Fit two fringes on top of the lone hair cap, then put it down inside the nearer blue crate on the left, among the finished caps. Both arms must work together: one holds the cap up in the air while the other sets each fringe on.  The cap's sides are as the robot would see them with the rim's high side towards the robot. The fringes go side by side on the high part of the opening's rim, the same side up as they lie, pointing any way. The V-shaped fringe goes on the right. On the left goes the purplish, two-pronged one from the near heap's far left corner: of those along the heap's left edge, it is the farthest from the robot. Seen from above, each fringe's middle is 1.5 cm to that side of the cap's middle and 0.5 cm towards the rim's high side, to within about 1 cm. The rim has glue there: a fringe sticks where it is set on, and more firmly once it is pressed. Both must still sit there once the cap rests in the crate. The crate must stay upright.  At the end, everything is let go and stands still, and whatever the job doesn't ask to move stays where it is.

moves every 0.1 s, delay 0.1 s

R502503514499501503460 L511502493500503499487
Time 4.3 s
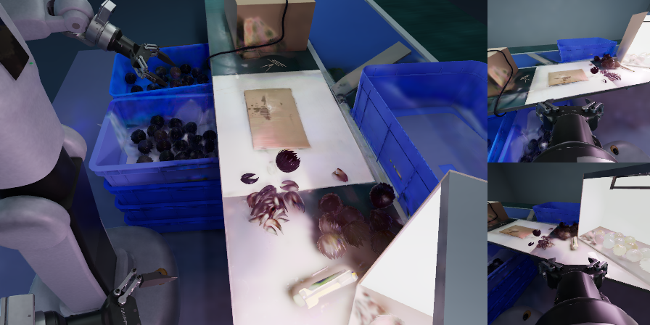C548 R480625285575556537545499410102e335589263 L447629454580560495491504400102e302578428

R504507528498503505460 L522505486499506498487
R506503540499502505460e521490459 L527506483498508498490
R506504540499502506477e539464417 L527507484499508498500e517505538
R500510541496500508489 L527508483499508498500e518503539
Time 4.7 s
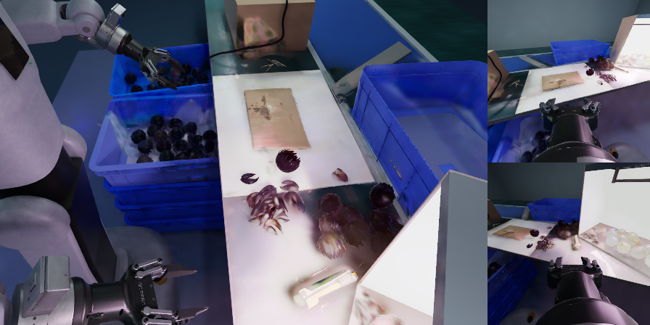C548 R484627296573562530538501407053e343587252 L457631447581557486481503402090e307582435

R497508528497498505500e547472442 L515507489499504500500
R499506529498498505500e552488460 L516506490499504499500
R503509531498502506500 L523506485498507498500
R504505540497501506500 L528507483498508498500e526505535
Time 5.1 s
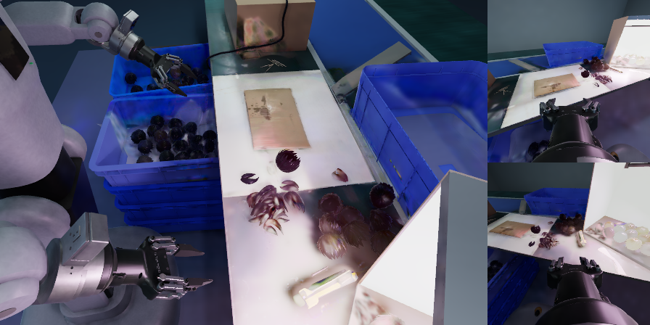C548 R485631307568569526535501406050e364580230 L466633441580555478472502404090e313584446

R502502527499499503500e558500482 L517506490499505499500e516497527
R504501526498499502500 L516507490500505499500
R504508530498502506500 L523507485499506499500
R507505540499502506500e570532518 L528507483499508498500
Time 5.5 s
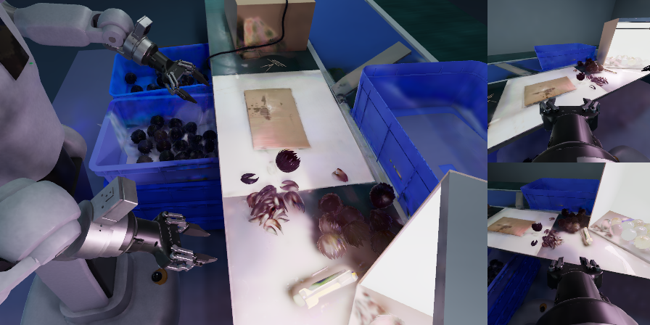C548 R486634320561576522531502405050e390587228 L476635434579552469463501407090e324586457

R506502525499501503500e550513509 L517506491499505499500e519500520
R506501526499500502500 L516507491499504499500e520499520
R506507529497502505500 L523507485499506499500
R507507540499503506500e548534544 L527508483499508499500
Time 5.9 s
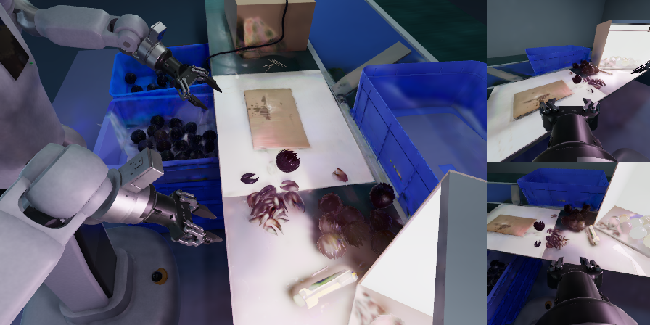C548 R488636329557580518529501404050e407596235 L483637429578550463456501410090e333588464

R507502525500501503500 L517505491499505499500
R505503525500501504500 L516507492499504499500
R505507529498503506500e580474515 L523508485499507498500
R507507539498503506500e618435510 L528507484499508498500
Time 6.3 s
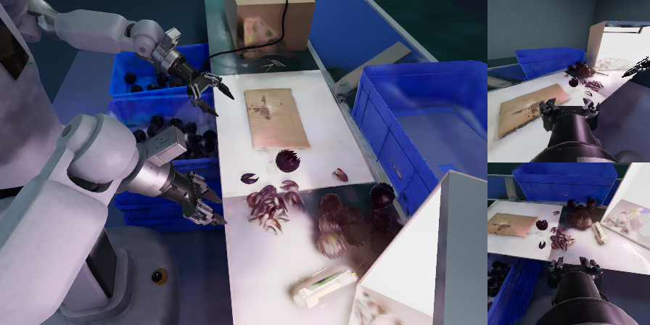C548 R488638343550585518526505403050e426599246 L492638423575547455448501415090e343592467

R513504514495502501500e585441505 L517506492499504500500
R513504515495502502500e563454519 L517507491499504499500
R508507526496502505500 L523508485499507498500
R512505535497502504500 L528508484499508498500e537512501
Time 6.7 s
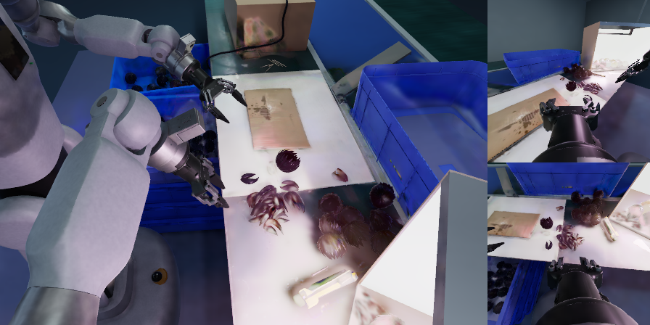C548 R492641354544589511521501402050e457581254 L503640416572545446440501420090e356597468

R508504521498502503500e534474528 L517506492499504500500
R508505521498502503500e525482528 L516508491499504500500
R508509528497502504500 L522510484499506499500
R508511535498502504500 L528511483499506498500
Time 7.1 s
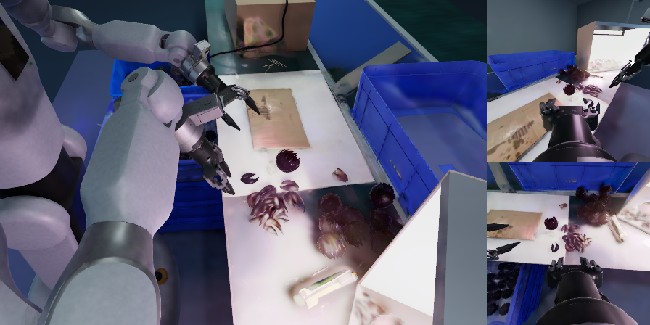C548 R494644364539592507518500402050e469574267 L511643410568543440433501425090e367600467

R506507521499502502500e514489525 L516508491499503499500
R506509516e514484520 L512511492500501500500
R508512517499500500500 L513514489
R506515518 L513513487499501500500
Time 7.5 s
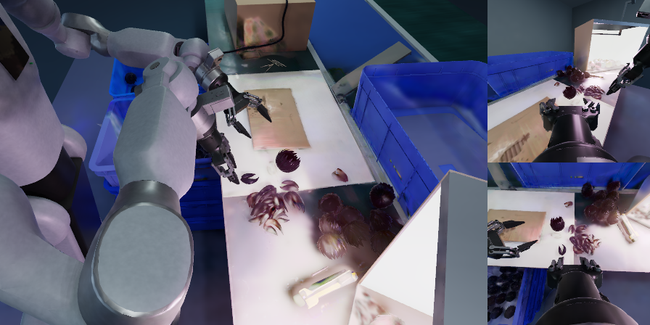C548 R497648372538592506517500401050e475572277 L517647406567542439432502427090e375604464

R505512515e509489519 L511511491
R503510511e510483516 L508509493
R506506508 L506507494
R504506507 L505507496
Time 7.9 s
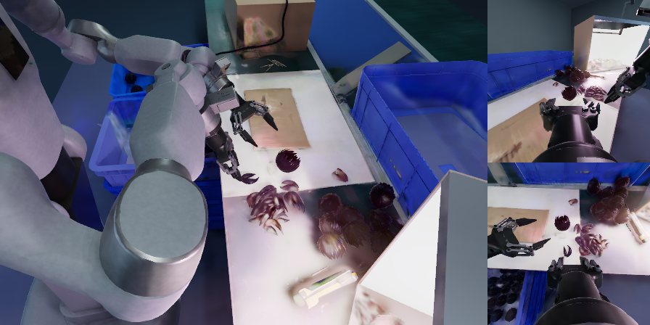C548 R498652376538592506517499401050e477569282 L520650404567542438432501427090e379606462

R502505506e506487511 L505506496
R501505506e508482511 L504505496
R504503504 L504504496
R503504504 L503504496
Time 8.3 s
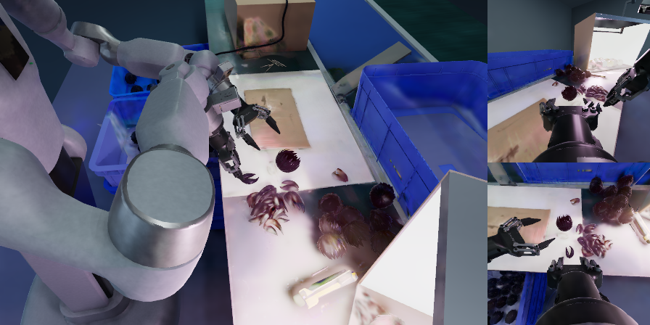C548 R499654378538592506517499401050e479565286 L522651402567542438432501427090e381607460

R502504505 L503505496
R500503504e505487509 L502504497
R499502502e505486507 L501502498
R503499500
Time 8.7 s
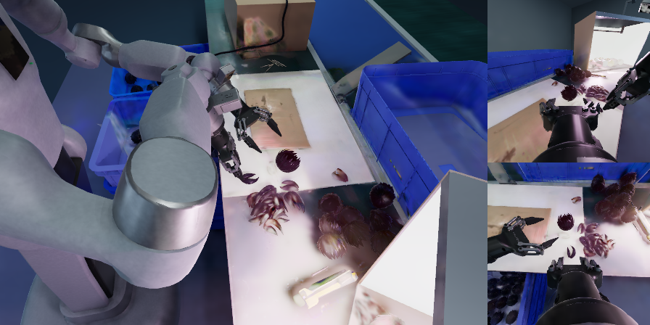C548 R499655379538592506517499401050e480563288 L522652401567542438432501427090e382608459

hold
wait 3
R505510502500503501500 L509505492
R510520503500505501500 L517509485500499500500
R507516501500503501500 L511507488
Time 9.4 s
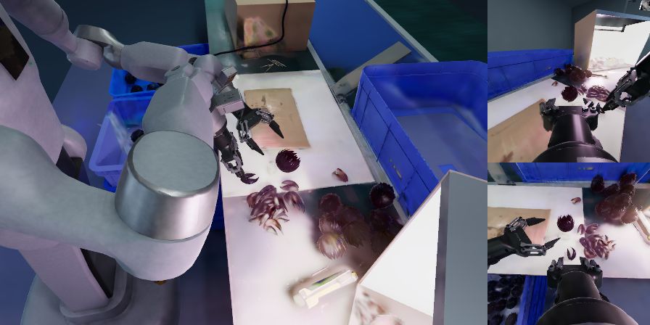C548 R502659380537593505513500401050e480563290 L526654397567541439432502427089e385609457

R504511500 L509507492
R504509501e501497505 L512508492501498501500
R503510500e501497506 L511506488
R503506499 L507505491
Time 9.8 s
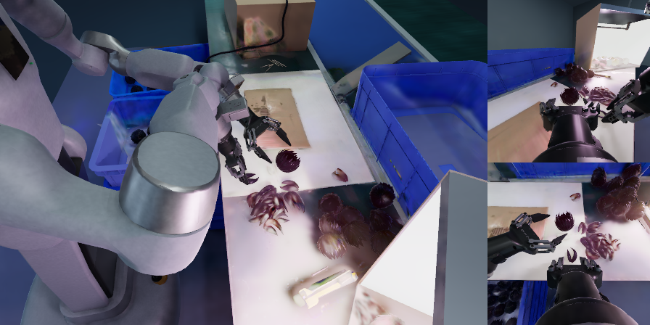C548 R503662381537593505513500401050e480564291 L530656393568542440433502426089e388611453

R502504499 L506505495
R501504500 L506504495500499500500
R500504500 L505504496
R500503500 L504503496
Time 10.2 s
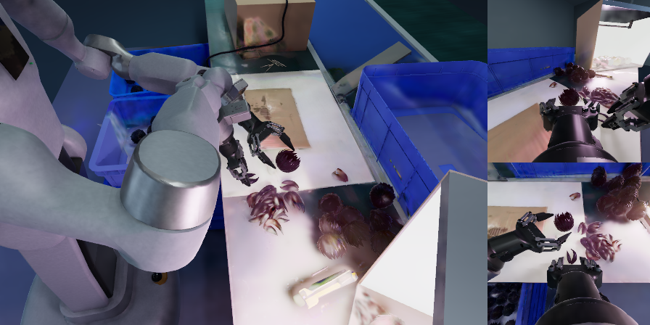C548 R503664380537593505513500401050e480564292 L532658391568542440434502425089e391612451

R500503500 L504503497
R500503500 L504502496500499500500
R500504500e501497504 L504502496
R500504499e501497504 L502502497
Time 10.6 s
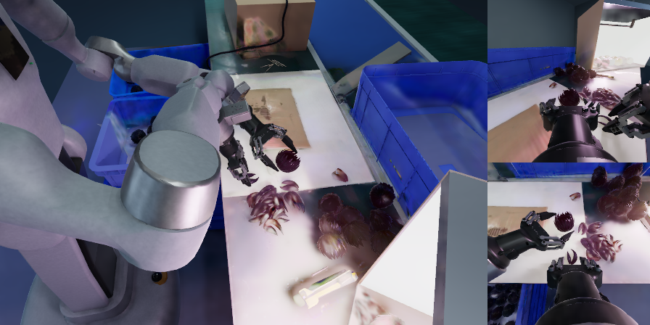C548 R504664381537593505513500401050e480564292 L534659390569542441434502424089e392613450

R499504498
R498504497
R498504497
R498504497
R498504497
R498504497
R498504497
R498504497
R498504497
R498504497
R498504497
R498504497
R498504497
R498502497499500500460 L500500500500500500460
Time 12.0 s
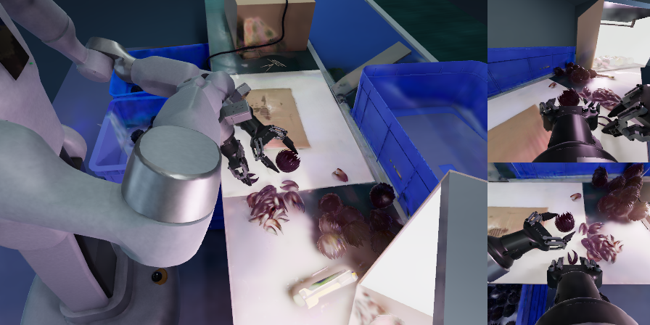C548 R504664381537593505513500401050e481563293 L534659389569542441434502424089e392613449

R498500497499500500460 L500500500500500500460
R497501499499500501460 L500500500500500500460
R497501500500500501468 L500500500500500500460
R498501500500500500468 L500500500500500500460
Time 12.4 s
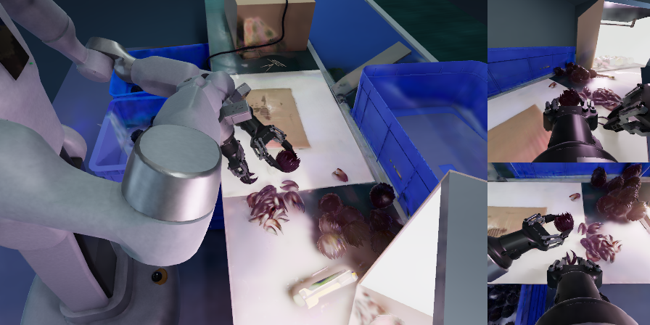C548 R504664381537593504513500401032e481563293 L534659390569542441435502424066e392613449

R498501500500500500468 L500500500500500500460
R498501499
R498501499
R498501499
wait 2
R499489498 L500491500
R498477497 L500482500
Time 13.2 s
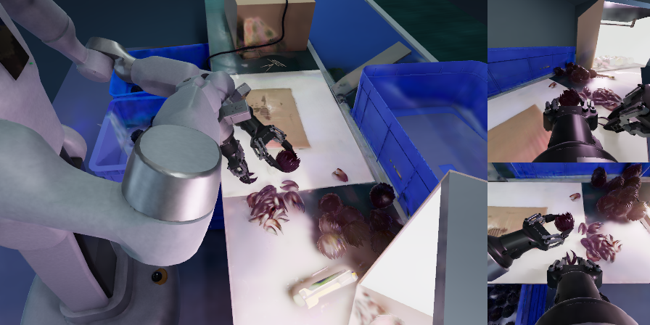C548 R503663380537593504513499401032e481561292 L534659389569543441435501424066e392613450

R503465498501495499490 L498478501
R504461498501491499490 L496480503499499499490
R504467496501492499490 L494485503
R504466497501491499490 L488490506500498499490
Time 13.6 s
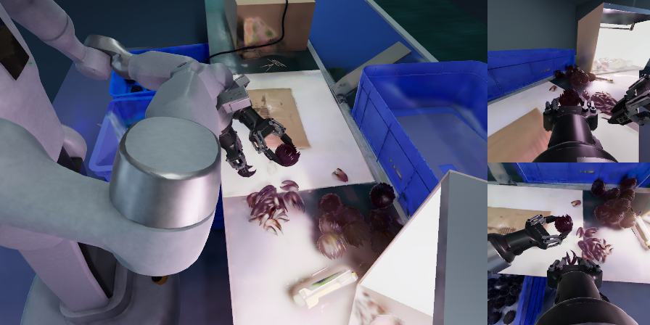C548 R503650378536593507522499402032e482554286 L532652390569543442435501424066e389612452

R504464495500489500490 L482493509500497499490
R506464497501490499490 L480496508
R508472505501494499490 L481494507500498500490
R508479512501496499490 L483494508
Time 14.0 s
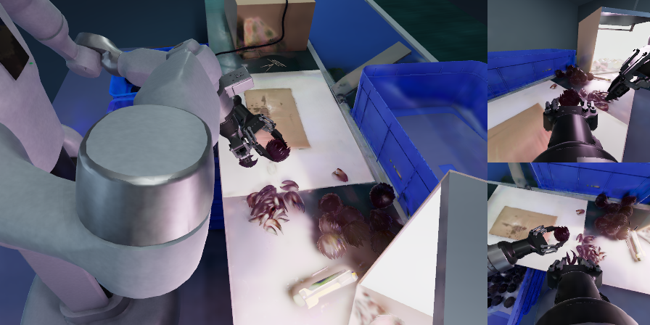C548 R504638377534593512535499406032e482547281 L524651394571543445438501421066e380611454

R511482514501497499490 L484496506499498499490
R509485511501497499490 L489496506
R507489507 L493497503
R505493507e502492507 L495495503500499499490
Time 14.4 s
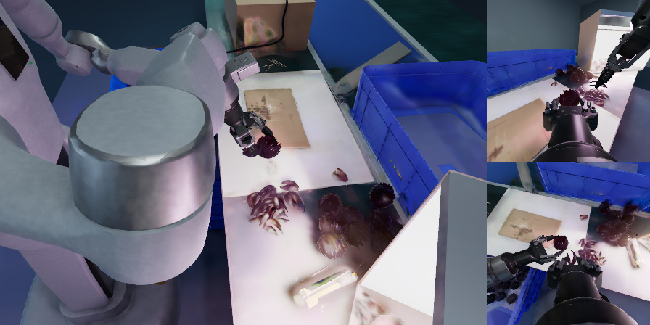C548 R506634380535593514538499408032e483544282 L520651396572542445439501420066e375611455

R505495508e502493509 L493496504
R507495508 L493497503
R506496507 L495496504500499500490
R505496506 L495496503
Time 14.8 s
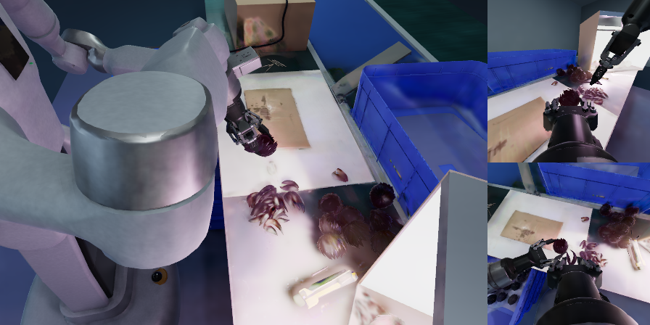C548 R507633383535593514538499408032e483543284 L518650397573542447440501420066e372610456

R505496507 L494497503
R505495507 L494498504500499499490
R504496506 L497498502
R503496503 L499498500
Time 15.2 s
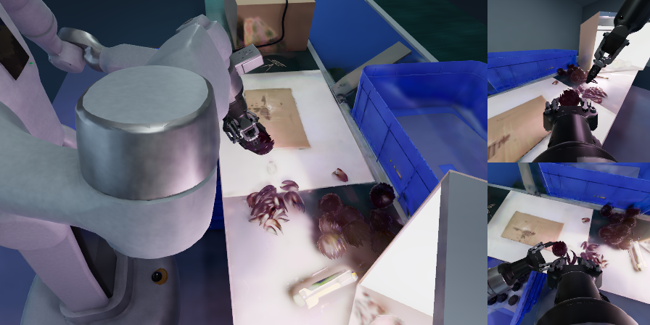C548 R508633384535593514538499408032e483542286 L515650398574542447441501419066e370610457

R502497502 L500497501
R502497502 L500497501
R502497502 L500497501
R502497502
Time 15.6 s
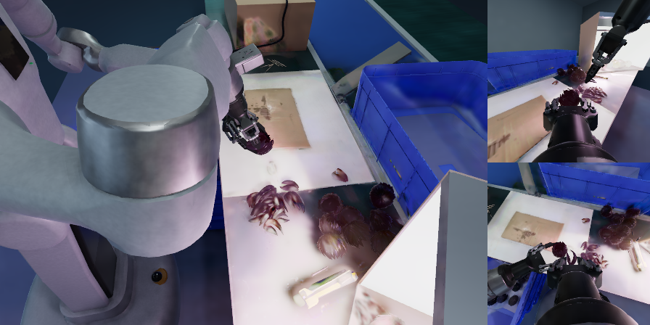C548 R508633384535593514538499408032e483542286 L515650399574542447441502419066e370609457

R502497502
R501498501
hold
hold
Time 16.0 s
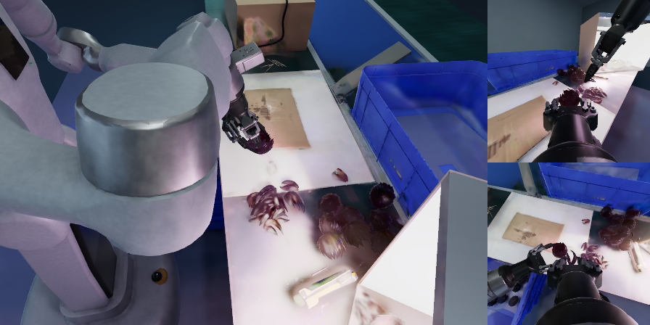C548 R509632385535593514538500408032e483542287 L515650399574542447441502419066e369609457

hold
R505501512
R509502522500501501490
R507502518
R506507512
R505511510
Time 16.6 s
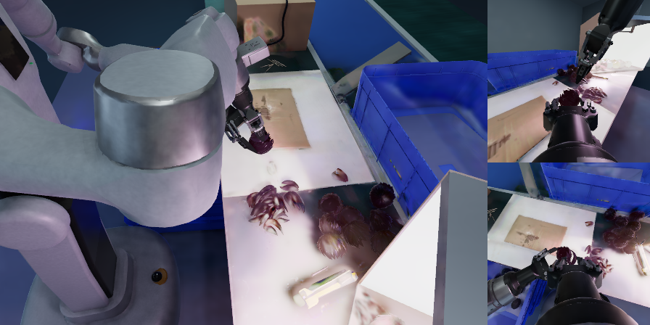C548 R512633392535593514538500407032e484544293 L515650399574542447441502419066e369609457

R504512509e499515511
R502508504e499513506
R500508501
R500508500
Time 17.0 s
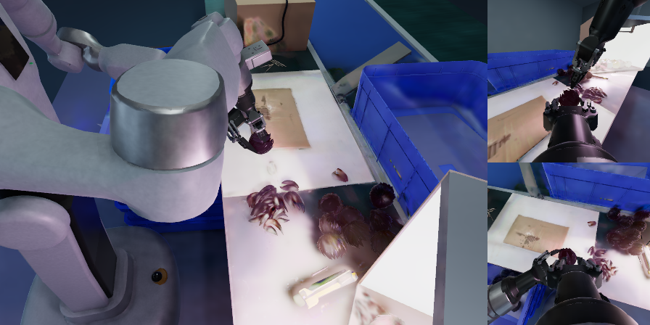C548 R513636394535593514538500407032e484547295 L515650399574542447441502419066e369609457

R500508500
R499508499
R500508499
R500509499
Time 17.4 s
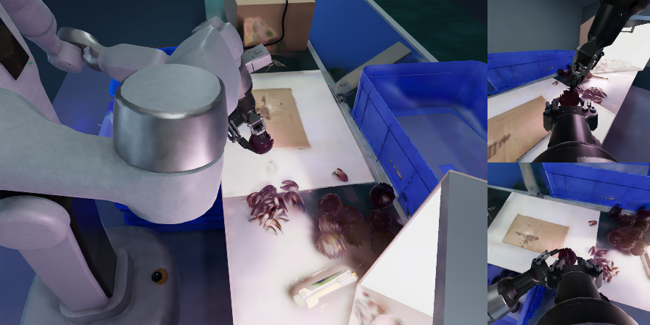C548 R513639394534593514538500407032e484548296 L515650399574542447441502419066e369609457

R500509499
R500506498
R499504498
R500503498
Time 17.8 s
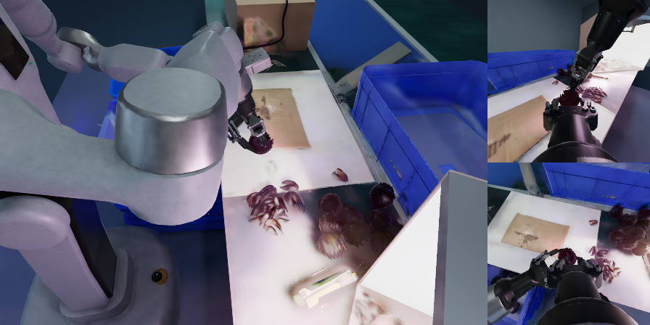C548 R513640394535593514538500407032e484549296 L515650399574542447441502419066e369609457

R500503498
R500503498
R500503498
R500503498
R500502498
R499502499
R499502499e499505501
hold
L501498499
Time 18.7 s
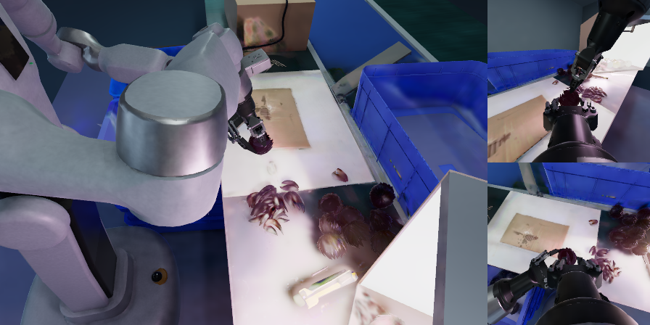C548 R513641394535593514537500407032e484550296 L515650399574542447441502419066e369609457

L501498499
L501498499
R500502499 L501498499
R500503499
R500503499 L501498500
R500502499 L501498500
R500502499 L501498499
R500502499 L501498499
R500502499 L501498500
R500502499 L501498500
R500502499 L501498500
R499502499
R499502499
R499502499
R499502499
R499502499
R499502499
R499500499499501500518
R499498499499501500518
R499499500500500500516
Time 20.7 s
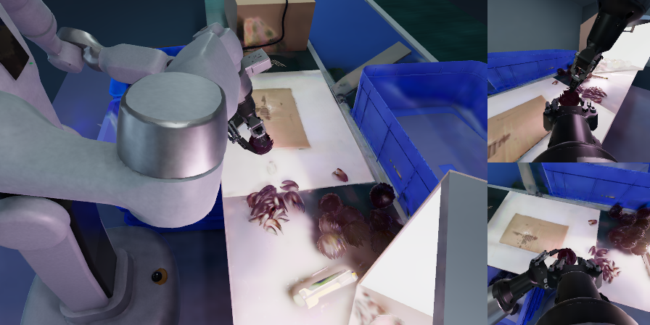C548 R514641393535593513536499407044e483550296 L516649398574541447441502419066e370609457

R497498502500499500505 L498505502
R497492502 L498506502
R496486503 L498506501
R497477503501500501500 L498508503
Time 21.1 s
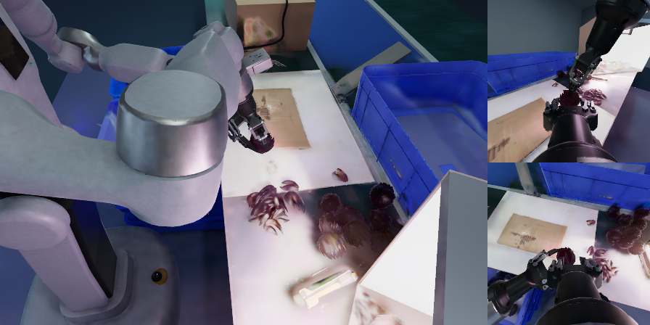C548 R513639393535593512536498407049e484549296 L516648398574540447441502419066e370609457

R500470503502501501500 L498508502
R507478500505507502500 L497507501
R510491496506512504500 L497504499
R511500492506514506500 L498503499
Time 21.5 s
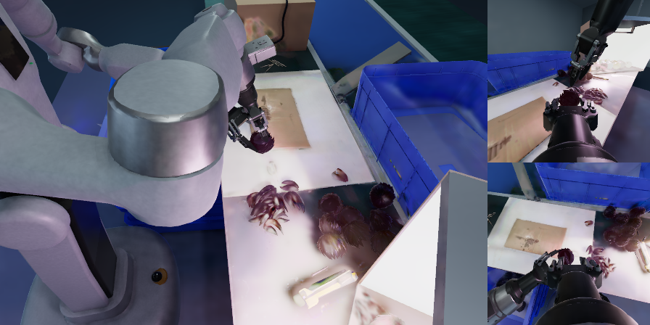C548 R514633392531594513527504404049e484548293 L516649399574541447441502419066e370609457

R513500492507515506500e497517485 L499502499
R514499492507516506500e496520485 L499502499
R512500492507516507500
R513500492508516507500
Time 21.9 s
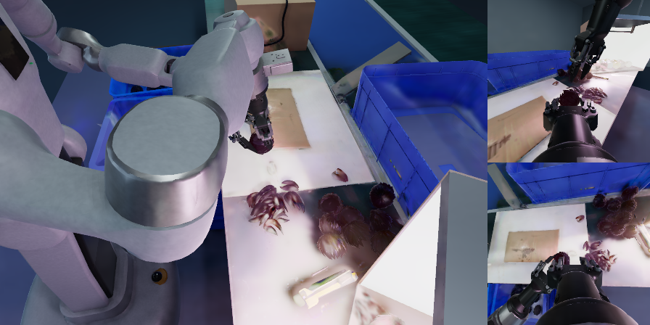C548 R517635387525596515505514401049e482554287 L516649399574542447441502419066e370609457

R514500491507516506500
R514500491507516506500e494520488
R513499492507516507500e492524489
R513501492507517507500
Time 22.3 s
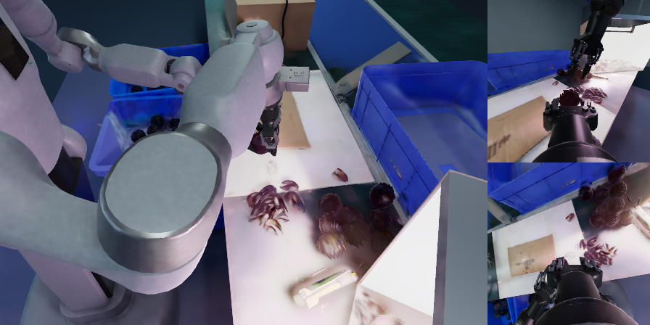C548 R521637383519596519480523405049e480560282 L516650399574542447441502419066e370609457

R514500492507516507500
R513502491507516507500
R514505490506516508500e489526494
R512510490505515509500e488532499
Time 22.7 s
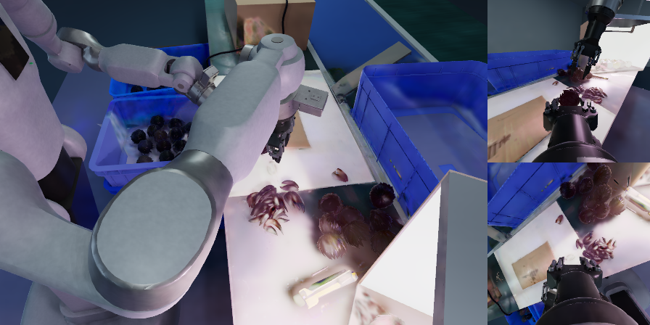C548 R525639378513596524457527414049e477567279 L515650399574542447441502419066e370609457

R510514492506515511500
R510516492505514511500
R511515492504512510500
R509509495503508506500e490522508
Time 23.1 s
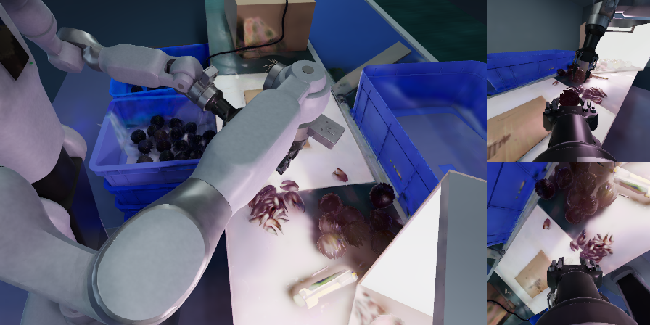C548 R527647374502596529437523426049e473576279 L515650399574542447441502419066e370609457

R508506497503507505500e489524509
R503506501504507506500
R506506498502506505500
R505503499502505504500
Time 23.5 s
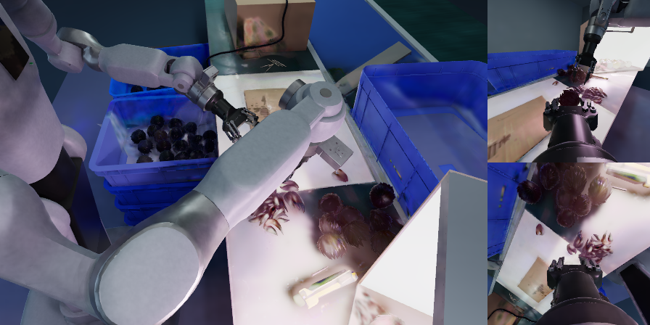C548 R529651371497595531429520432049e470583281 L515650399574542447441502419066e370609457

R505501500502504503500e494512508
R505501499501504502500e493513508
R503501502502504502500
R504501501502503502500
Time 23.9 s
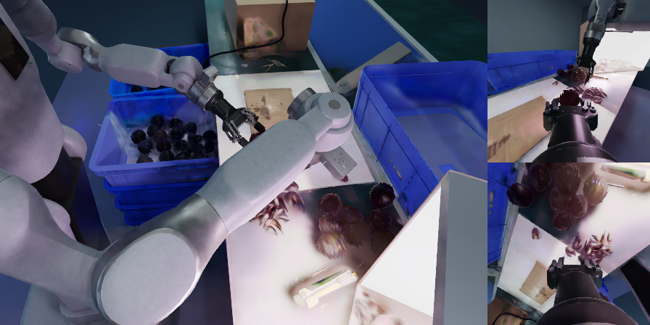C548 R530653370495594532425518436049e469586283 L515650399574542447441502419066e370609457

R505501500502503502500
R504499501
R503496503e498504505
R503495503e499503505
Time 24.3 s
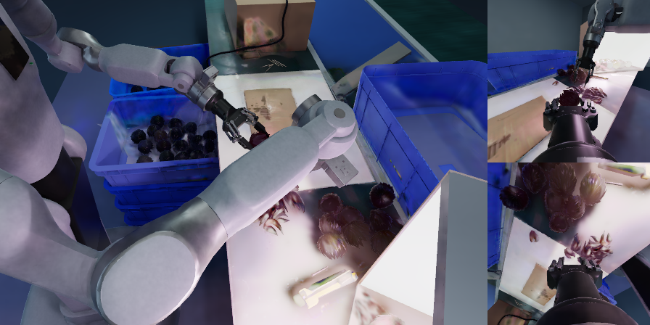C548 R530654369493594533423517438049e468587284 L515650399574542447441502419066e370609457

R502495504
R503496503
R503496503
R503496503
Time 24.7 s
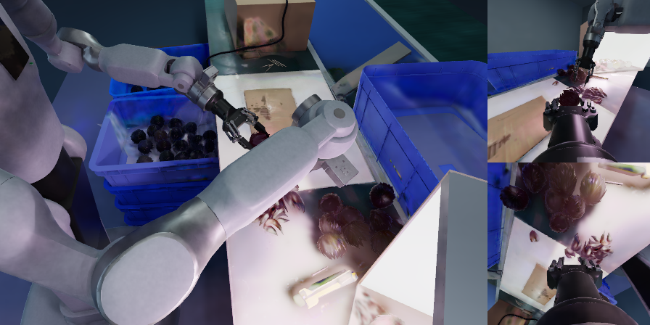C548 R530654370493594534423517438049e468587284 L515650399574542447441502419066e370609457

R502497502
hold
hold
hold
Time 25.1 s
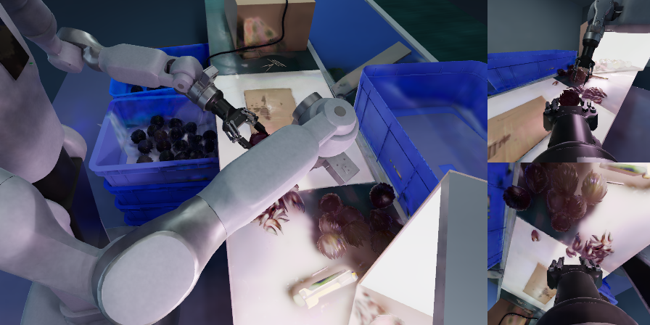C548 R531653370494594534423518438049e468588285 L515650399574542447441502419066e370609457

R501508502
R501515504
R499518503
R498513501
R499510502
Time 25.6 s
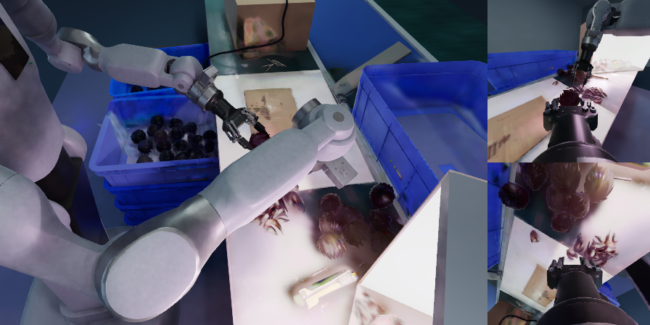C548 R531658372494594535423518439049e467589287 L515650399574542447441502419066e370609457

R499509503e496507508
R497510502e496507507
R497508503
R499505501
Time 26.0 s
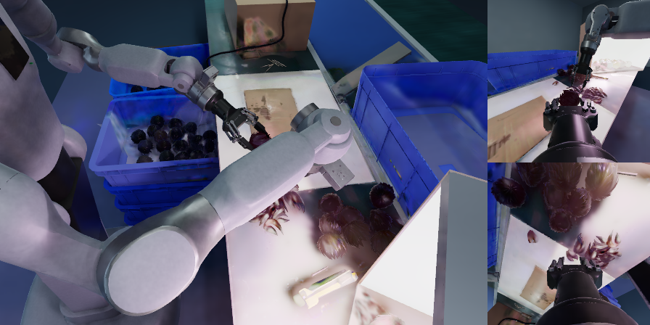C548 R531661373494594535423518439049e466590289 L515650399574542447441502419066e370609457

R499506501
R498507501
R497508501
R498506501
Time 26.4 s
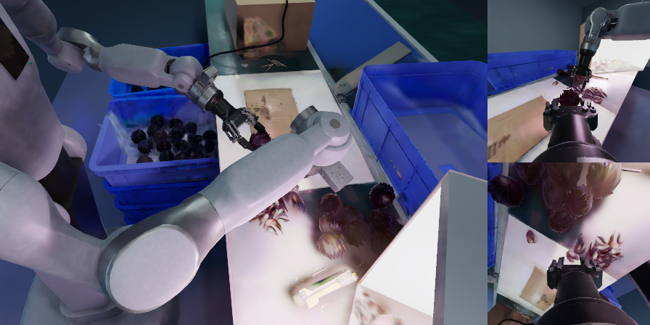C548 R531663374494594535423518439049e466591289 L515650399574542447441502419066e370609457

R499504500
R499503500
R498503499
R498503499
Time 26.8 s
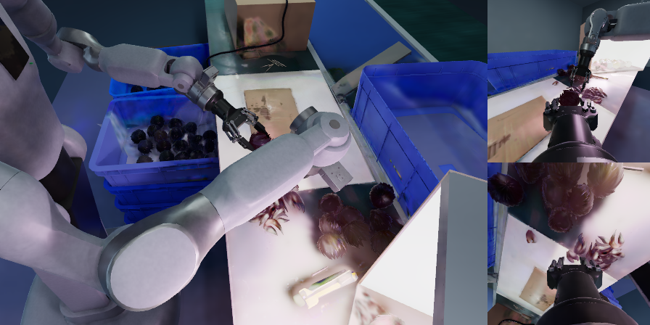C548 R531663374494594535423518439049e466591290 L515650399574542447441502419066e370609457

R498503499
R498503499
R499503499
R499503499
R498503499
R498503499
R499503499
R499503499
R498503499
R498502499500500501460
R499501499500500501460
R499500499499500500461
R499500499499500500463
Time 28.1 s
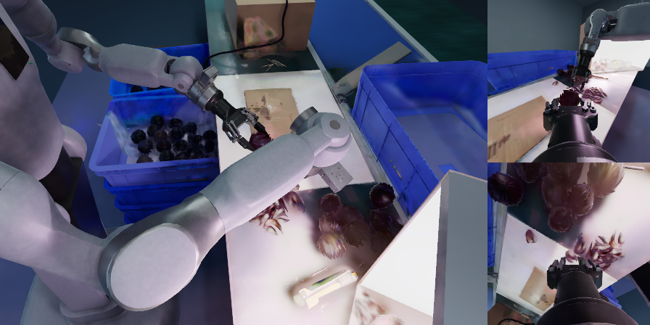C548 R531663374494594535423518439038e466591290 L515650399574542447441502419066e370609457

R499500499500500500463
R499500499500500500463
hold
hold
hold
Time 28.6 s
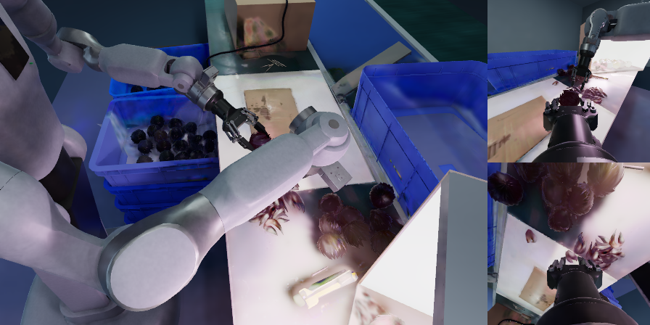C548 R531663374494594535423518438038e467590289 L515650399574542447441502419066e370609457

R500487499
R500474499
R502461507501502499490
R501457513501503499490
R497453522501505499490
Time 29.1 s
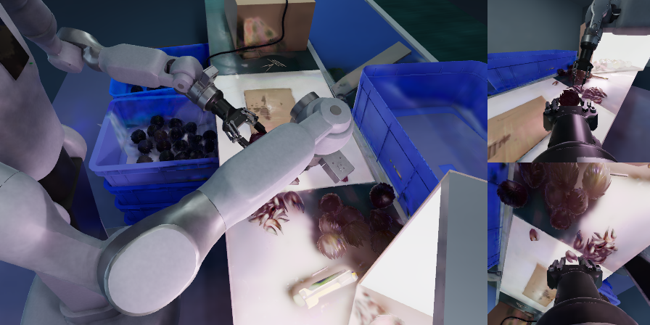C548 R530652374494594533421516441038e468588289 L515650399574542447441502419066e370609457

R494449529501508499490
R490451539502507498490
R489456543502505498490
R488472540
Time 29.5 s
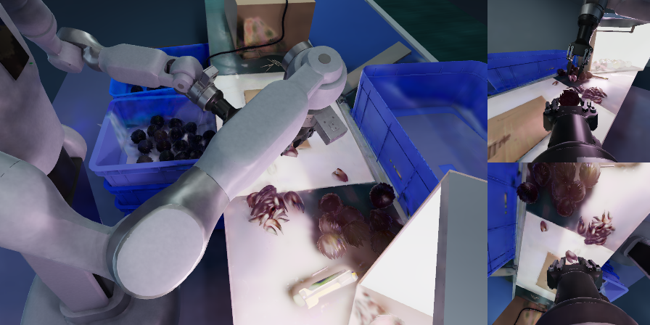C548 R526634389499594535415517451038e471584294 L515650398574542447441502419066e370609457

R491485533
R493494524e506489513
R496495519e507488509
R498495514
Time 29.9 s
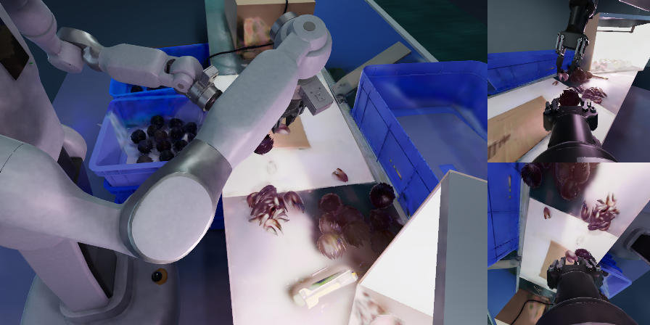C548 R523631397499594535415517451038e473582300 L515650398574542447441502419066e370609457

R497496513
R498497512
R499497510
R499497509
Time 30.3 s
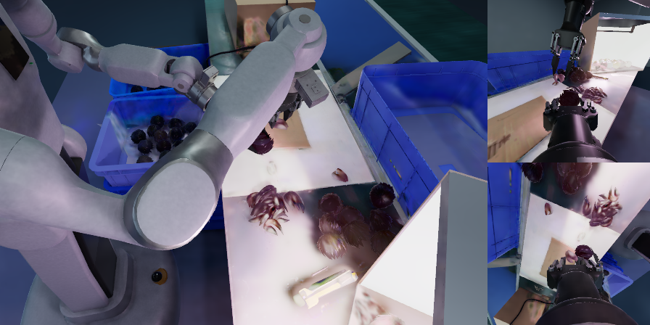C548 R522631401499594535415517450038e474580302 L515650398574542447441502419066e370609457

R499496508
R499496508
R500496508e503493504
R500497507e503493503
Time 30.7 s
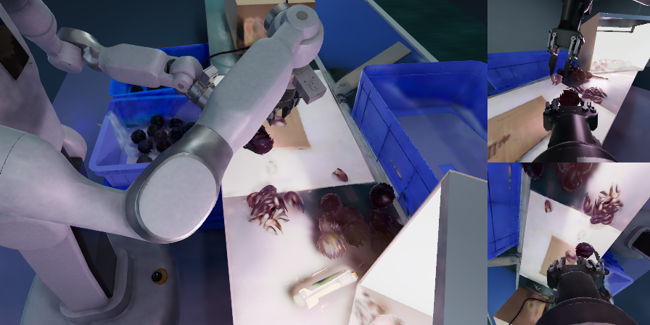C548 R521631404498594535415517450038e474580304 L515650398574542447441502419066e370609457

R501497503
R501497502
R501497502
R501497502
R501497502
R501498502
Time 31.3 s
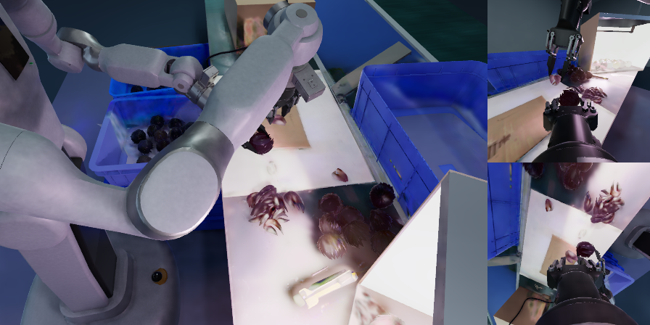C548 R521631404499594535415517450038e474579304 L515650398574542447441502419066e370609457

R500499502
hold
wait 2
R489502499499501499490
R478504497498501497490
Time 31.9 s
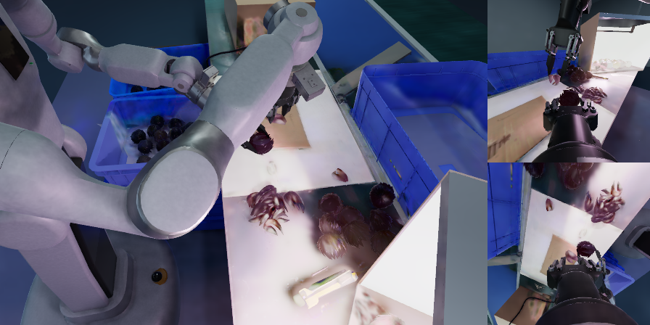C548 R520630405500594535414518452038e474579303 L515650398574542447441502419066e370609457

R470506496497499496490
R471506496497499496490
R479504497498499497490
R487509497
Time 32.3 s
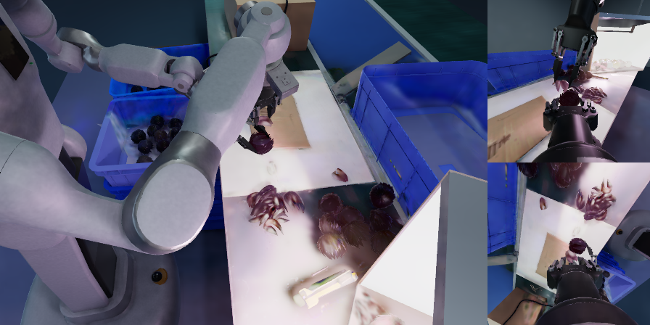C548 R510632404505595531416520450038e472582300 L515650398574542447441502419066e370609457

R493513496499500499490
R494514496
R496509498
R499507498
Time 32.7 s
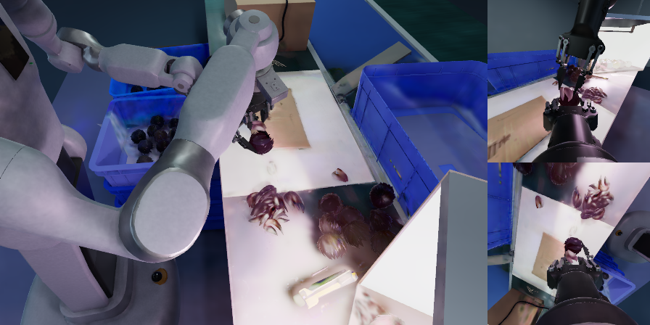C548 R508636404505595531416521450038e471584299 L515650398574542447441502419066e370609457

R500508498e501499497
R501509497e501499497
R502507496
R502506497
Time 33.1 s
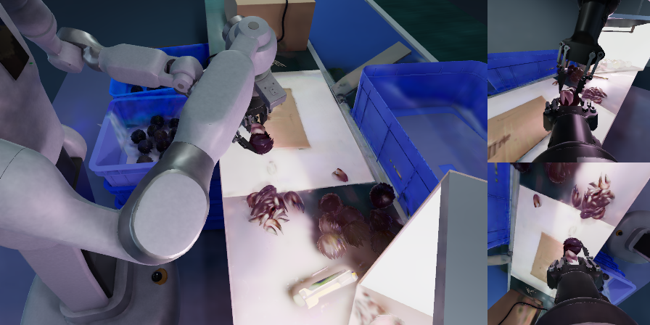C548 R508638404506595531416521450038e471585298 L515650398574542447441502419066e370609457

R501508498
R501508497
R500506497
R500504497
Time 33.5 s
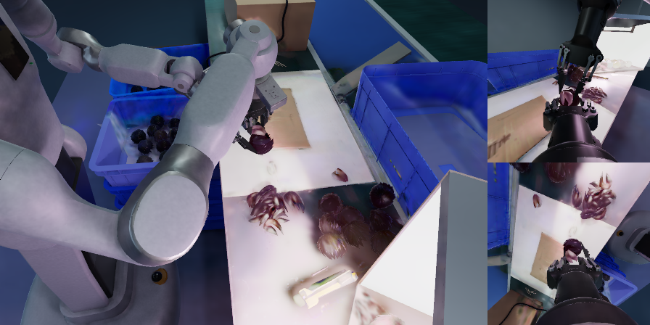C548 R508640404506595531416521450038e471585298 L515650399574542447441502419066e370609457

R500504497
R500504497
R500503498
R500502498 L501498500
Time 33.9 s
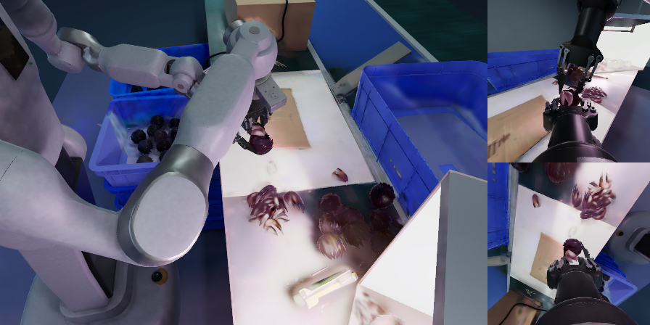C548 R508640403506595531416521450038e471585298 L515650398574542447441501419066e370609457

R501502498 L501498500
R501502498 L501498500
R501502499 L501498501
R500502499 L501498501
R501501499 L501498501
R501501499 L501498501
L501498501
L501498501
L501498500
hold
R501498499499500499514
R501496499499500499509
R500486499500500500507
R498475502 L498506501
R508472506 L498507501
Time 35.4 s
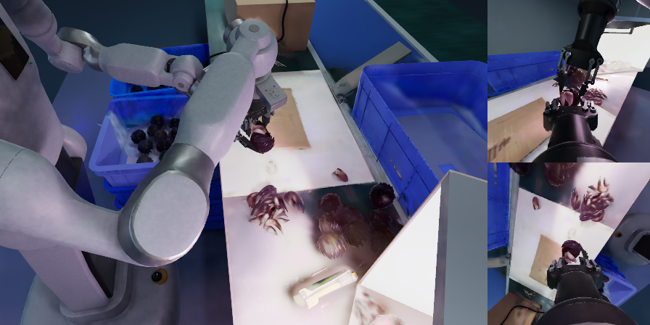C548 R508636402505596529416520450047e472583299 L516648398574541447441502419066e370609457

R517474510 L497506500
R523482512 L498504499
R522489512 L498503499
R519493510 L499502499
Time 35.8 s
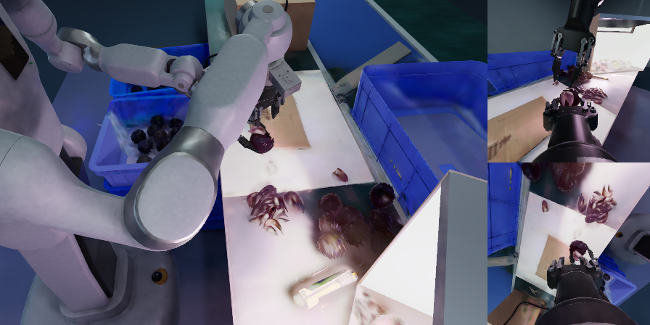C548 R516632404506595529416520450047e474579302 L516649399574542447441502419066e370609457

R516494509
R511493509
R508493509
R507493509
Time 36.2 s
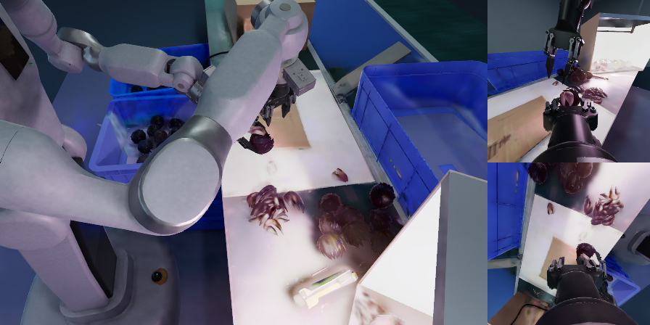C548 R522632405506596529416520450047e475577305 L516649399574542447441502419066e370609457

R506493508
R505493507
R505493508
R505494508
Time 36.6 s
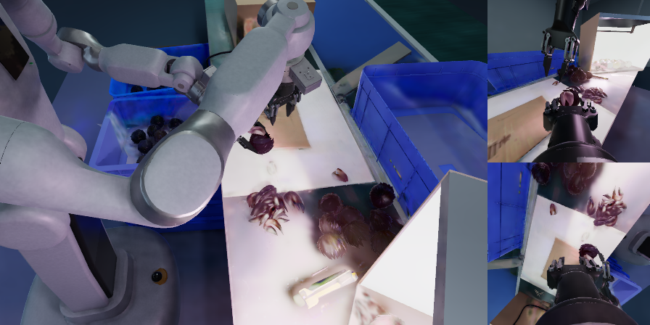C548 R525632406506596529416520450047e476575307 L516649399574542447441502419066e370609457

R504494508
R502493507
R499493507
R498493506
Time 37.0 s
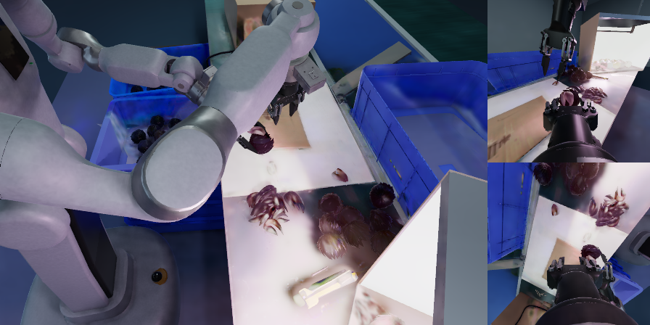C548 R526632406506596529416520450047e476575308 L516650399574542447441502419066e370609457

R498494506
R498494506
R498494506
R498495505
R499496503
R500498502
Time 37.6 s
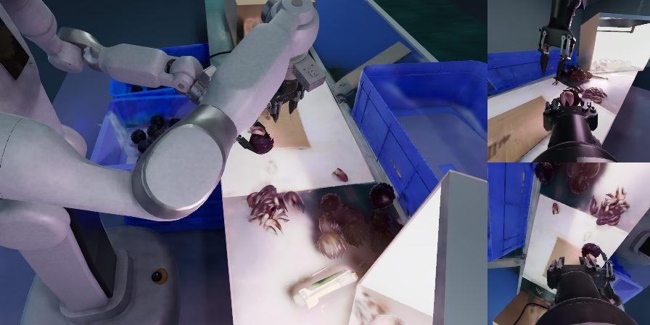C548 R526630407506595530416521450047e476575308 L516650399574542447441502419066e370609457

hold
hold
hold
hold
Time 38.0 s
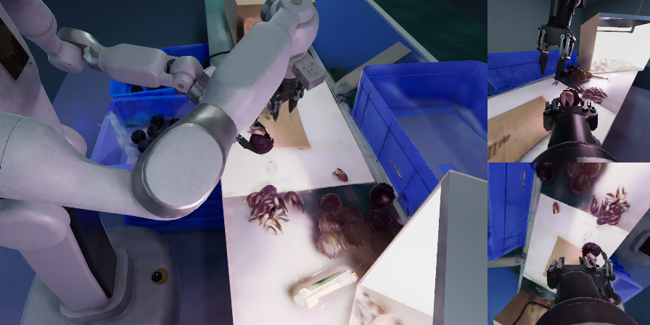C548 R526630408506595530416521450047e476574308 L516650399574542447441502419066e367609457

L488500507500498501490
L475500514500496501490
L470498518500496500490
L470495517500496500490
L471496517500496500490
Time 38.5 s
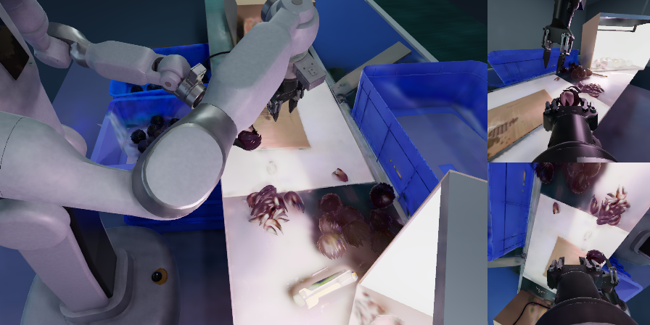C548 R526630407506595530416521450047e476574308 L503651406576543452446501416066e355604459

L471495516500496499490
L470496518501496500490
L470496517501496500490
L471495517500496500490e466483497
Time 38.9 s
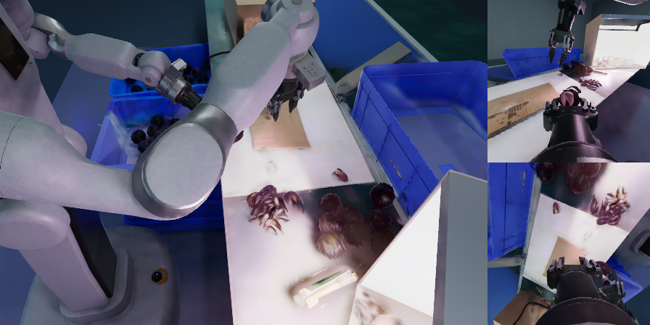C548 R526630407506595530416521450047e476574308 L490650414579544457451501413066e341597460

L469497517500496500490
L470496518500495500490
L470499518500495500490
L471500519500495500490
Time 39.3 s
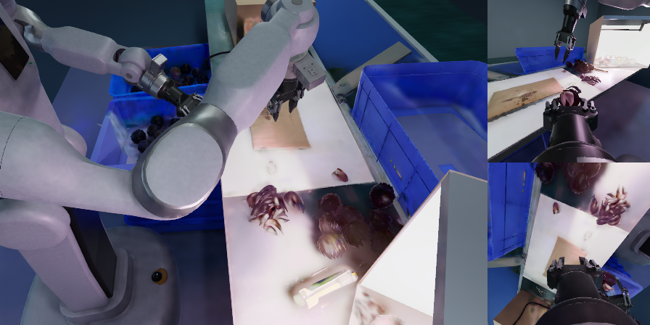C548 R526630407506595530416521450047e476574308 L479650421581545461456501410066e330590459

L471502520500495501490
L473505520500495500490
L475509521501495500490
L475513522501495501490
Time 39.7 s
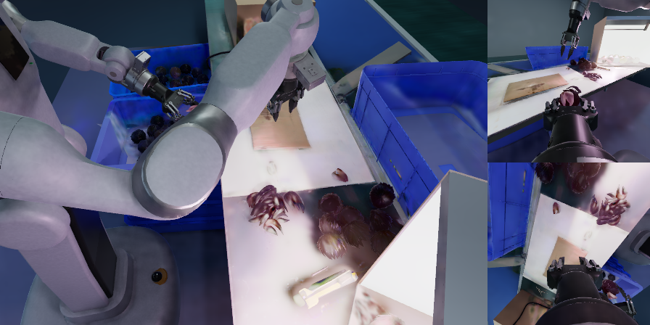C548 R526630408506595530416521450047e476574308 L467653429583545467462501407066e320583456

L477516524500494501490
L479520524500494501490
L479522523500494501490
L481523523501494501490
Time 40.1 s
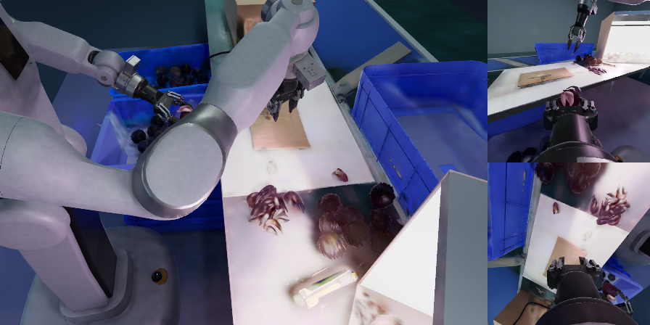C548 R526630408506595530416521450047e476574308 L459660438585546473470501405066e314580452

L481525523501494502490
L482525524500494502490
L482525524500494501490
L482525524500494501490
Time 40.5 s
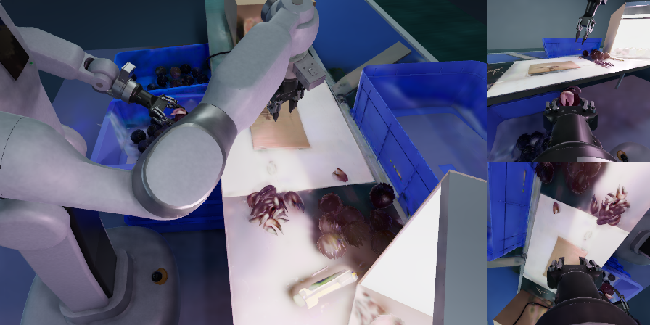C548 R526630408506595530416521450047e476574308 L451670447586548480477501403066e312580448

L482526522500494502490
L482525522500494501490
L482525522500494501490
L481526522500494502490
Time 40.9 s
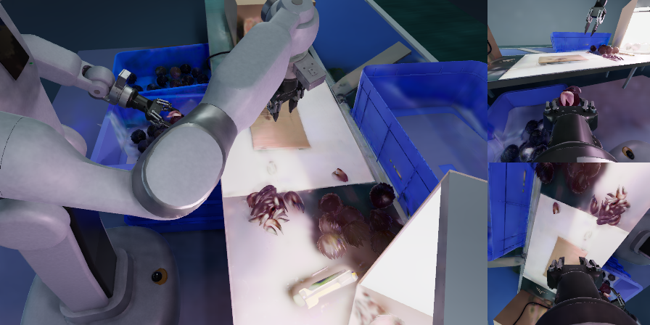C548 R526630408506595530416521450047e476574308 L444680456586549487485501401066e312582445

L482525522500495501490
L482526521500495501490e503512490
L482527522500495501490e504512490
L483526522500495501490
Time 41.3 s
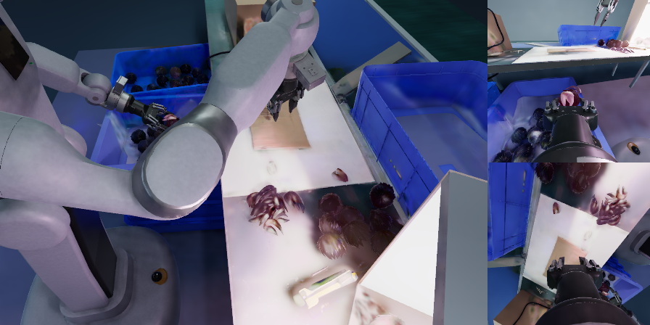C548 R526630408506595530416521450047e476574308 L437690464586550493491501400066e313586443

L483528522501496501490
L483529519500496501490
L483531518500497501490
L484531518
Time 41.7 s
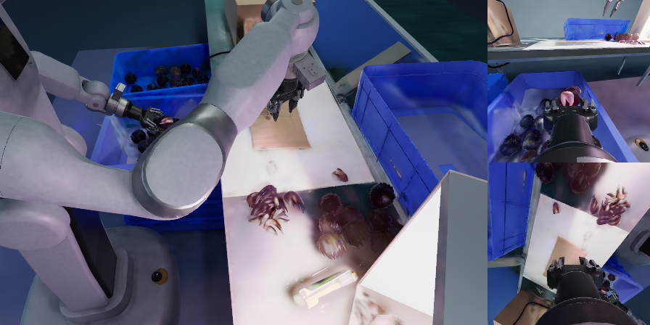C548 R526630408506595530416521450047e476574308 L431703472586551497495502400066e318592442

L483532517500498501490
L483533517
L484533515
L485531515
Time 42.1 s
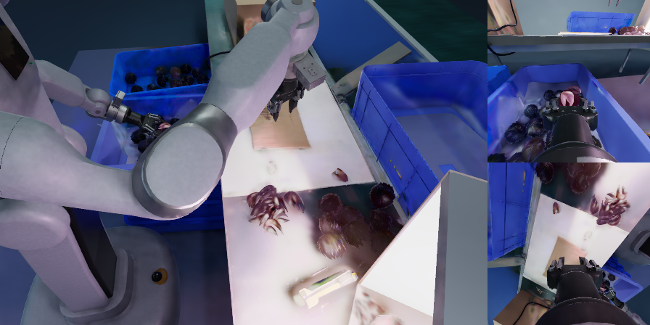C548 R526630408506595530416521450047e476574308 L426713478586551497496502400066e324599441

L487528512e522520495
L489524510e520518493
L492517510
L495513508
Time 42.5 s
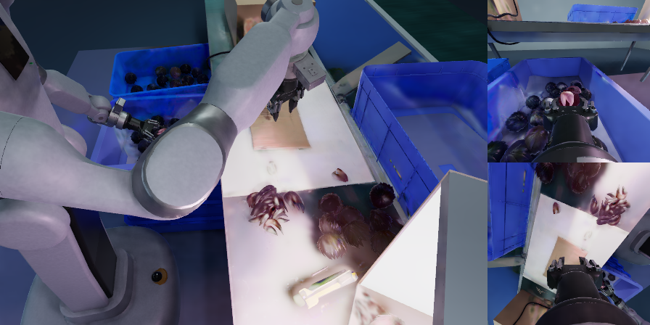C548 R526630408506595530416521450047e476574308 L422723481586551497496501400066e332605440

L497512504
L498511501
L498507500
L499506500
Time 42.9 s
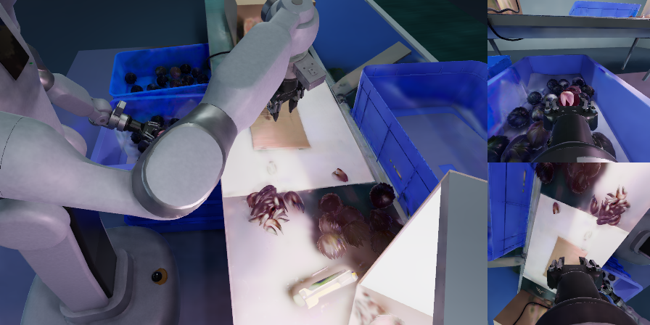C548 R526630408506595530416521450047e476574308 L421727482586551498497502400066e337608440

L500506500e509508494
L501506500e510509493
L500505504
L500505503
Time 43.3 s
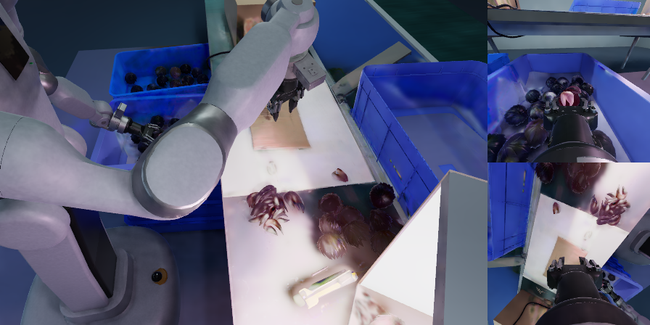C548 R526630408506595530416521450047e476574308 L421729482586551498496501400066e340610439

L500504502
hold
hold
hold
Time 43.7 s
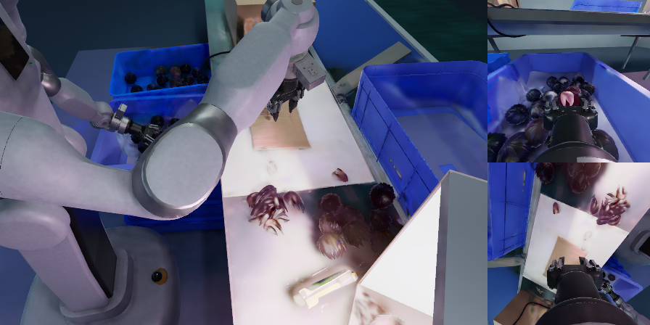C548 R526630408506595530416521450047e476574308 L421730482586551498497502400066e341611439

hold
L500499500500500500528
L499498500500500500528
L499498500500500500524
L498498501500500500508
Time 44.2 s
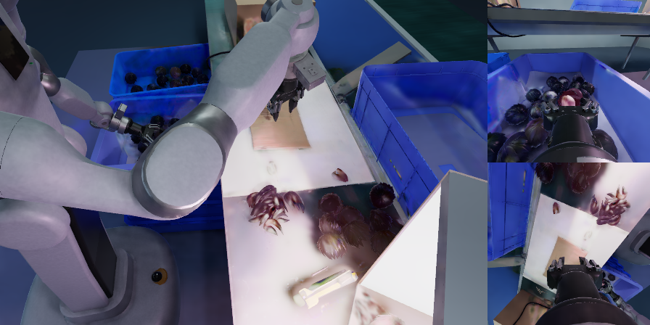C548 R526630408506595530416521450047e476574308 L421730482586552498496501400091e340611439

L493494501
L486491501
L479487501e481493490
L477484501e479492489
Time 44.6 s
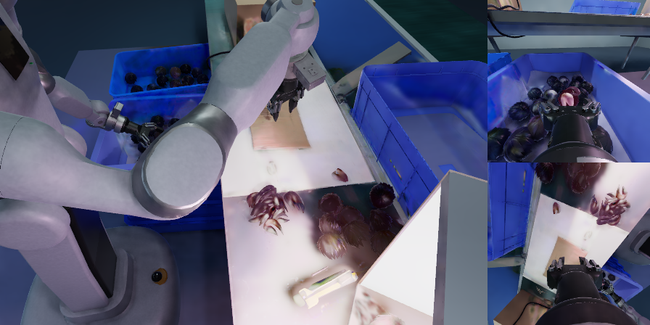C548 R526630408506595530416521450047e476574308 L414726482585552497496501400092e334608437

L473480502
L469478502
L464477501
L462475500
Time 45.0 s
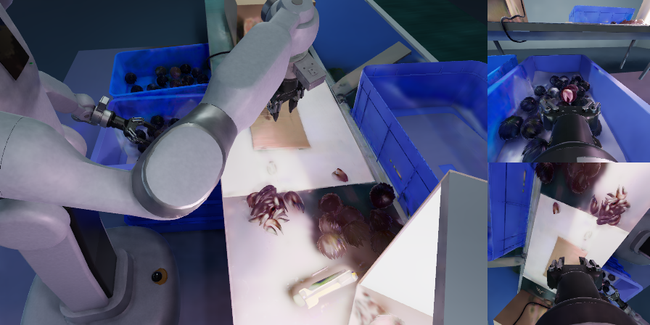C548 R526630408506595530416521450047e476574308 L402719482586552498497501400092e326603434

L469479500e480488487
L478484501e487493486
L491490502
L497495502
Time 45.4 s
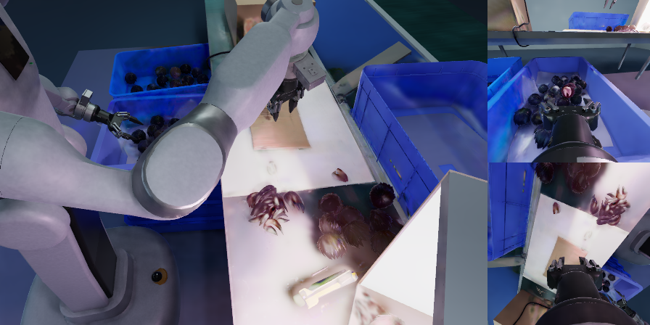C548 R526630408506595530416521450047e476574308 L392713483585552498497501400092e319599431

L502497500
L501498501
hold
hold
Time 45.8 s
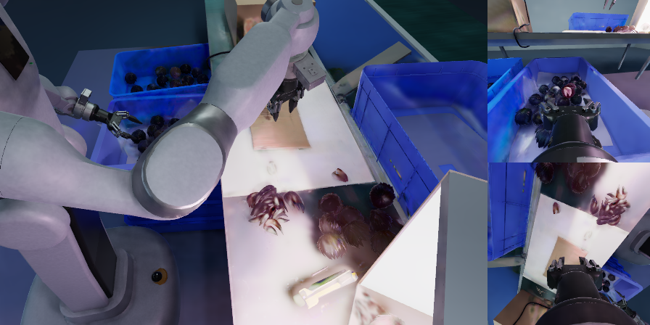C548 R526630408506595530416521450047e476574308 L392713482586552498496501400092e319599431

hold
hold
hold
hold
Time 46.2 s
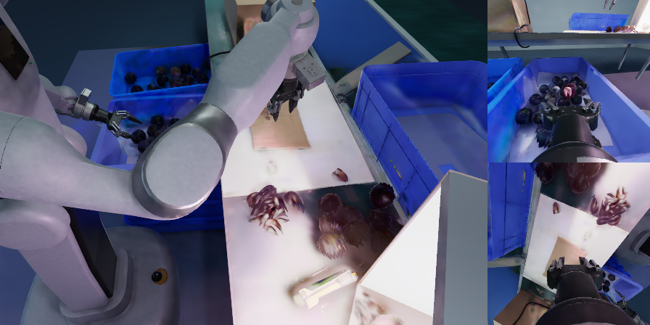C548 R526630408506595530416521450047e476574308 L392713483586552498497501400092e319599431

hold
hold
hold
hold
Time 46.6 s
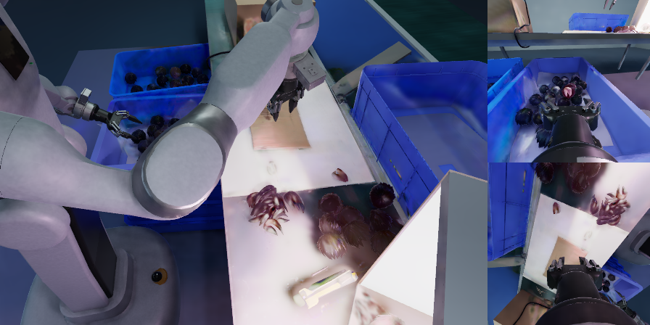C548 R526630408506595530416521450047e476574308 L392713483586551498497501400092e319599431

hold
hold
hold
hold
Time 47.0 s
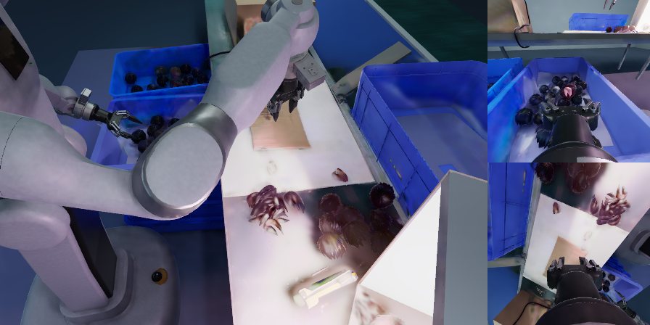C548 R526630408506595530416521450047e476574308 L392713483586551498497501400092e319599431

done
